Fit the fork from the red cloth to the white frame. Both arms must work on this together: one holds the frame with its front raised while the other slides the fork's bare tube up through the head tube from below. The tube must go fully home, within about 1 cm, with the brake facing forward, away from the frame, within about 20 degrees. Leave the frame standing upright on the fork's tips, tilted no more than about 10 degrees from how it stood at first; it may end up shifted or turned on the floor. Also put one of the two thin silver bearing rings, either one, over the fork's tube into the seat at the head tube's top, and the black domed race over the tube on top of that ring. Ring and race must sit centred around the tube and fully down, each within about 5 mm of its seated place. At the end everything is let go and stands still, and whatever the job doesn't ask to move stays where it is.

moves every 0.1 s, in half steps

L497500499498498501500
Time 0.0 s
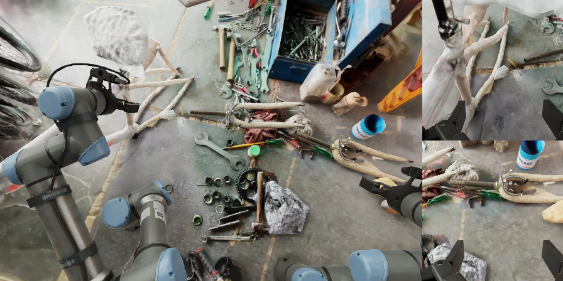C572 R632687276515589544595500468088 L423683348515586548595501467087

L490498495493488498500
L479496488489476497500
L467492483482464495500
L459488475478454497500
L451484472476446497500
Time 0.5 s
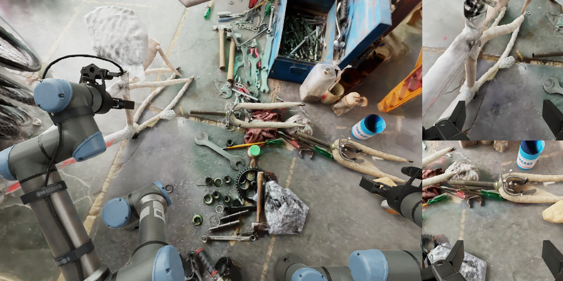C572 R632687276515589544595500468088 L418682345509591541599497487087

L447480466477440501500
L444476463478436503500
L444472461478434505500
L443470459481436506500
L448468462483440507500
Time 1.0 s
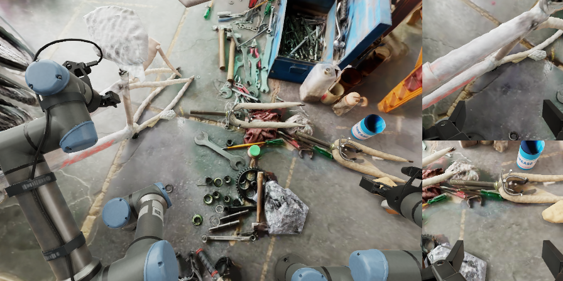C572 R632687276515589544595500468088 L406677337490596525593501536087

L453468465488448508500
L461472470492456509500
L470478478494466508500
L481484487496478506500
L492492494499490503500
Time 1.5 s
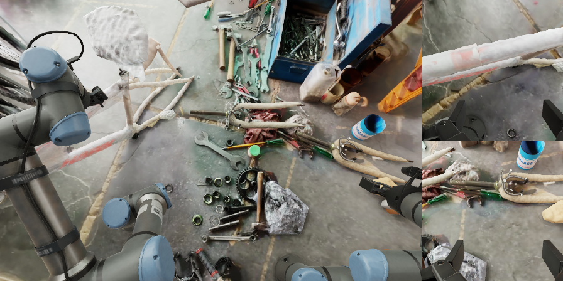C572 R632687276515589544595500468088 L398671330478597512576509564087

L497498499
hold
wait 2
L496500499500498500500
L486500496498490501500
L472500490499476503500
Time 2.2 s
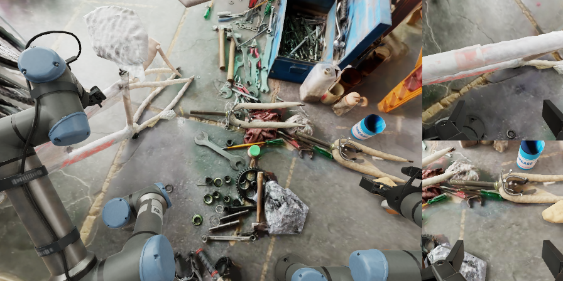C572 R632687276515589544595500468088 L396671330477597511574510567087

L457500484497462505500
L443498478498452507500
L432498471498444507500
L424498466499434509500
L420496459500428513500
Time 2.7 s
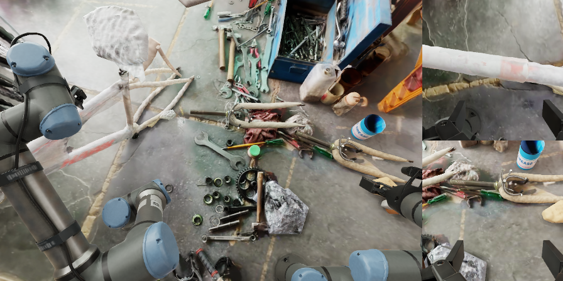C572 R632687276515589544595500468088 L382671324470595499539514591087

L416494453499424515500
L415490445500422519500
L417488443500420521500
L417486438501420523500
L421484437501422523500
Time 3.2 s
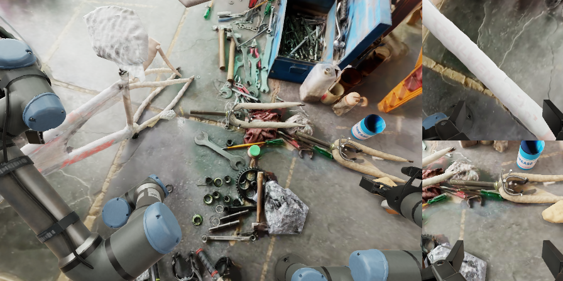C572 R632687276515589544595500468088 L366670313463591480484515597087

L427484435500426525500
L436482437500432525500
L441482439500438525500
L449482445500444525500
L457484451499452523500
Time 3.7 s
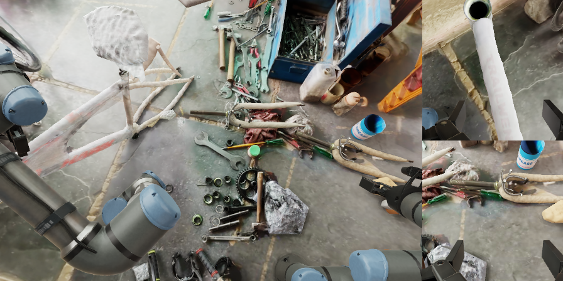C572 R632687276515589544595500468088 L351666299462583460434507575087

L466486460500462519500
L475488468500472515500
L486492481501482508500
L494494489499492504500
L497498497
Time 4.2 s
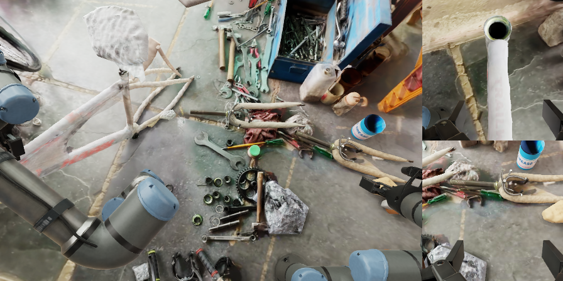C572 R632687276515589544595500468088 L346664293463579452420499560087

L500498500
hold
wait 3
L493514490
L476550466
L465584444
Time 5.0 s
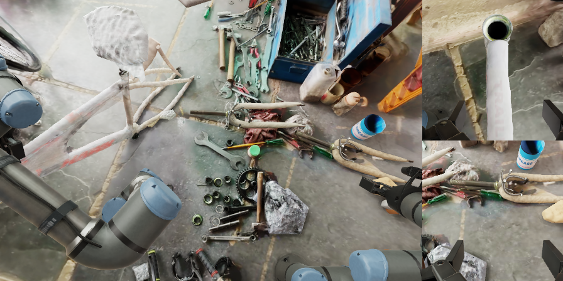C572 R632687276515589544595500468088 L343669290463579452420499560087

L472580444
L486544469
L497514490
hold
hold
hold
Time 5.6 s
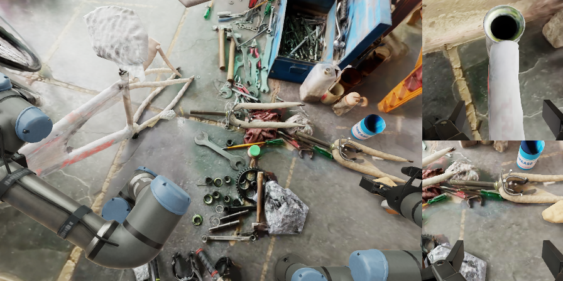C572 R632687276515589544595500468088 L341677284463579451420499560087

R500500500500500500466 L500500500500498500460
R500500500500500500466 L500500500500498500460
R500500500500500500467 L500500500500500500460
R500500500500500500483 L500498500500500500460
L500498500500500500473
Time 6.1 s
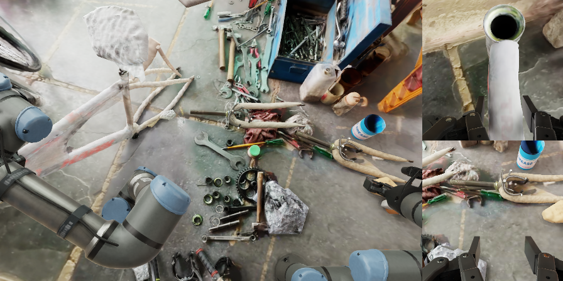C572 R632687276515589544595500468054 L341677284463579451420499560046

L500500500500500500480
L500500500500500500493
L500500500500500500493
L502500499500500500493
hold
L499502496
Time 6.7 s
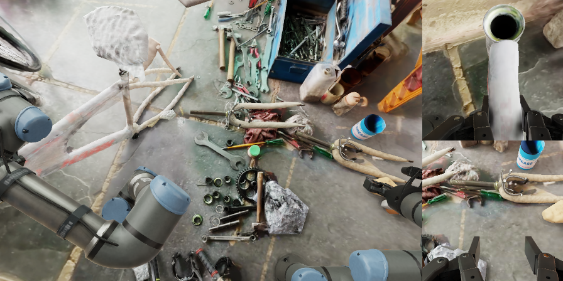C572 R632687276515589544595500468054 L341677284463579451420499559034

L495506491501500497490
L489510487
L489512485503500497490
L494508487
L501502489
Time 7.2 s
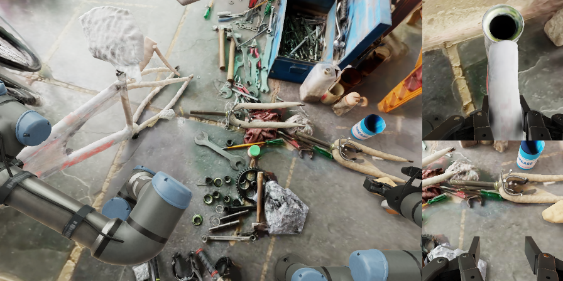C572 R632687276515589544595500468054 L339679282464581453420499560034

L509500489500496500490
L512498486500494500490
L517500480500490500490
L518498477500490500490
L521498474498490501490
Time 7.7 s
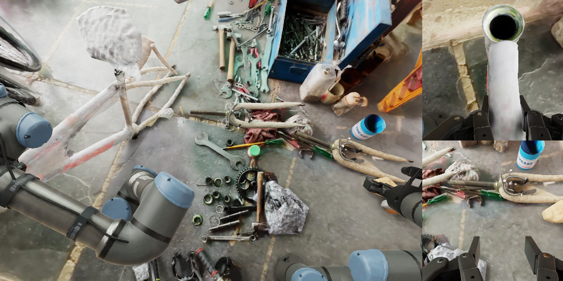C572 R632687276515589544595500468054 L342679279467581451417499555034

L523498474498490501490
L525500473498490501490
L518500477500490500490
L519500479500492500490
L517498482500492500490
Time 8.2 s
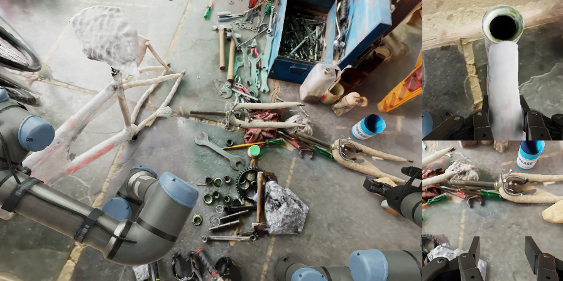C572 R632687276515589544595500468054 L347679275470581449413500550034

L521498481499492503490
L519498481498492501490
L514498485498494501490
L508494491
L503490497499498503490
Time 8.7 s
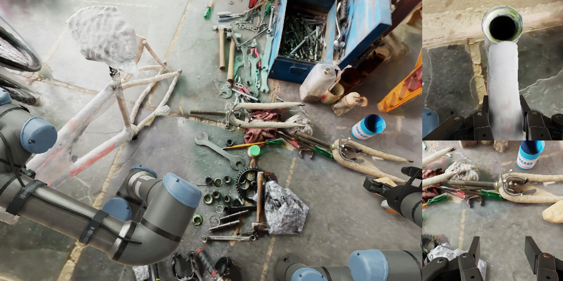C572 R632687276515589544595500468054 L350679271473581447411500546034

L502486499
L500486500497500503490
L499484503
L501482504494500502490
L502478508
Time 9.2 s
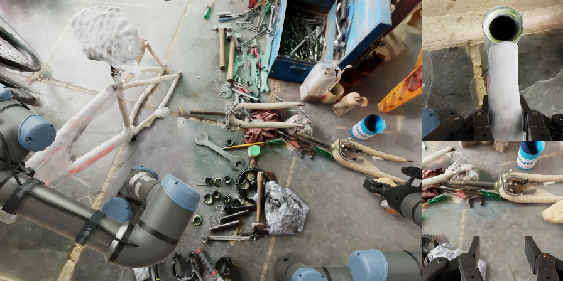C572 R632687276515589544595500468054 L351676272472579446411500545034

L503472510
L504472511497500503490
L504472511
L502482506
L499490503
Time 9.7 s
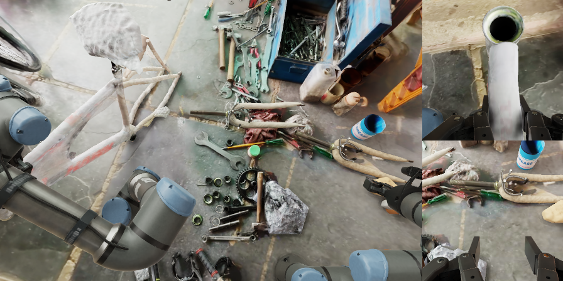C572 R632687276515589544595500468054 L352672275471578444411500545034

L499496498
L499496498
L499496498
L499496498
L499496498
hold
L500496500
L501496502
L502496508
L504498511
L507500517
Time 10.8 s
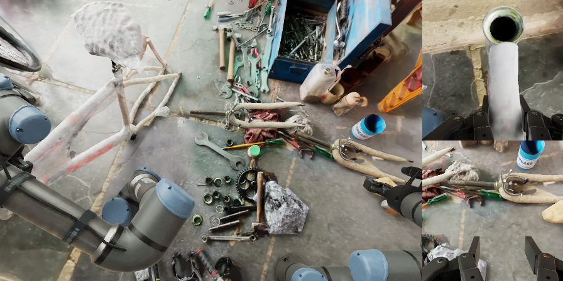C572 R632687276515589544595500468054 L352671275471578444411499545034

L512500517
L513500521
L513500521
L511500522
L512500519
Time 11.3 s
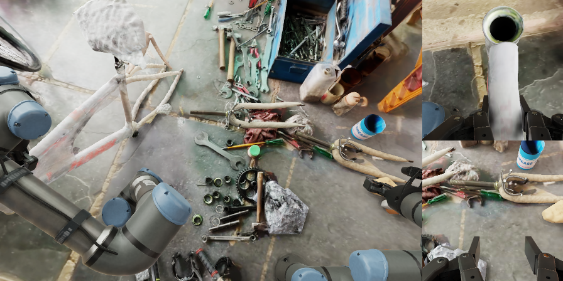C572 R632687276515589544595500468054 L355671280471578444411499545034

L512500519
L512502519
L512500519
L512500519
L512500519
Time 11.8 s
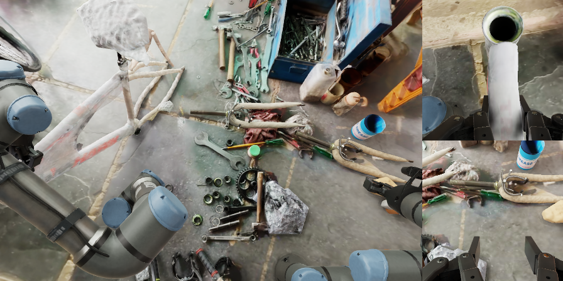C572 R632687276515589544595500468054 L358671283471578444411499545034

L512502519
L512502519500498500490
L512500519
L511500520
L511500520
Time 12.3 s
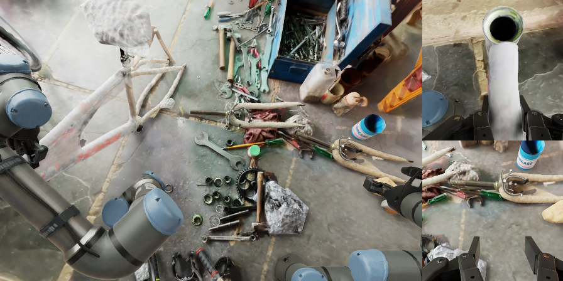C572 R632687276515589544595500468054 L360671287471577444410499545034

L512500519
L513500521
L513500521
L512500519
L512500519
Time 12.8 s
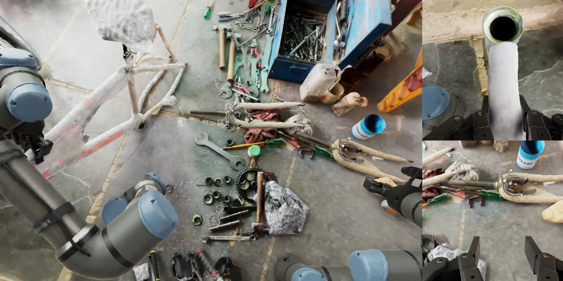C572 R632687276515589544595500468054 L362671291471577444410499545034

L512500519
L513502521
L512500519
L512500519
L512500519
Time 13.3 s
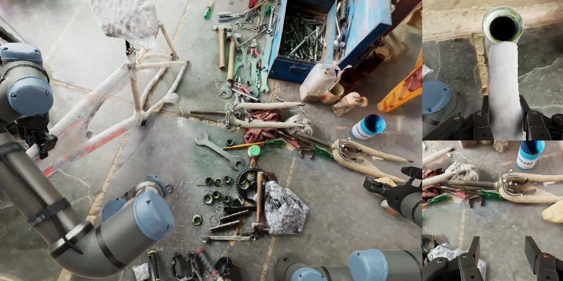C572 R632687276515589544595500468054 L365671295471577444410499545034

L512502519
L512502519
L512500519
L513500521500498500490
L513500521
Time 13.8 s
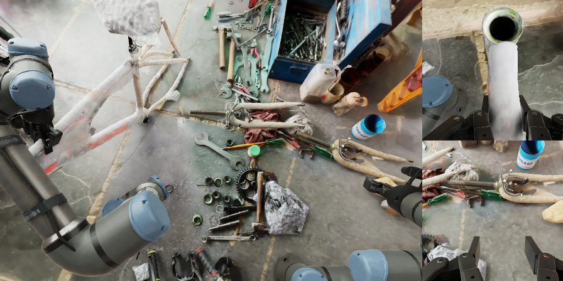C572 R632687276515589544595500468054 L368671299471577443410499544034

L512500519
L512500519
L512500519
L513502521
L512500519
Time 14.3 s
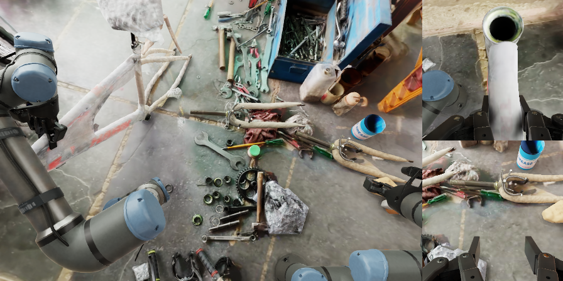C572 R632687276515589544595500468054 L370671303472577443410499544034

L512500519
L512500519
L513502521
L513500521
L512500519
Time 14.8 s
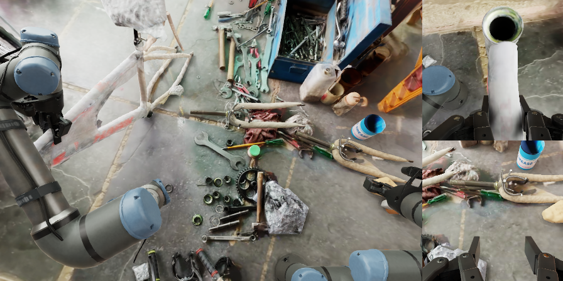C572 R632687276515589544595500468054 L373671307472577443410499544034

L512500519
L509502514
L508500512
L508500512499498498490
L509500514
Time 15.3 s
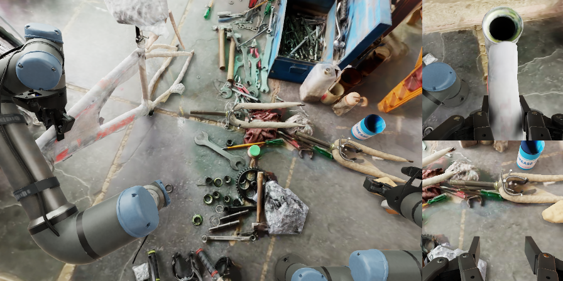C572 R632687276515589544595500468054 L375671309472577443410499544034

L509502514
L507502510
L508500512
L506500511
L506500511
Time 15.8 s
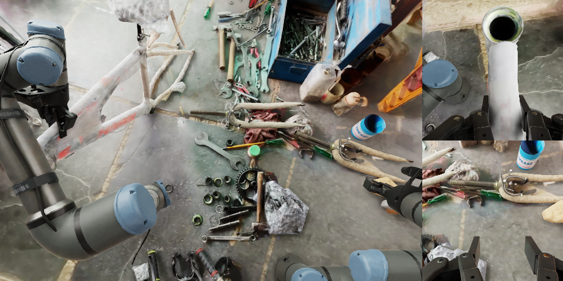C572 R632687276515589544595500468054 L376671312473577443410500543034

L505502509
L505500509
L504500507
L504500507
L504500507
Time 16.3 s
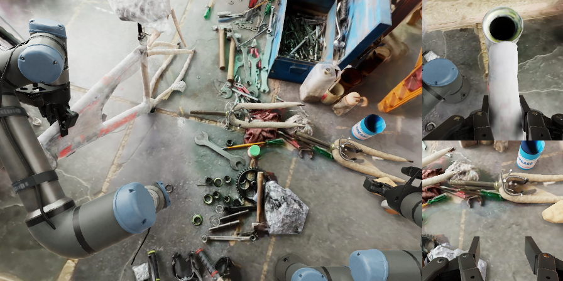C572 R632687276515589544595500468054 L377671313473577443410500543034

L504500507
L504500505
L504502505
L504500507
L504500507
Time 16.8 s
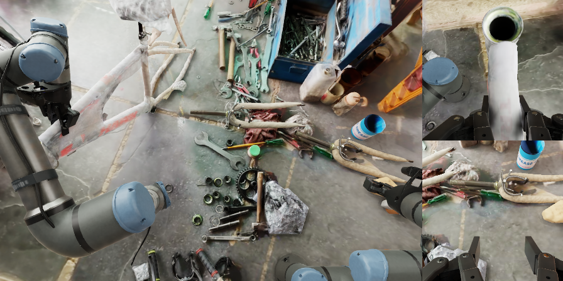C572 R632687276515589544595500468054 L377671314473577443410500543034

L504500507
L504502507
L504502507
L504500507
L504500505
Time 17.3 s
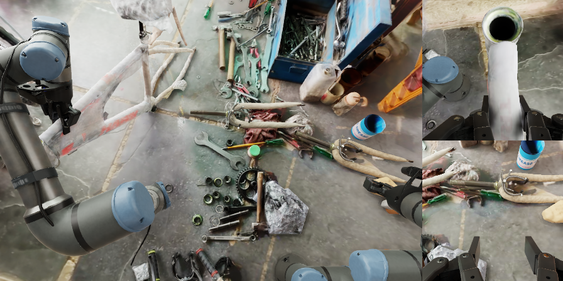C572 R632687276515589544595500468054 L378671315473577443410500543034

L503500503
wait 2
L499506498
L498510494504500499490
L494518489
L493520485506500498490
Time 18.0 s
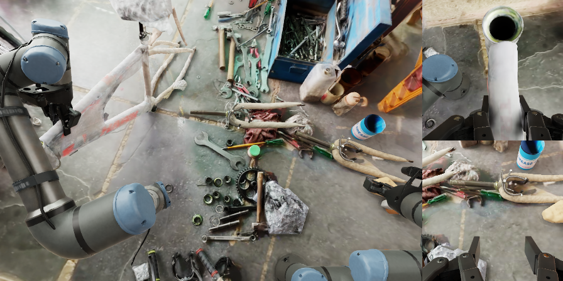C572 R632687276515589544595500468054 L378673314473578444410500543034

L494522481
L493522479504500499490
L493522479504500499490
L491522480
L498514486502498499490
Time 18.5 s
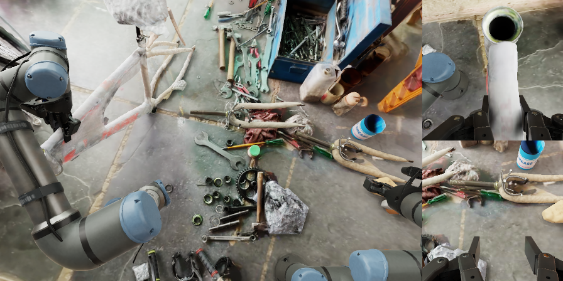C572 R632687276515589544595500468054 L376678310474580446410499543034

L503508491
L510502493501496497490
L515502489499494498490
L522502484499492498490
L526502481498492501490
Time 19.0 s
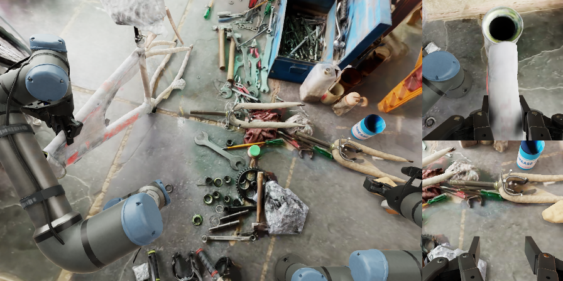C572 R632687276515589544595500468054 L379679308476581446408499539034

L527500481500490500490
L529500478500490500490
L529500480500488500490
L531500478500490500490
L529500480498490501490
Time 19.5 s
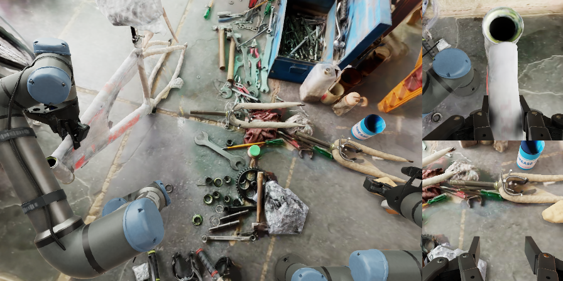C572 R632687276515589544595500468054 L385679304480581444405499532034

L527500481499492498490
L528500483497490499490
L530500482499490498490
L532500481498490501490
L530500482500490500490
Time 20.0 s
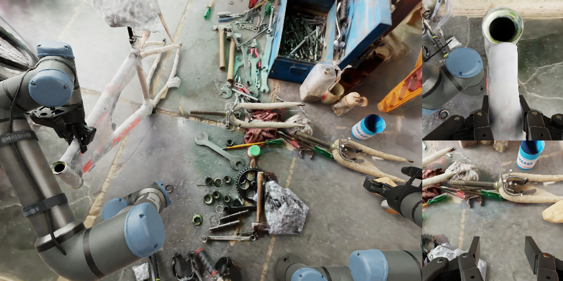C572 R632687276515589544595500468054 L391679301485581443403499525034

L532500481500490500490
L528500483500490500490
L531500484498490501490
L529500485498490501490
L533500485497490499490
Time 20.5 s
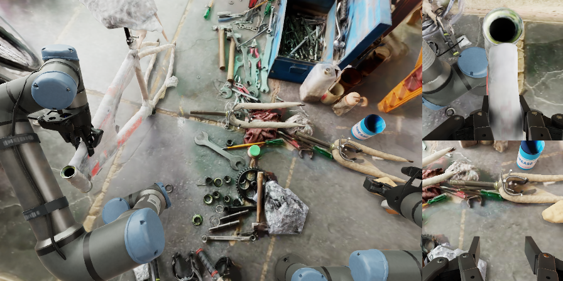C572 R632687276515589544595500468054 L397679298489581442401499517034

L533500485499490498490
L535500485499490498490
L531500486500490500490
L531500486498490501490
L531500486498490501490
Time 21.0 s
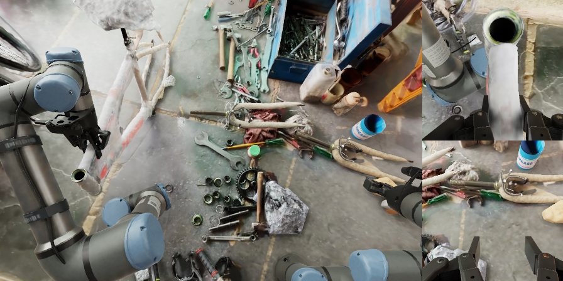C572 R632687276515589544595500468054 L404679295494581441400499509034

L534500487500490500490
L534500487500490500490
L534500487500490500490
L531500486497492499490
L532498488497492499490
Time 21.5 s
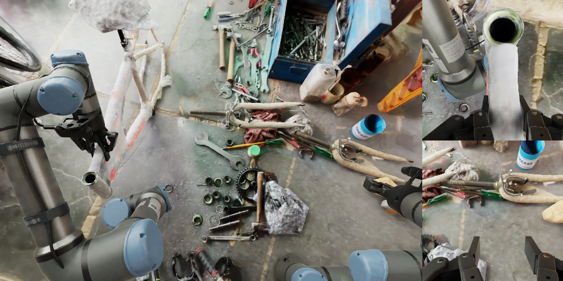C572 R632687276515589544595500468054 L411679293498581441400499502034

L532500490497490499490
L535500491500488500490
L535500491500490500490
L536498488500490500490
L532498490497492499490
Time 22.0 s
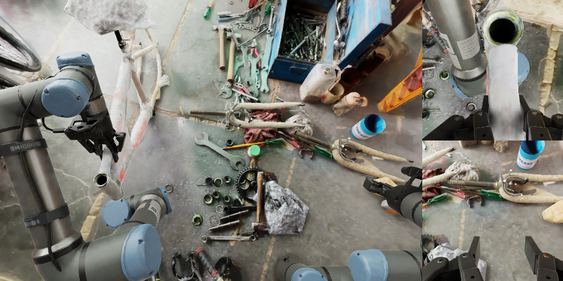C572 R632687276515589544595500468054 L418679292503581441400499494034

L531498492497490499490
L532500494497490499490
L536500493500490500490
L536500493500490500490
L537498492500490500490
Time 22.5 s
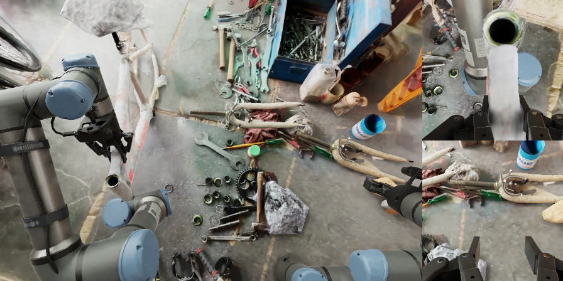C572 R632687276515589544595500468054 L426679291507581442401499487034

L532498494497490499490
L534498493497490499490
L532500496498490501490
L537500497500490500490
L535500497500490500490
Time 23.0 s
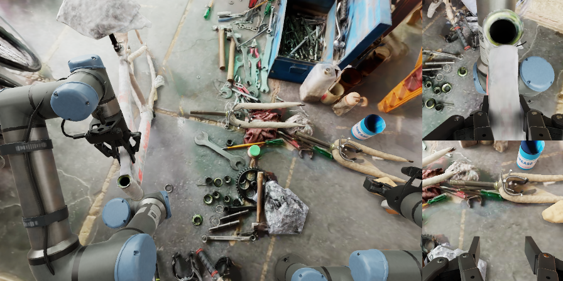C572 R632687276515589544595500468054 L432679290511581442402499480034

L535498497499490498490
L532498496497490499490
L532498496497490499490
L533500498498490501490
L535500499500490500490
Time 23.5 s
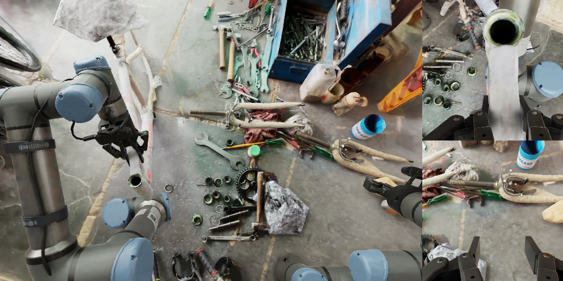C572 R632687276515589544595500468054 L440679290516581443404499471034

L536500501500490500490
L536500501499490498490
L534500500497490499490
L532498500498490501490
L532500502498490501490
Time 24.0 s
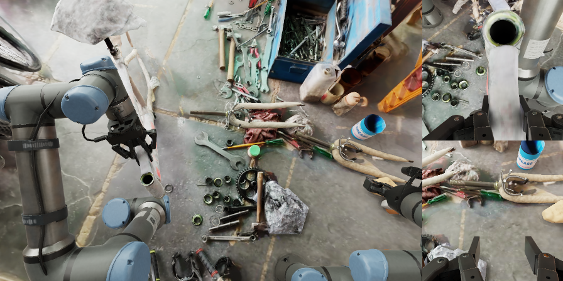C572 R632687276515589544595500468054 L447679291521581445407499464034

L535498504500490500490
L535500504499490498490
L537500503499490498490
L532500502500490500490
L533500504498490501490
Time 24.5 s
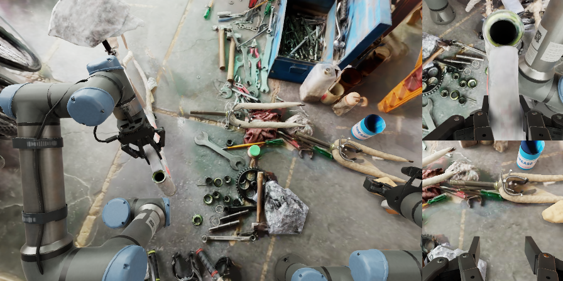C572 R632687276515589544595500468054 L454679292525581447410499457034

L531500505498490501490
L533498506497490499490
L533498506499490498490
L536498507499490498490
L533500506500490500490
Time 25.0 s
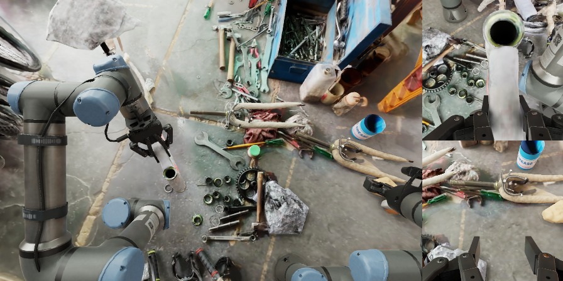C572 R632687276515589544595500468054 L461679294529581449413500450034

L532500507498490501490
L532500507498490501490
L532500509497490499490
L532498509500490500490
L530498507499492498490
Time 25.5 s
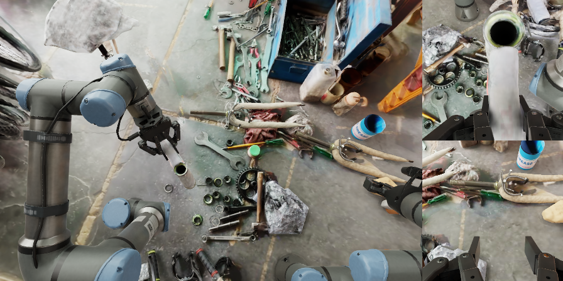C572 R632687276515589544595500468054 L468679297533581451417499444034

L527498506500492500490
L521500506499494498490
L521500506500494500490
L519500507497494499490
L518500505
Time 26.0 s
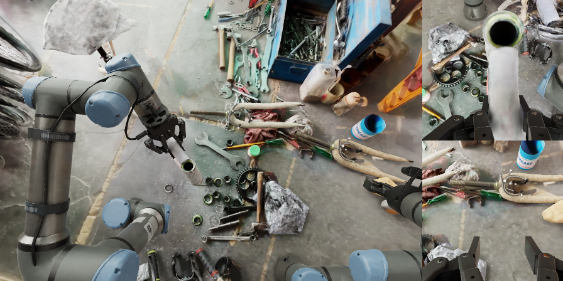C572 R632687276515589544595500468054 L472679298535581453420499440034

L516498503497494499490
L514498504
L514498504500496500490
L513500502500496500490
L513500502
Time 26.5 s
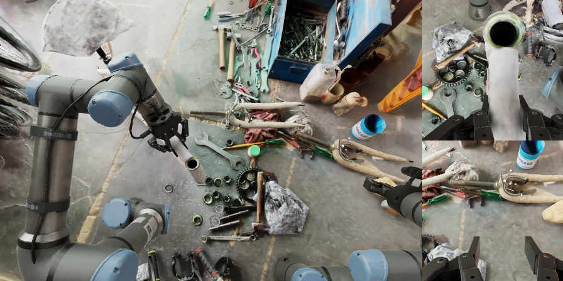C572 R632687276515589544595500468054 L475679300536581454422499437034

L511500503
L511500501
L509498501500498500490
L509498501
L509498501499496498490
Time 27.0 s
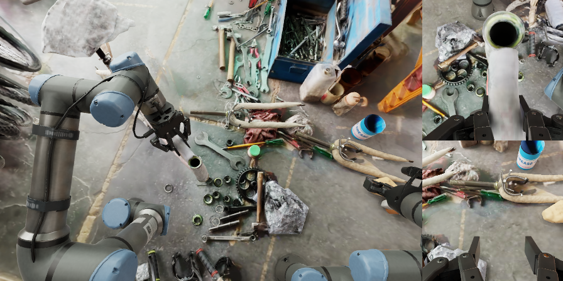C572 R632687276515589544595500468054 L476679300537581454423499436034

L508498499
L508498499
L506500500
L508500499498498501490
L509500501
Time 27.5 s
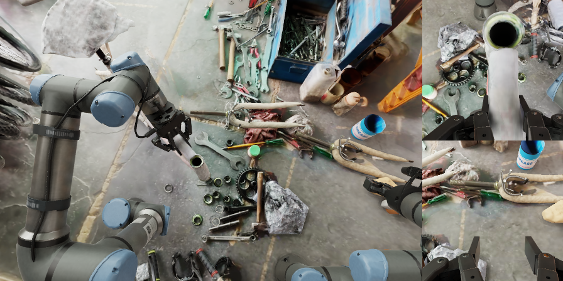C572 R632687276515589544595500468054 L478679301538581455424499435034

L507500502
L507498502500498500490
L506498500
L506498500
L506498498
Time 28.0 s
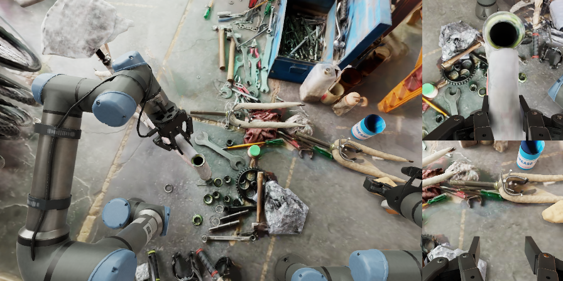C572 R632687276515589544595500468054 L478679301538581455425499434034

L504498499
L504500499
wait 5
L502496499497498499490
L502492499
L502488499497498497490
L502488499496500495490
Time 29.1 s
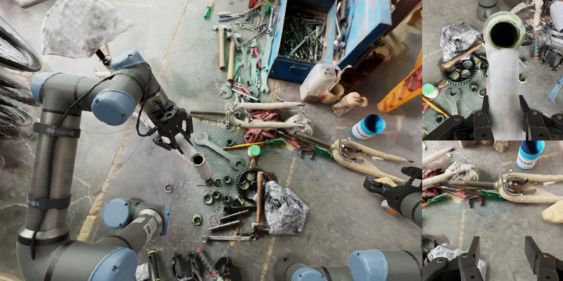C572 R632687276515589544595500468054 L479678302539580455425499434034

L508484506496498495490
L516482512
L541466529497492497490
L500500500500500500490
L500500500
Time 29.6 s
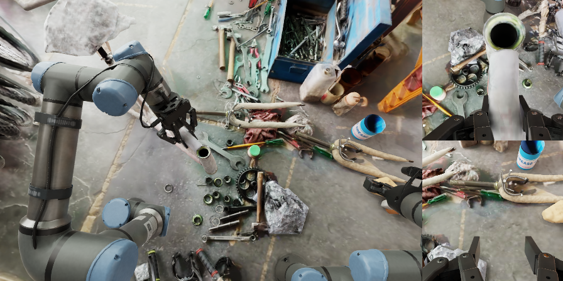C572 R632687276515589544595500468054 L481675304541579454426500433034

L472520479
hold
L503500501
L504500499
hold
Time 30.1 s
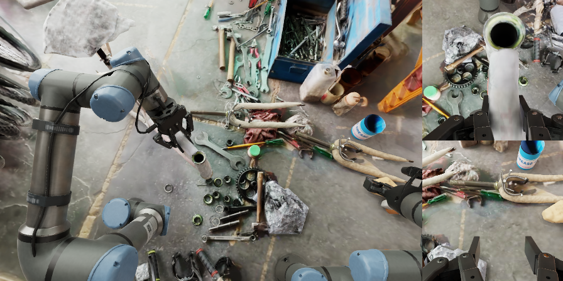C572 R632687276515589544595500468054 L479676302540579454425499434034

hold
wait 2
L510492505
L519484513497496499490
L546464532497492497490
L565448544494488494490
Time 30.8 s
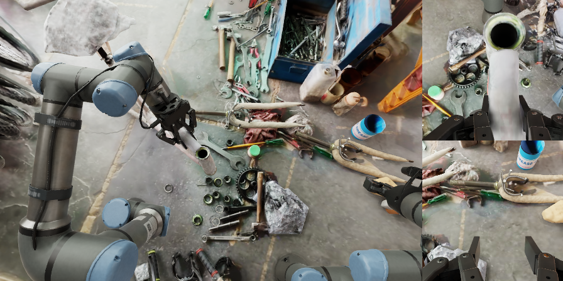C572 R632687276515589544595500468054 L484673306542578454427499431034

L578436555495486491490
L577436557493486492490
L577438557495484491490
L577438557493486492490
L573438558495484491490
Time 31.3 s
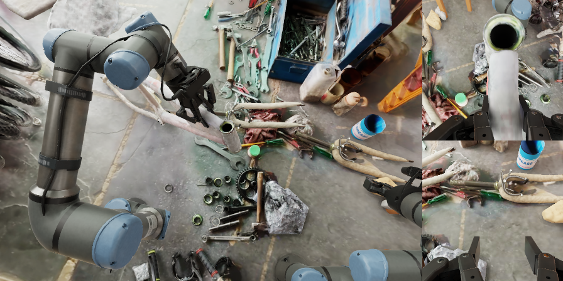C572 R632687276515589544595500468054 L500659319551574456435500424033

L574436560493486492490
L573436563495484491490
L573436563495486491490
L569436566495484491490
L567436567495484491490
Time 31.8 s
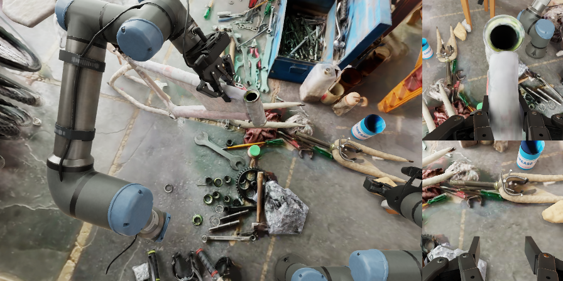C572 R632687276515589544595500468054 L514647332559570460444500417034

L566436569495484491490
L564436570497484490490
L552446559497488490490
L541456544498490492490
L523476520498496494490
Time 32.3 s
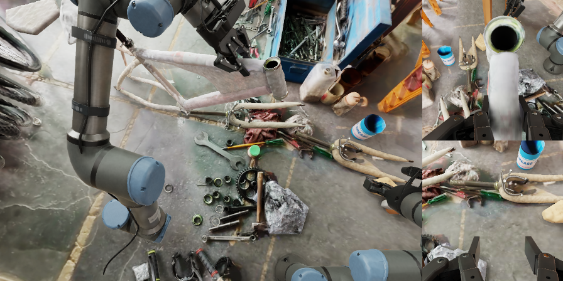C572 R632687276515589544595500468054 L527635347568565465453501412034

L513486508
L504496499
L501494497
L501496497
L501496497
L501496497
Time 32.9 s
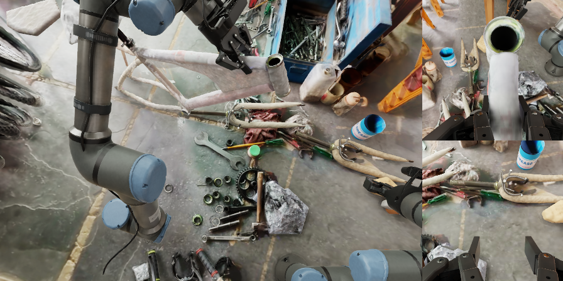C572 R632687276515589544595500468054 L528634348568564465454501411034

L501494497
L501494497
R497498505500498500500 L502496499
R492498521497492499500 L502496499
R484496547495482497500 L502496499
R475496573494472494500 L502496499
R464498598491464492500 L502496499
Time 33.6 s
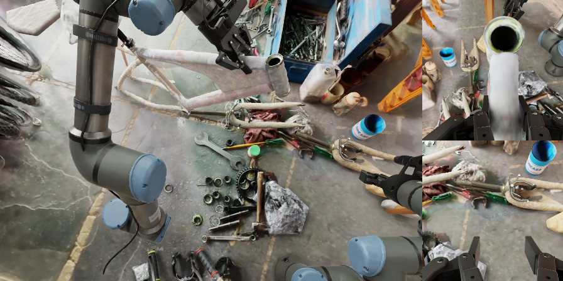C572 R629686285512590543598497480054 L527634348568564465454501411034

R454502620491456490500 L502496499
R444510640489448491500 L502496499
R434522655491442490500 L502496499
R423536667488438489500 L501496497
R412552677490434488500 L501496497
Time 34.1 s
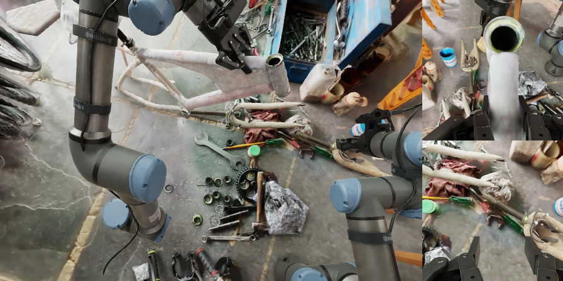C572 R615691318502593538597489522054 L527634348568564465454501411034

R403568682490430488500 L502496499
R395586685491428490500 L502496499
R388602681491428490500 L502496499
R381618672493428492500
R377632661496428493500
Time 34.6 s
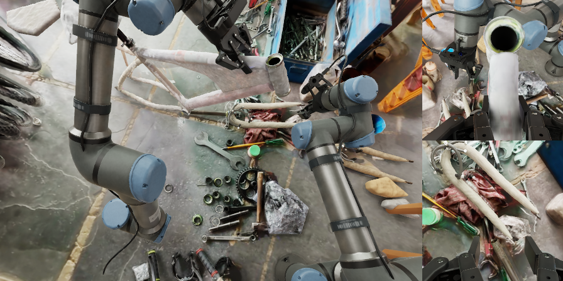C572 R591712358490595529569486571054 L527634348568564465454501411034

R379644646496430495500
R382650630497434497500
R387650612499438496500
R393646593499442498500
R402638575499448498500
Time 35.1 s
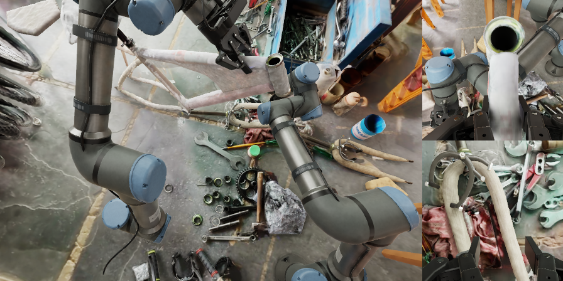C572 R566745385480596520526486595054 L527634348568564465454501411034

R416624558500456500500
R432602545500466500500
R451578530500474500500
R468548519500484500500
R485522507500492500500
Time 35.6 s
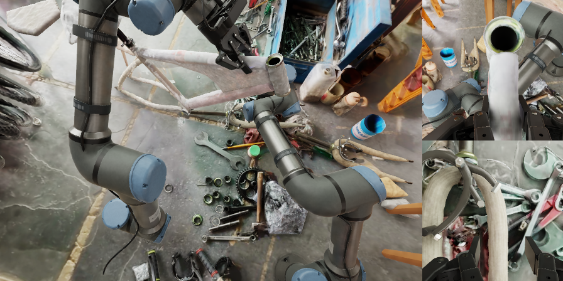C572 R553764393476596515505486599054 L527634348568564465454501411034

R494504502
hold
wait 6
R491544505
R475622512500502500500
R466656513
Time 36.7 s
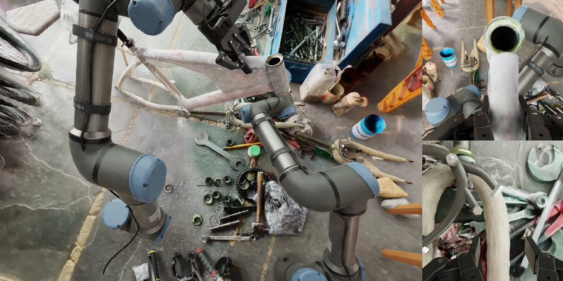C572 R550776394476596515504486599054 L527634348569564465454501411034

R479606507
R494534500
hold
hold
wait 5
R501498502499500498474
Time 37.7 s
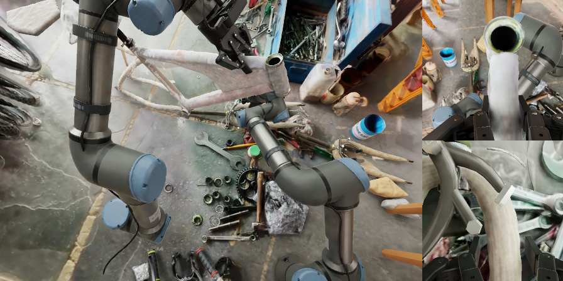C572 R548785395476596515505486599054 L527634348569564465454501411034

R503498501499500498474
R500498500500500500475
R500500500500500500490
R500500500500500500492
R500500500500500500492
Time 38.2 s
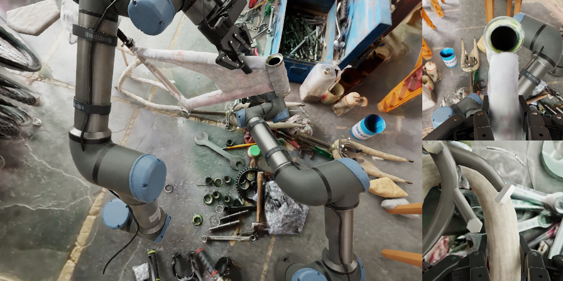C572 R549784395477596515505486599036 L527634348569564465454501411034

R505488503505500496492
R512474505508500493490
R523440507520498483490
R528414510528498476490
R527402504535500470490
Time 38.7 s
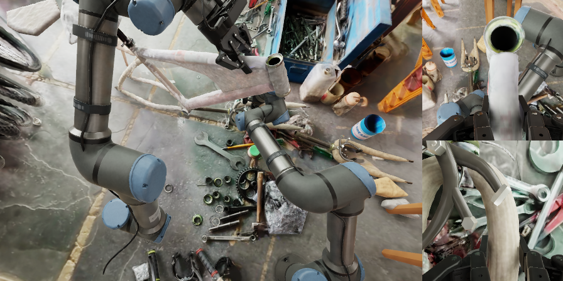C572 R553774395488596527502473596035 L527634348569564465454501411034

R521406500535502470490
R512416490533504471490
R508420485533506471490
R509428474531512471490
R511430467531516473490
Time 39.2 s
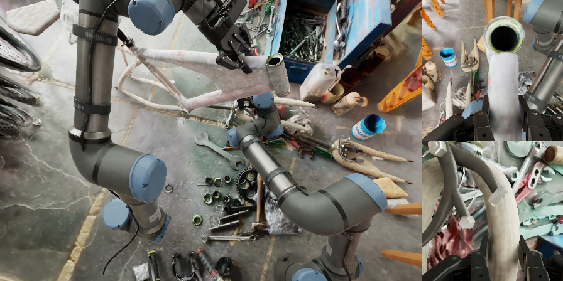C572 R556759393509588547498453588035 L527634348569564465454501411034

R520440456527526479490
R526448450524532484490
R528464457517530495490
R522476470513522500490
R518484477508516506490
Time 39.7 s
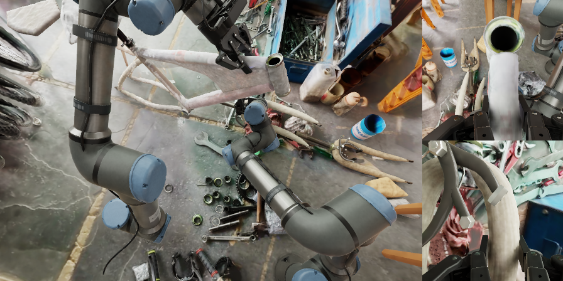C572 R562749383529577556510439578035 L527634348569564465454501411034

R518486477508516506490
R518484477508514506490
R519486479509514508490
R519484479509512510490
R521486479510512512490
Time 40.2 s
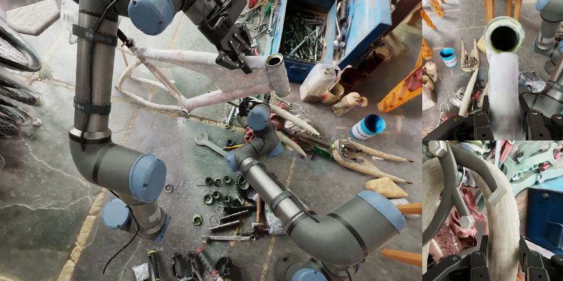C572 R566747377531576558522435573035 L527634348569564465454501411034

R522486478510512512490
R519488479510510512490
R519486481511508513490
R521484481509506516490
R523482480510508518490
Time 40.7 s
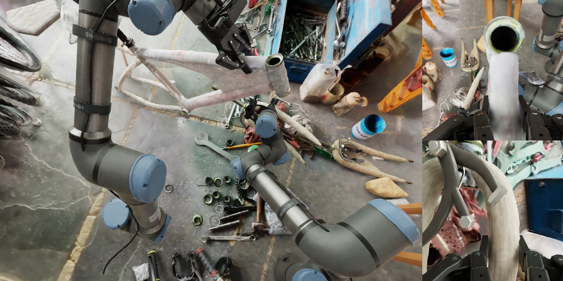C572 R570745372527574561533433567035 L527634348569564465454501411034

R521484479510508518490
R516488484509506514490
R516486484509504514490
R518484484509502516490
R521482479511502520490
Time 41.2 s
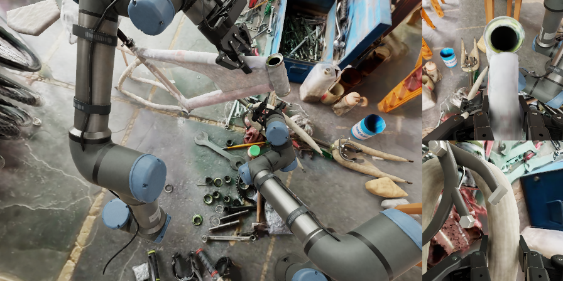C572 R574743368521573565544434561035 L527634348569564465454501411034

R521482481509502520490
R513486488507502515490
R513486488507502515490
R514486485505502517490
R519480481507502523490
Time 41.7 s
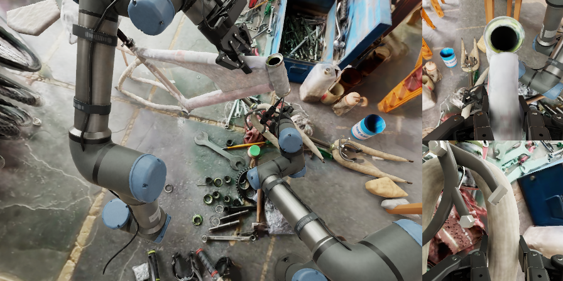C572 R578740364512572568553438557035 L527634348569564465454501411034

R519480481507500521490
R523474474507496529490
R529468466506494538490
R532462462506492544490
R528462464503490543490
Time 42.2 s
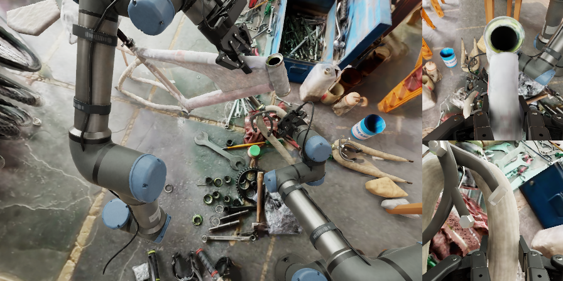C572 R582735357493571571565449557035 L527634348569564465454501411034

R529464466503486541490
R529464466501482542490
R527466466500478540490
R527464466500478540490
R526464469501476537490
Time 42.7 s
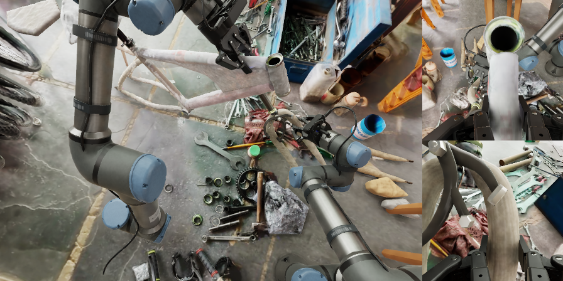C572 R589728348459562566569473568035 L527634348569564465454501411034

R528466468501476537490
R528466468503474537490
R527466466503474537490
R528466464505474536490
R530462463507474536490
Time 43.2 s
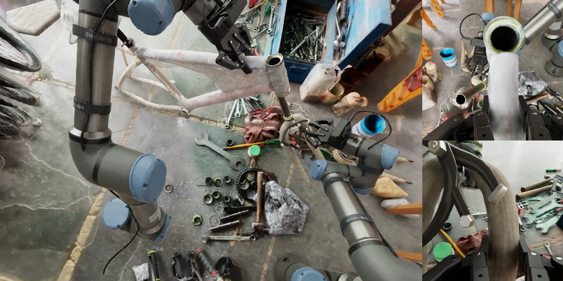C572 R595721340431545556559490580035 L527634348569564465454501411034

R526470471507480527490
R519476479506486519490
R508488491504494507490
R504492499
R501496502
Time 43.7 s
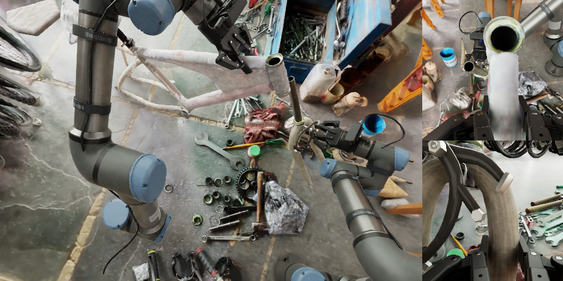C572 R598718337422536552553494584035 L527634348569564465454501411034

R501496502
hold
hold
hold
hold
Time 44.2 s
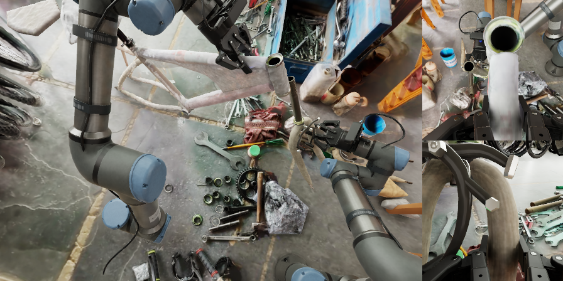C572 R598717337422536552553494584035 L527634348569564465454501411034

hold
hold
hold
hold
hold
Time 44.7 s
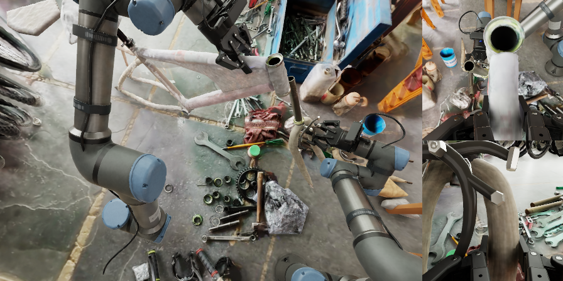C572 R598717337422535552553493584035 L527634348569564465454501411034

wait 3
R497500499
R497498497
R489496491504500501490
R483494487508498499490
R483496487508498499490
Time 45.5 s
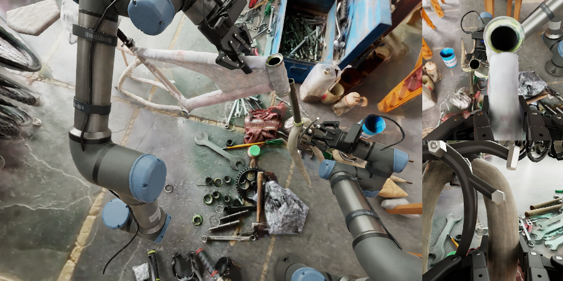C572 R596716336422534553553490584035 L527634348569564465454501411034

R486496490506498498490
R486496490506498498490
R486494488
R489496491504500499490
R489496491504500499490
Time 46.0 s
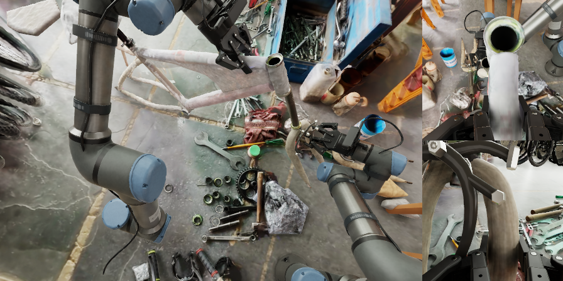C572 R594715334422532553552486584035 L527634348569564465454501411034

R489496493
R489496493504498499490
R491496492
R491498492504498501490
R492500494
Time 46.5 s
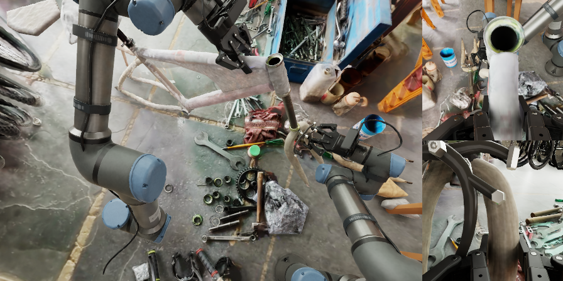C572 R592714332422531554551483584035 L527634348569564465454501411034

R492498496
R494500496500500500490
R491492499
R488482502
R489484504
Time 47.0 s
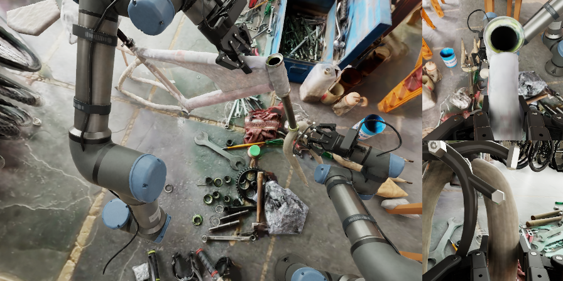C572 R591712332421530554551483584035 L527634348569564465454501411034

R494490502
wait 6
R500498500
R498496501
R498496501
R496496501
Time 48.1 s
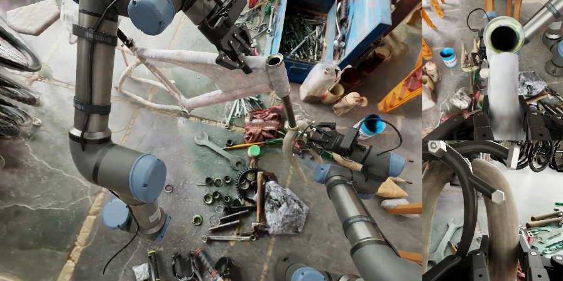C572 R590711333421530554551483584035 L527634348569564465454501411034

R498496501
R496494501
R498494501
R498494501
R498496501
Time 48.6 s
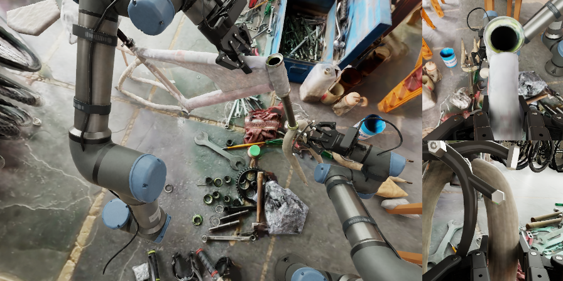C572 R590710333421530554551483584035 L527634348569564465454501411034

R498496501
R497496503
R499494503
R498496501
hold
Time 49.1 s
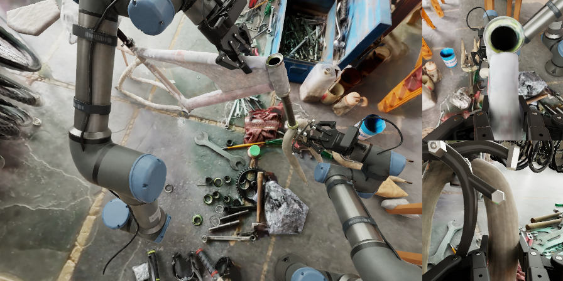C572 R589709333421530554551483584035 L527634348569564465454501411034

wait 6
R495488504
R487476506
R476452512
R471438515
R468428517
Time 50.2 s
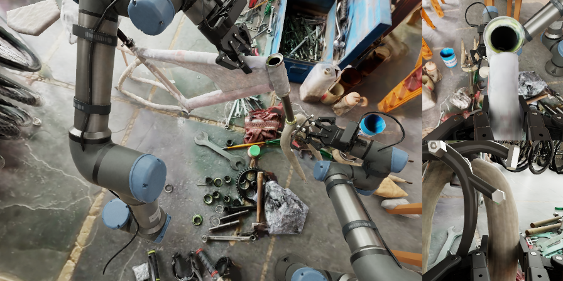C572 R585701335421531554551483584035 L527634348569564465454501411034

R468430517
R466430517
R466428519
R466428517
R468428517
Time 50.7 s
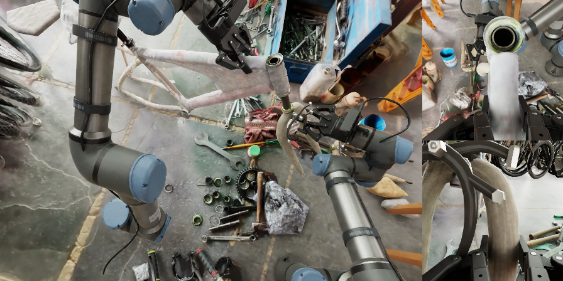C572 R578687338421531554551483584035 L527634348569564465454501411034

R468430517
R468430517
R469436514
R471440514
R480458511
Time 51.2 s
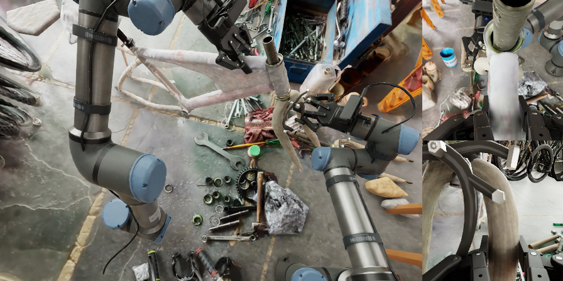C572 R570672342421531554551483584035 L527634348569564465454501411034

R488470508
R497486503
R499490503
R500496500
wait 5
R502504499 L506504498
R504510499500498500490 L509508495501500502490
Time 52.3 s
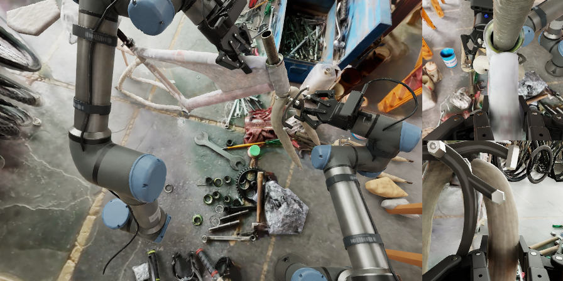C572 R570670343422531554551483584035 L528634348569564465454501411034

R508520498498496501490 L517516493
R509528495498494501490 L518520492501500504490
R508532493496494501490 L522524489
R508532493496494501490 L520524489501500504490
R506530494496494501490 L518522492
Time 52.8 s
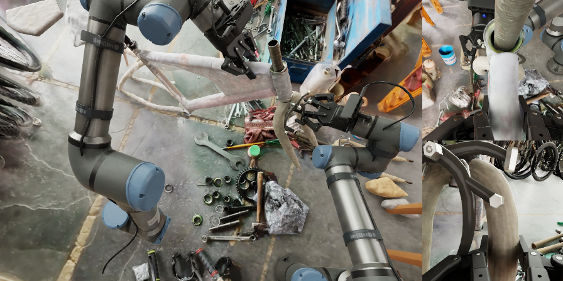C572 R572675342420532551549485586035 L531639346567566466454501411034

R509530495498494501490 L518522492501500504490
R508530493498494501490 L518522492
R508534493496494501490 L520524491501500504490
R508534493496494501490 L520524491
R507530496496494501490 L518522492501500504490
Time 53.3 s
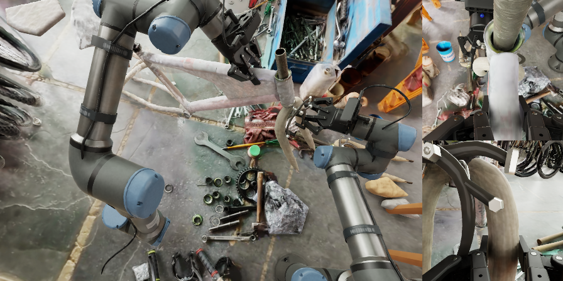C572 R574682341418532547545487588035 L535644345565568467454501411034

R507528496 L518522492
R506530494496496501490 L518522492501500504490
R506534494496494501490 L520524489501500504490
R506534494496492501490 L518524490
R504530494498494501490 L516522491501502504490
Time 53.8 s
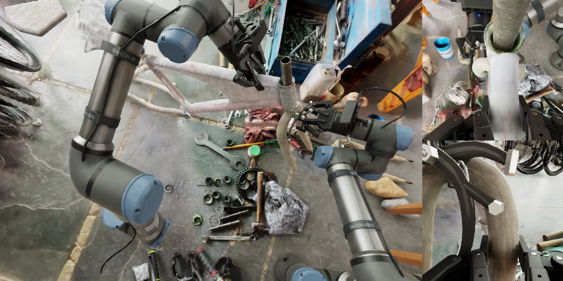C572 R576689340416533543542489590035 L539649343564570467454500411034

R506530494498494501490 L517522493
R506532494 L519524494501500504490
R507536496496494501490 L521526493
R504534494496494501490 L518526492501500504490
R504530494496494501490 L517522493
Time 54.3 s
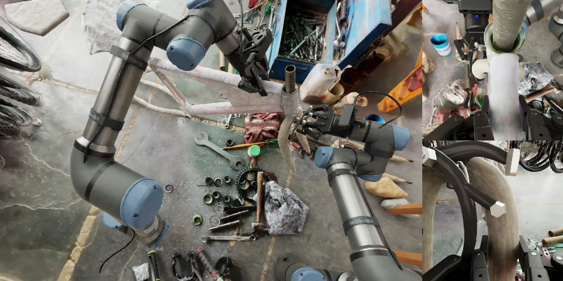C572 R578695339415534540539491592035 L542654342562572468454500411034

R505530496498494501490 L517522493501500504490
R507532496498494501490 L519524494501500504490
R504534494498492501490 L518526492
R504534494496494501490 L518526492503500503490
R504532494496494501490 L517524495
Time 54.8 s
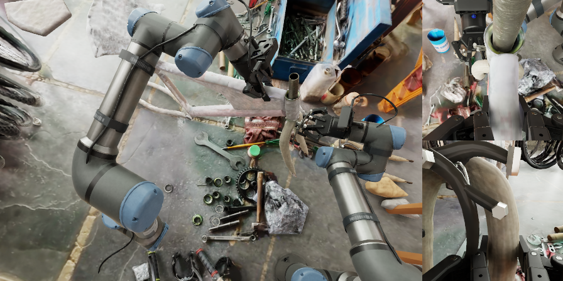C572 R580702338413535536535492593035 L546660340560574468454499411034

R503530495496494501490 L515522495501500504490
R503532495498494501490 L515522493
R505536496498494501490 L519526494501500504490
R504538494498494501490 L518528492
R504532494498494501490 L517522493503500503490
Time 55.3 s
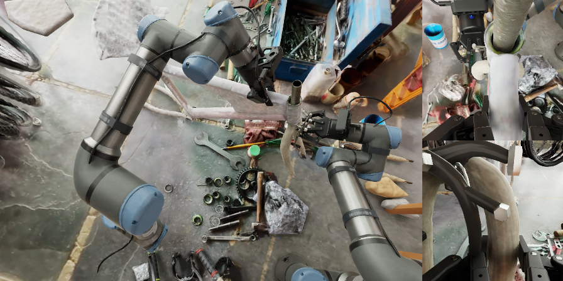C572 R581709338412535531531494595035 L549666339558576469454499411034

R504530494499496503490 L515522493
R504530494499496504490 L515522495503500503490
R504534494500496506490 L517526495
R505536496500494506490 L517528495501500504490
R503532497499496504490 L515524495
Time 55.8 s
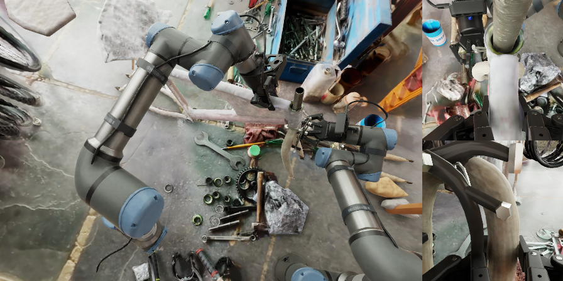C572 R582714337410533529529494596035 L552670338556577470454499411034

R503528497499496504490 L515522493501500504490
R505526496 L513520494
R504526494 L513520494
R504524494499500504490 L511518496501502502490
R503518497 L510512497
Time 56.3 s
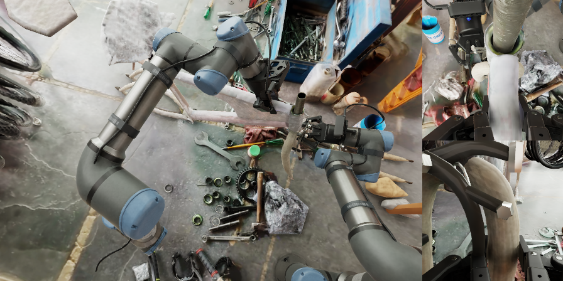C572 R584720336409531528528494596035 L554675336554579470454499411034

R503516497 L508510498
R501512497 L504508499
R501512497 L504508499
R499508498498500501514 L502506499501500502533
R499508498498500501512 L502504499501500502533
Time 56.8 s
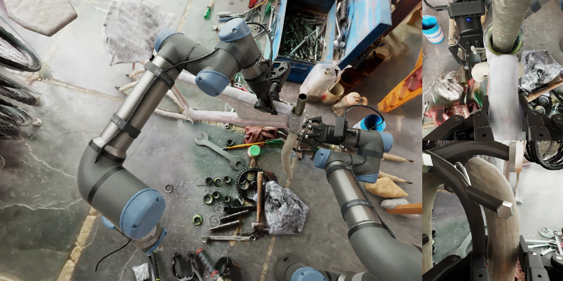C572 R584721336409530528528494596035 L555676336554579471453499412034

R499508498498500501512 L502504499501500502533
R499508498 L501504502498500501522
R524488484497510497500 L486486509498500501509
R549466470498520492500 L472464517
R563446453496526489500 L457446522500498500500
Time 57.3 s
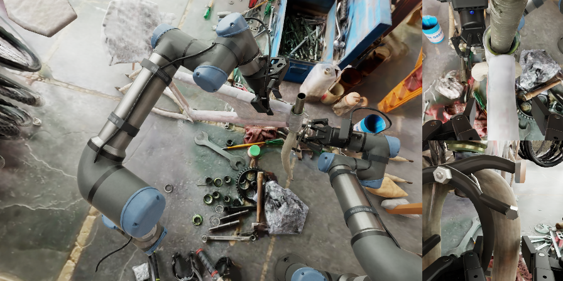C572 R587718334411532532532495594047 L553673337554579470453499412066

R555444449496524489500 L452442522
R520444437496512489500 L439444513498492494500
R492446429496500489500 L430440505496490489500
R467446424498492488500 L418444493495484483500
R464448426498490488500 L415444489495484483500
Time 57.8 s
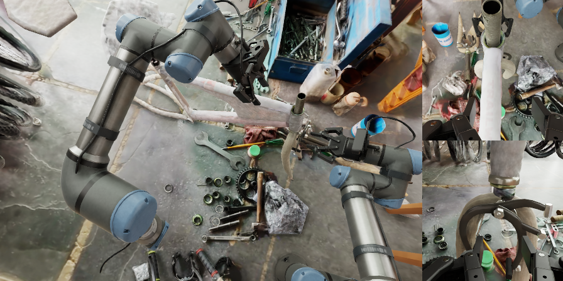C572 R591705320417540538539493592047 L540659340560575472458500409066

R462450426498490488500 L409446485494480481500
R461450424498490488500 L410444487496482480500
R461448424498490488500 L408446487496480480500
R461448424498490488500 L410446487496482480500
R462448426496490489500 L410446487494480481500
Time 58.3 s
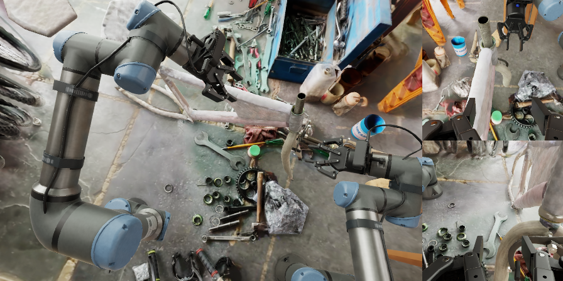C572 R581691301418549530530491595047 L517645336576562481474502403066

R462446428498490488500 L410446487494482481500
R462446428498490488500 L410446487494482481500
R462446426498490488500 L410448487494482481500
R462448426498490488500 L410446489493480479500
R462448426498490488500 L408446489494480481500
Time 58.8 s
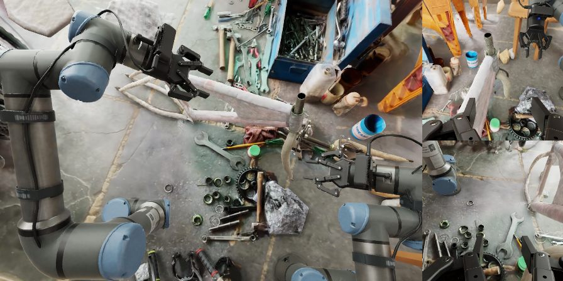C572 R573679285421556523522490597047 L497632333587548490489500401066

R477468453499494492500 L441464494496488487500
R491486480 L473486496499496496500
hold
hold
hold
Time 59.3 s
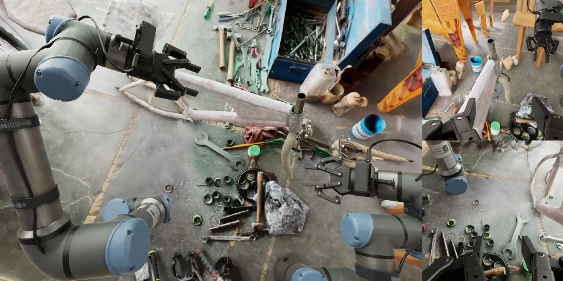C572 R570676281422558522520489597047 L492629332589545493493500400066

hold
R495512504497498499500
R477538514494494496500
R450580527491488492500
R419622536489482487500
R393658534488478481500
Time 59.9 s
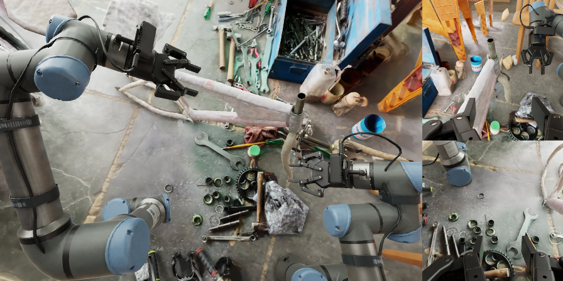C572 R563688285423562515513493599047 L492629333589545493492500400066

R371684522486476475500
R354704503487474473500
R346712478490472470500
R346712451495472470500
R357706428497474470500
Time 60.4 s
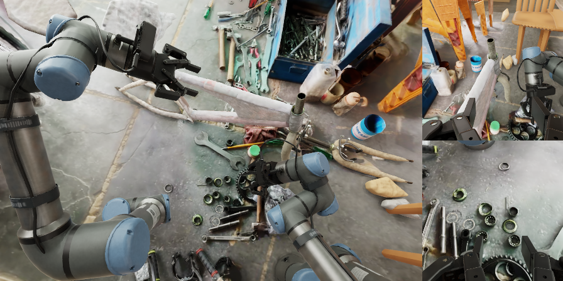C572 R531732284438578495492500600047 L492629332589545493492500400066

R375692410500476473500
R397670403502478474500
R421644403506480479500
R444614415507484483500
R464584432506488487500
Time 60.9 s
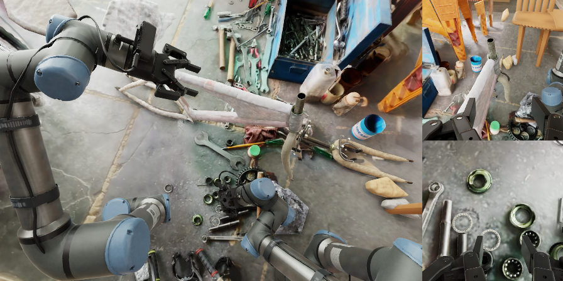C572 R508770263456589488475500597047 L492629332589545493492500400066

R480550456504492492500
R491524480
R498506494
hold
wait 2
R500526500
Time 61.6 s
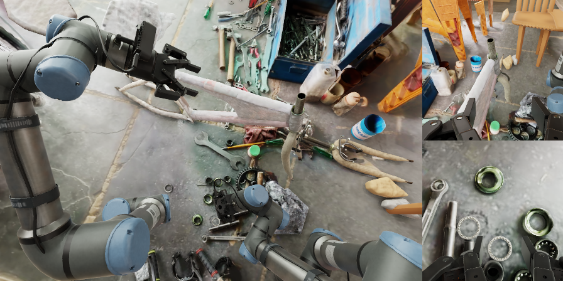C572 R506775259458590488472500596047 L492629332589545493492500400066

R500570500
R502588499
R504560499
R502518499
hold
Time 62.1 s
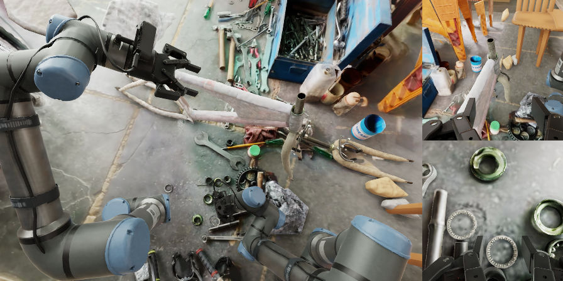C572 R507786259458590488472500596047 L492629332589545493492500400066

hold
hold
R500500500500500500478
R500500500500500500478
R500500500500500500479
R500500500500500500489
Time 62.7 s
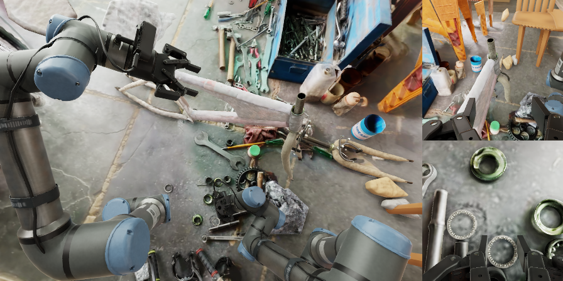C572 R507786259458590488472500596036 L492629332589545493492500400066

R500500500500500500489
R500500500500500500489
R500498500
R500496500
R503484501
R503474503
R509444510500504500490
R514422512500508500490
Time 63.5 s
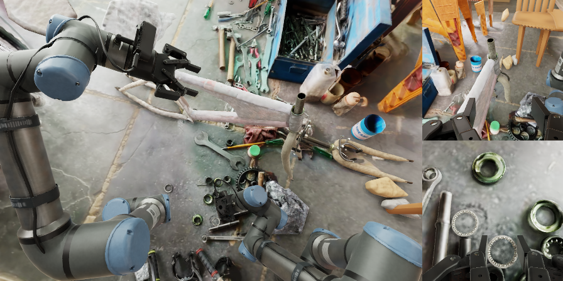C572 R508780259458590488473500596036 L492629332589545493492500400066

R524392522501518497490
R527382525503526497490
R531374532503534495490
R534378533503536495490
R536378539503538495490
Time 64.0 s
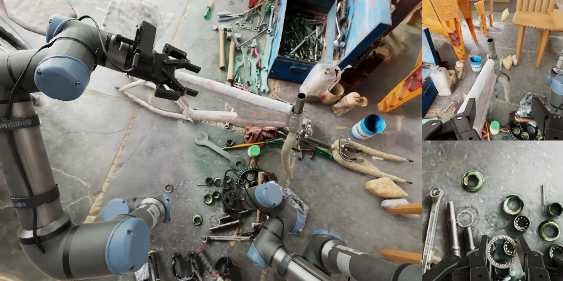C572 R515754265460592499495499600036 L492629332589545493492500400066

R536378541503540495490
R537378543503542495490
R539380544503542495490
R540382546504542494490
R541384548503544495490
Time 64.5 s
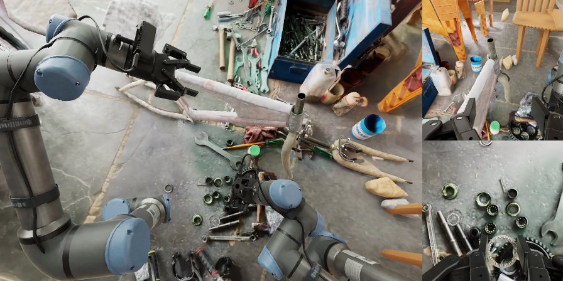C572 R524727275466593513527497596036 L492629332589545493492500400066

R541384548502544493490
R541384550502544493490
R542384552504544492490
R542386554504544494490
R544390557503544495490
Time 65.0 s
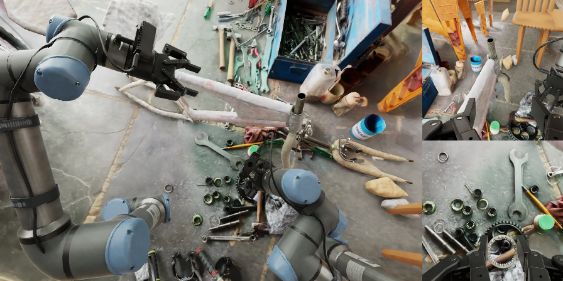C572 R532704285477594524555493583036 L492629332589545493492500400066

R544390557503544495490
R544392559502544493490
R544392559502544493490
R543394564502544493490
R544394566503544495490
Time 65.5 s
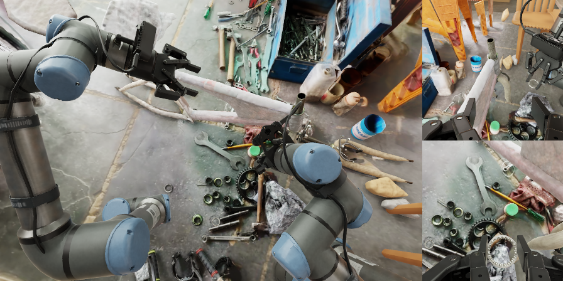C572 R542679298491595531579488560036 L492629332589545493492500400066

R543396568504542492490
R543398570502540493490
R543400575502538493490
R545402576503538495490
R543406581503536495490
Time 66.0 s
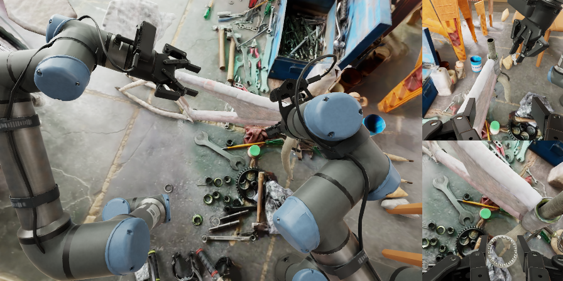C572 R552656314506594534593483532036 L492629332589545493492500400066

R543408581503536495490
R541412588501530496490
R540416592501526496490
R528440575501514497490
R519464553502508499490
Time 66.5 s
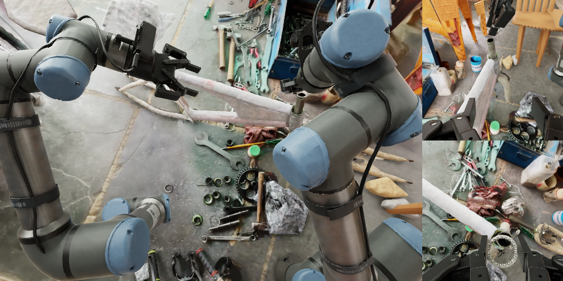C572 R561636333516593533597479511036 L492629332589545493492500400066

R507488521
R504494511
hold
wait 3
R503512501
R507524502
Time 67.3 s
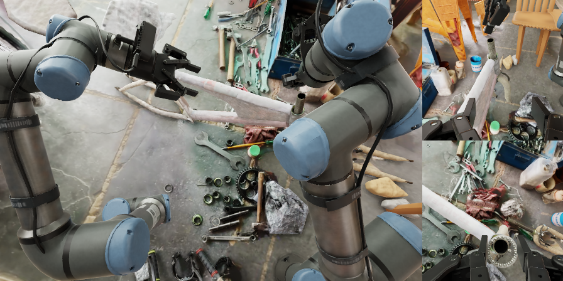C572 R562636336516593533597479510036 L492629332589545493492500400066

R507524502
R506522500
R506524498
R507530496
R509530495
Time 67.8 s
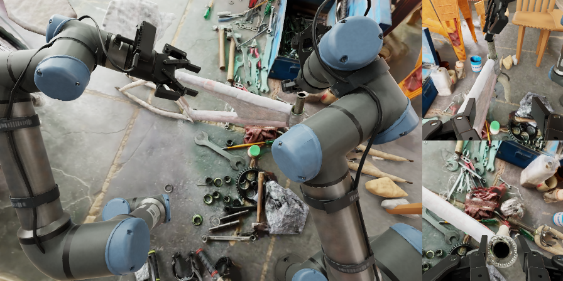C572 R563641336516593533597479510036 L492629332589545493492500400066

R507530496
R505520496
R505520496
R505524496
R507532496
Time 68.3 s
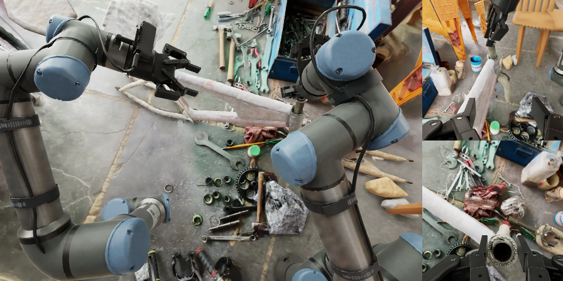C572 R565648335516593533597479510036 L492629332589545493492500400066

R507530496
R508528498
R507528496
R505530496
R507532496
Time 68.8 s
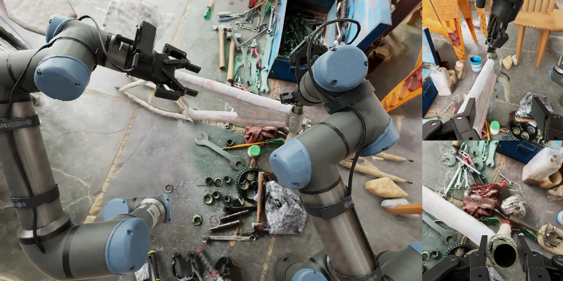C572 R566654334516593533597479510036 L492629332589545493492500400066

R508532498
R507528496
R505522496
R503518497
R504512499
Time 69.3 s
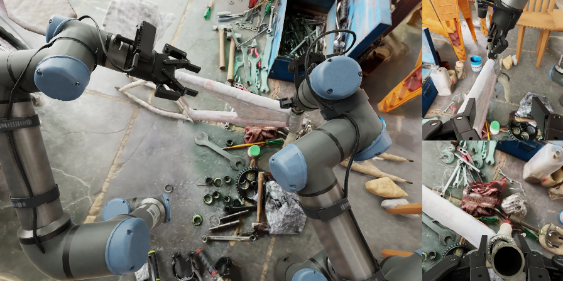C572 R567660334516593533597479510036 L492629332589545493492500400066

R502508499
R502502499500500500519
R500502500500500500519
R500500500500500500519
R500500500500500500509
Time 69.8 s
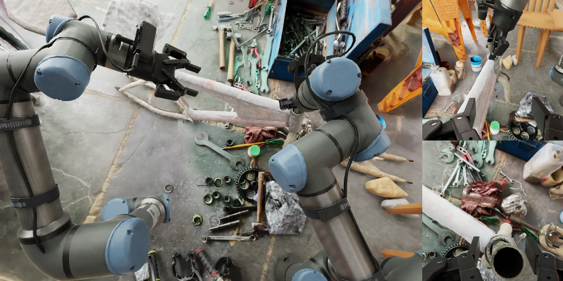C572 R567661334516593533597479510055 L492629332589545493492500400066

R499488490
R498476480
R488442449501498502500
R481418428
R464408408507496508500
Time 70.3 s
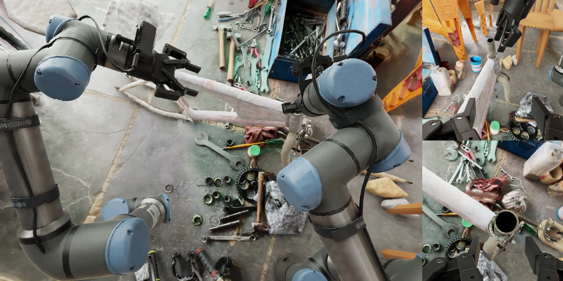C572 R565651324515593533597480511055 L492629332589545493492500400066

R456418407510496512500
R446426404514492517500
R444428403512492517500
R444426403512492517500
R446428402511494515500
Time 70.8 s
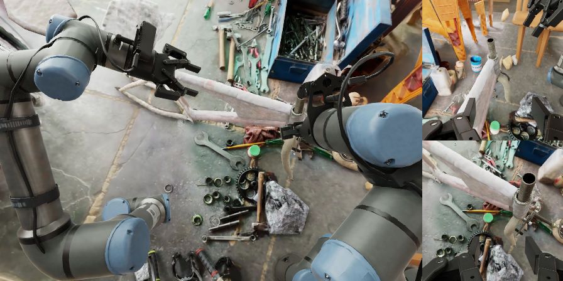C572 R554634303502591542599491515055 L492629332589545493492500400066

R455438420511494513500
R465452436510494512500
R481476468504498507500
R493488485
hold
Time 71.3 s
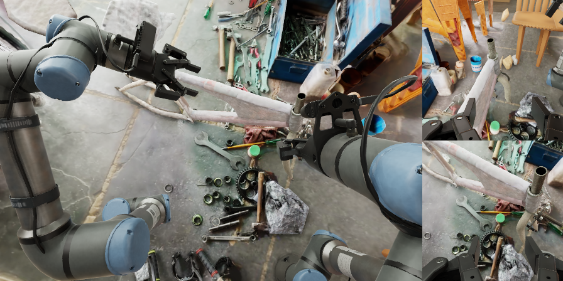C572 R548626293495589546599496517055 L492629332589545493492500400066

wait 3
R495506504
R482520510498504501500
R461542521496510501500
R441568532494518502500
R422592538492524502500
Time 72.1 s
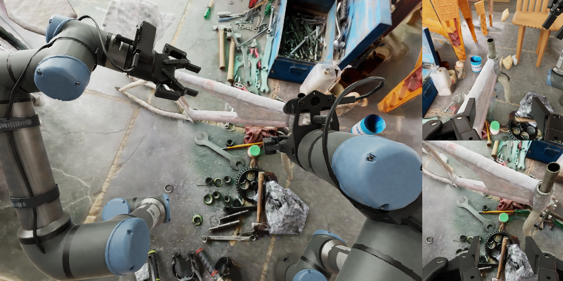C572 R541634297498590544600498509055 L492629332589545493492500400066

R410616541492530501500
R400636542492534501500
R395658540492538501500
R395678533492542501500
R401694525494544500500
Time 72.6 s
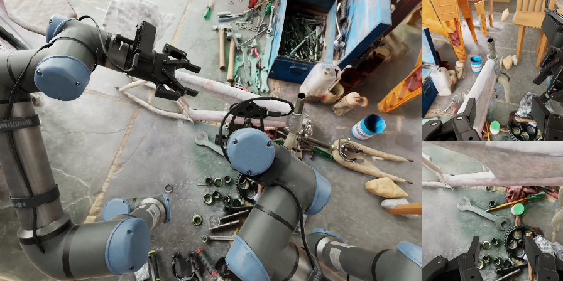C572 R519668305509593537598498481055 L492629332589545493492500400066

R409708517496546499500
R420716505497548499500
R433722494499548496500
R450722482503548495500
R467718475504546494500
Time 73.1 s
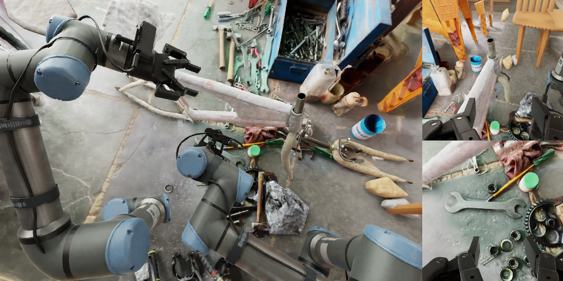C572 R504711306522593530586496449055 L492629332589545493492500400066

R483708466506544494500
R498696461508542493500
R511680456510540493500
R520660458510536493500
R525638460509530495500
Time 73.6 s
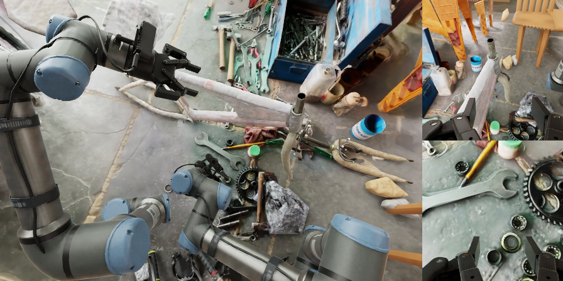C572 R504757297537589526563497422055 L492629332589545493492500400066

R528616464509526495500
R528594468509522495500
R524568476507516496500
R514540485504508499500
R506518494
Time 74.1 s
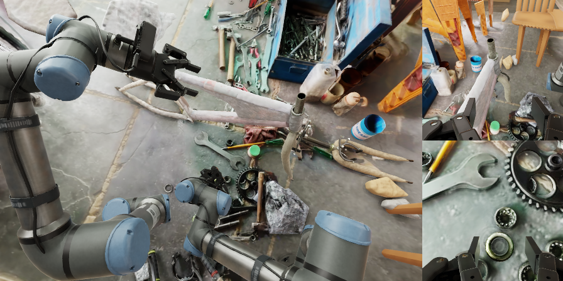C572 R509774291542587526552500414055 L492629332589545493492500400066

R501506497
R501502497
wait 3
R500526500
R502568506
R504588507
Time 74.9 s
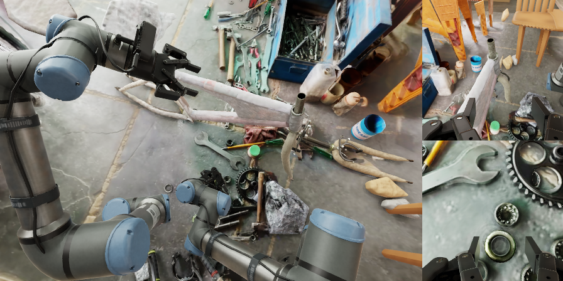C572 R509778291542587526552500414055 L492629332589545493492500400066

R506558506
R503520503
hold
hold
hold
R501500502500500500477
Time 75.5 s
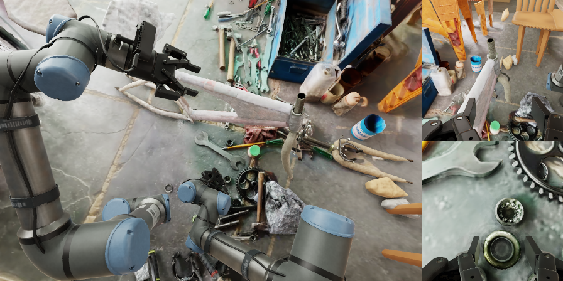C572 R510786292542587526552500414054 L492629332589545493492500400066

R500500500500500500477
R500500500500500500478
R500500500500500500486
R500500500500500500486
R500500500500500500486
R500498500
R500496500
R503484501
R503472501
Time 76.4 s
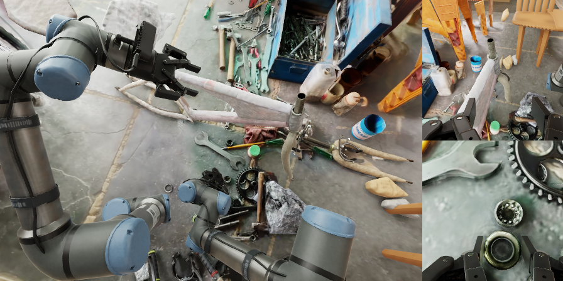C572 R510785292543587525552500414046 L492629332589545493492500400066

R510442505
R514420506500496500490
R524390509497488499490
R526380510497482497490
R531370511495478497490
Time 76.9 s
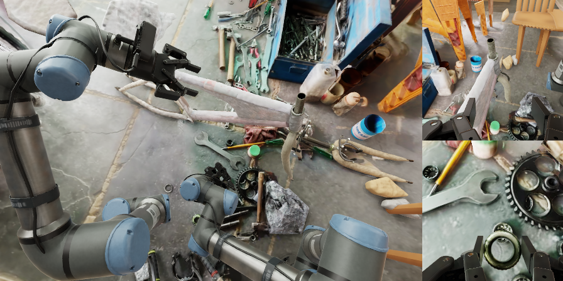C572 R514767293542587527557498418046 L492629332589545493492500400066

R533372511495476497490
R537372511495474497490
R538374513495474497490
R538374515495472497490
R538374515495472497490
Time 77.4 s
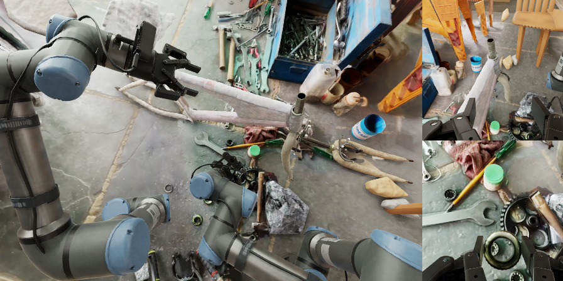C572 R522739296538587531572493431046 L492629332589545493492500400066

R541374516495472497490
R543374518495472497490
R544376520495470497490
R544376520495470497490
R543376524495470497490
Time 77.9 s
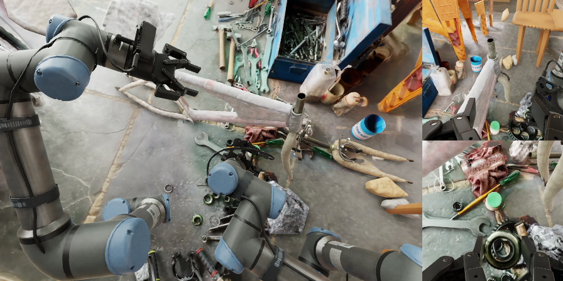C572 R532708301532588536587489451046 L492629332589545493492500400066

R544376526492470496490
R545378528492468496490
R545380528492470496490
R546382532495470497490
R547382535495470497490
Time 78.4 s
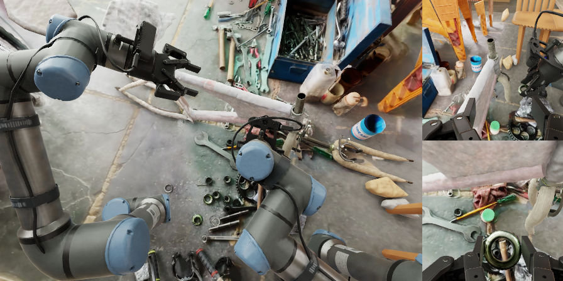C572 R541683306526589538595484471046 L492629332589545493492500400066

R546384540495470497490
R546386544492472496490
R545388549494472496490
R546390552494472496490
R544394559495474497490
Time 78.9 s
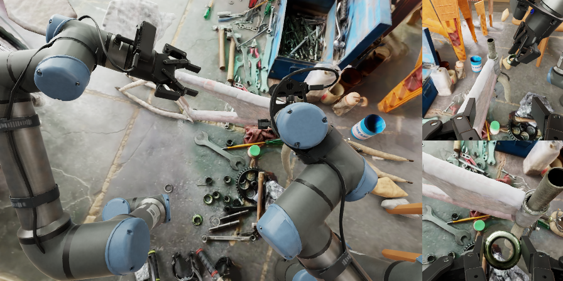C572 R553655318519590540598481496046 L492629332589545493492500400066

R544398566493476498490
R541406577495480497490
R541410583497482497490
R530438568497490499490
R520460548
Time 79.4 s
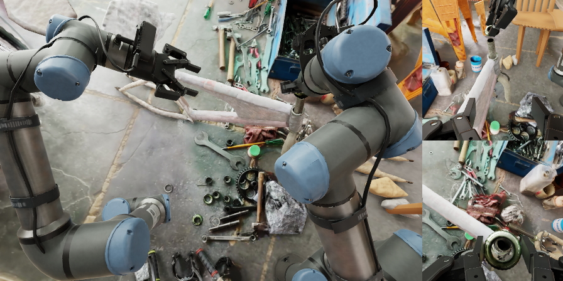C572 R561636334515591539597479510046 L492629332589545493492500400066

R507486521
R503492510
hold
hold
R501510497
R507532496
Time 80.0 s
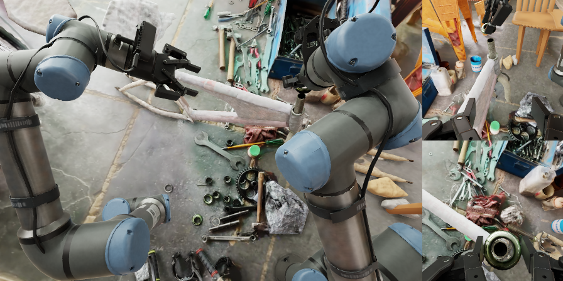C572 R562636336515591539597480510046 L492629332589545493492500400066

R513554494
R513552494
R507530496
R501508497
hold
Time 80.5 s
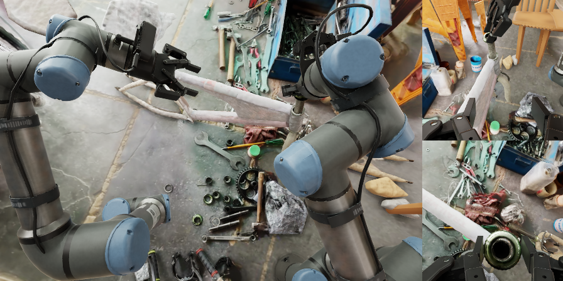C572 R564643335515591539597480510046 L492629332589545493492500400066

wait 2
R499502498
R499504498
R500504500
R500504500
R500504500
R500506500
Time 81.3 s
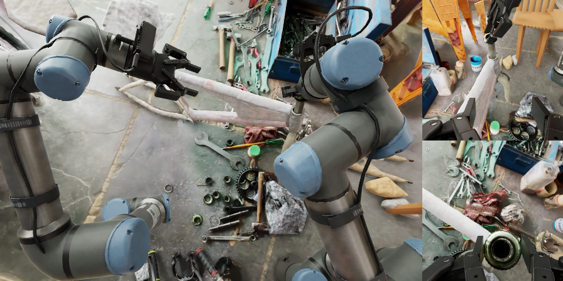C572 R564644335515591539597480510046 L492629332589545493492500400066

hold
R500504500
R502504499
R502506499
R502506499
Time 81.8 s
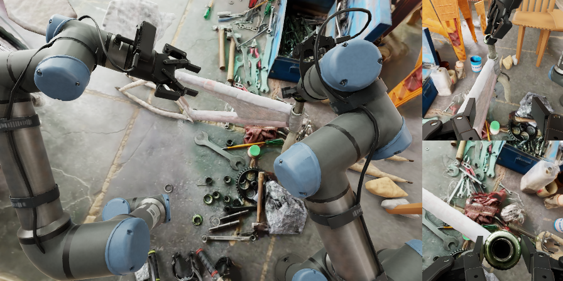C572 R564645335515591539597480510046 L492629332589545493492500400066

R500504500
hold
hold
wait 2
R502506499
R504512499
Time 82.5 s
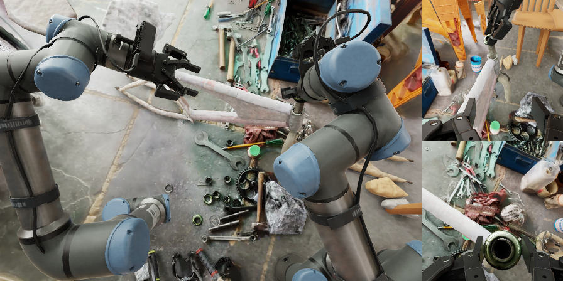C572 R564646335515591539597480510046 L492629332589545493492500400066

R505522496
R507528496
R507532496
R508532498
R506522498
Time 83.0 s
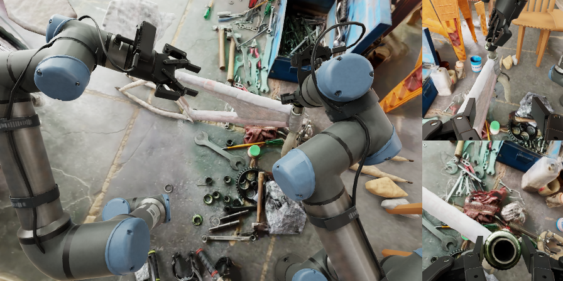C572 R566652334515591539597480510046 L492629332589545493492500400066

R505522496
R505524496
R507532496
R507532496
R505522496
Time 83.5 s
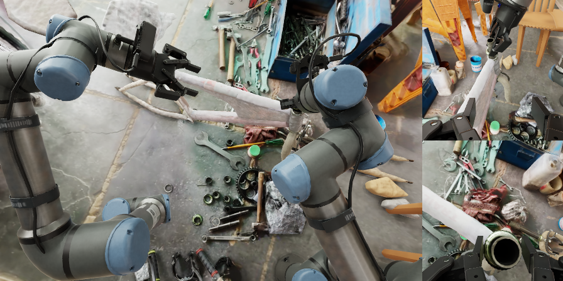C572 R567658333515591539597480510046 L492629332589545493492500400066

R504516499
R504512499
R504512499
R503508497
R502502499500500500514
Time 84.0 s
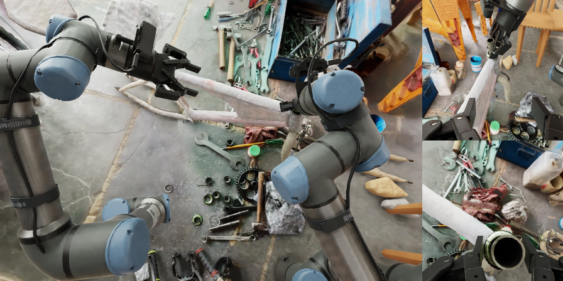C572 R567661333515591539597480510046 L492629332589545493492500400066

R502502499500500500509
R500500500500500500509
hold
R497488490
R496476480
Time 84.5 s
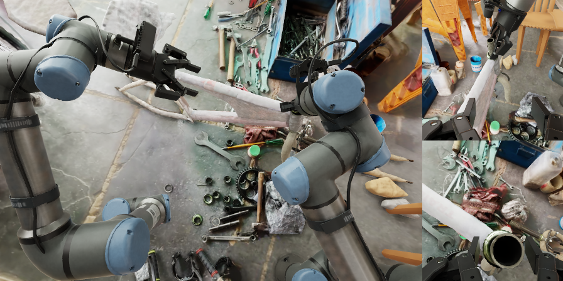C572 R567660332515591539597480510055 L492629332589545493492500400066

R489442453
R486416431
R478402411
R473408408
R473428422
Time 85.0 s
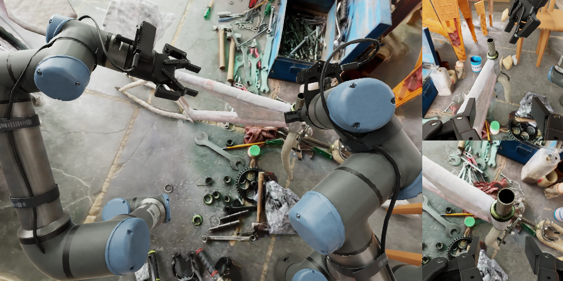C572 R563642316515591539597480510055 L492629332589545493492500400066

R479444440
R490472468
R496488487
R500498500
hold
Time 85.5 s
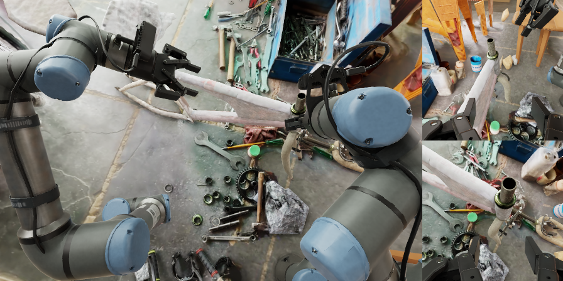C572 R561637310515591539597480510055 L492629332589545493492500400066

hold
hold
hold
hold
hold
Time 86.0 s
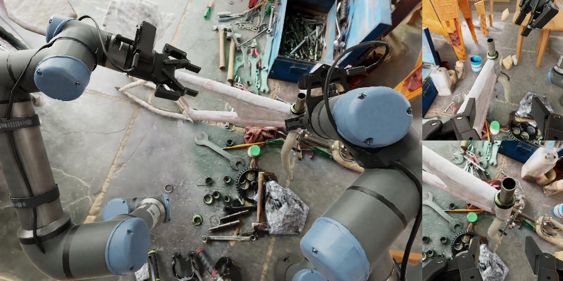C572 R561637310515591539597480510055 L492629332589545493492500400066

hold
hold
hold
hold
hold
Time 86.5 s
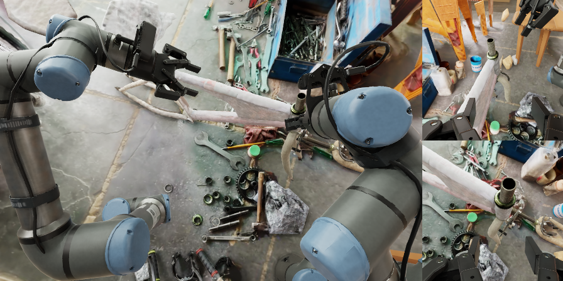C572 R561637310515591539597480510055 L492629332589545493492500400066

done
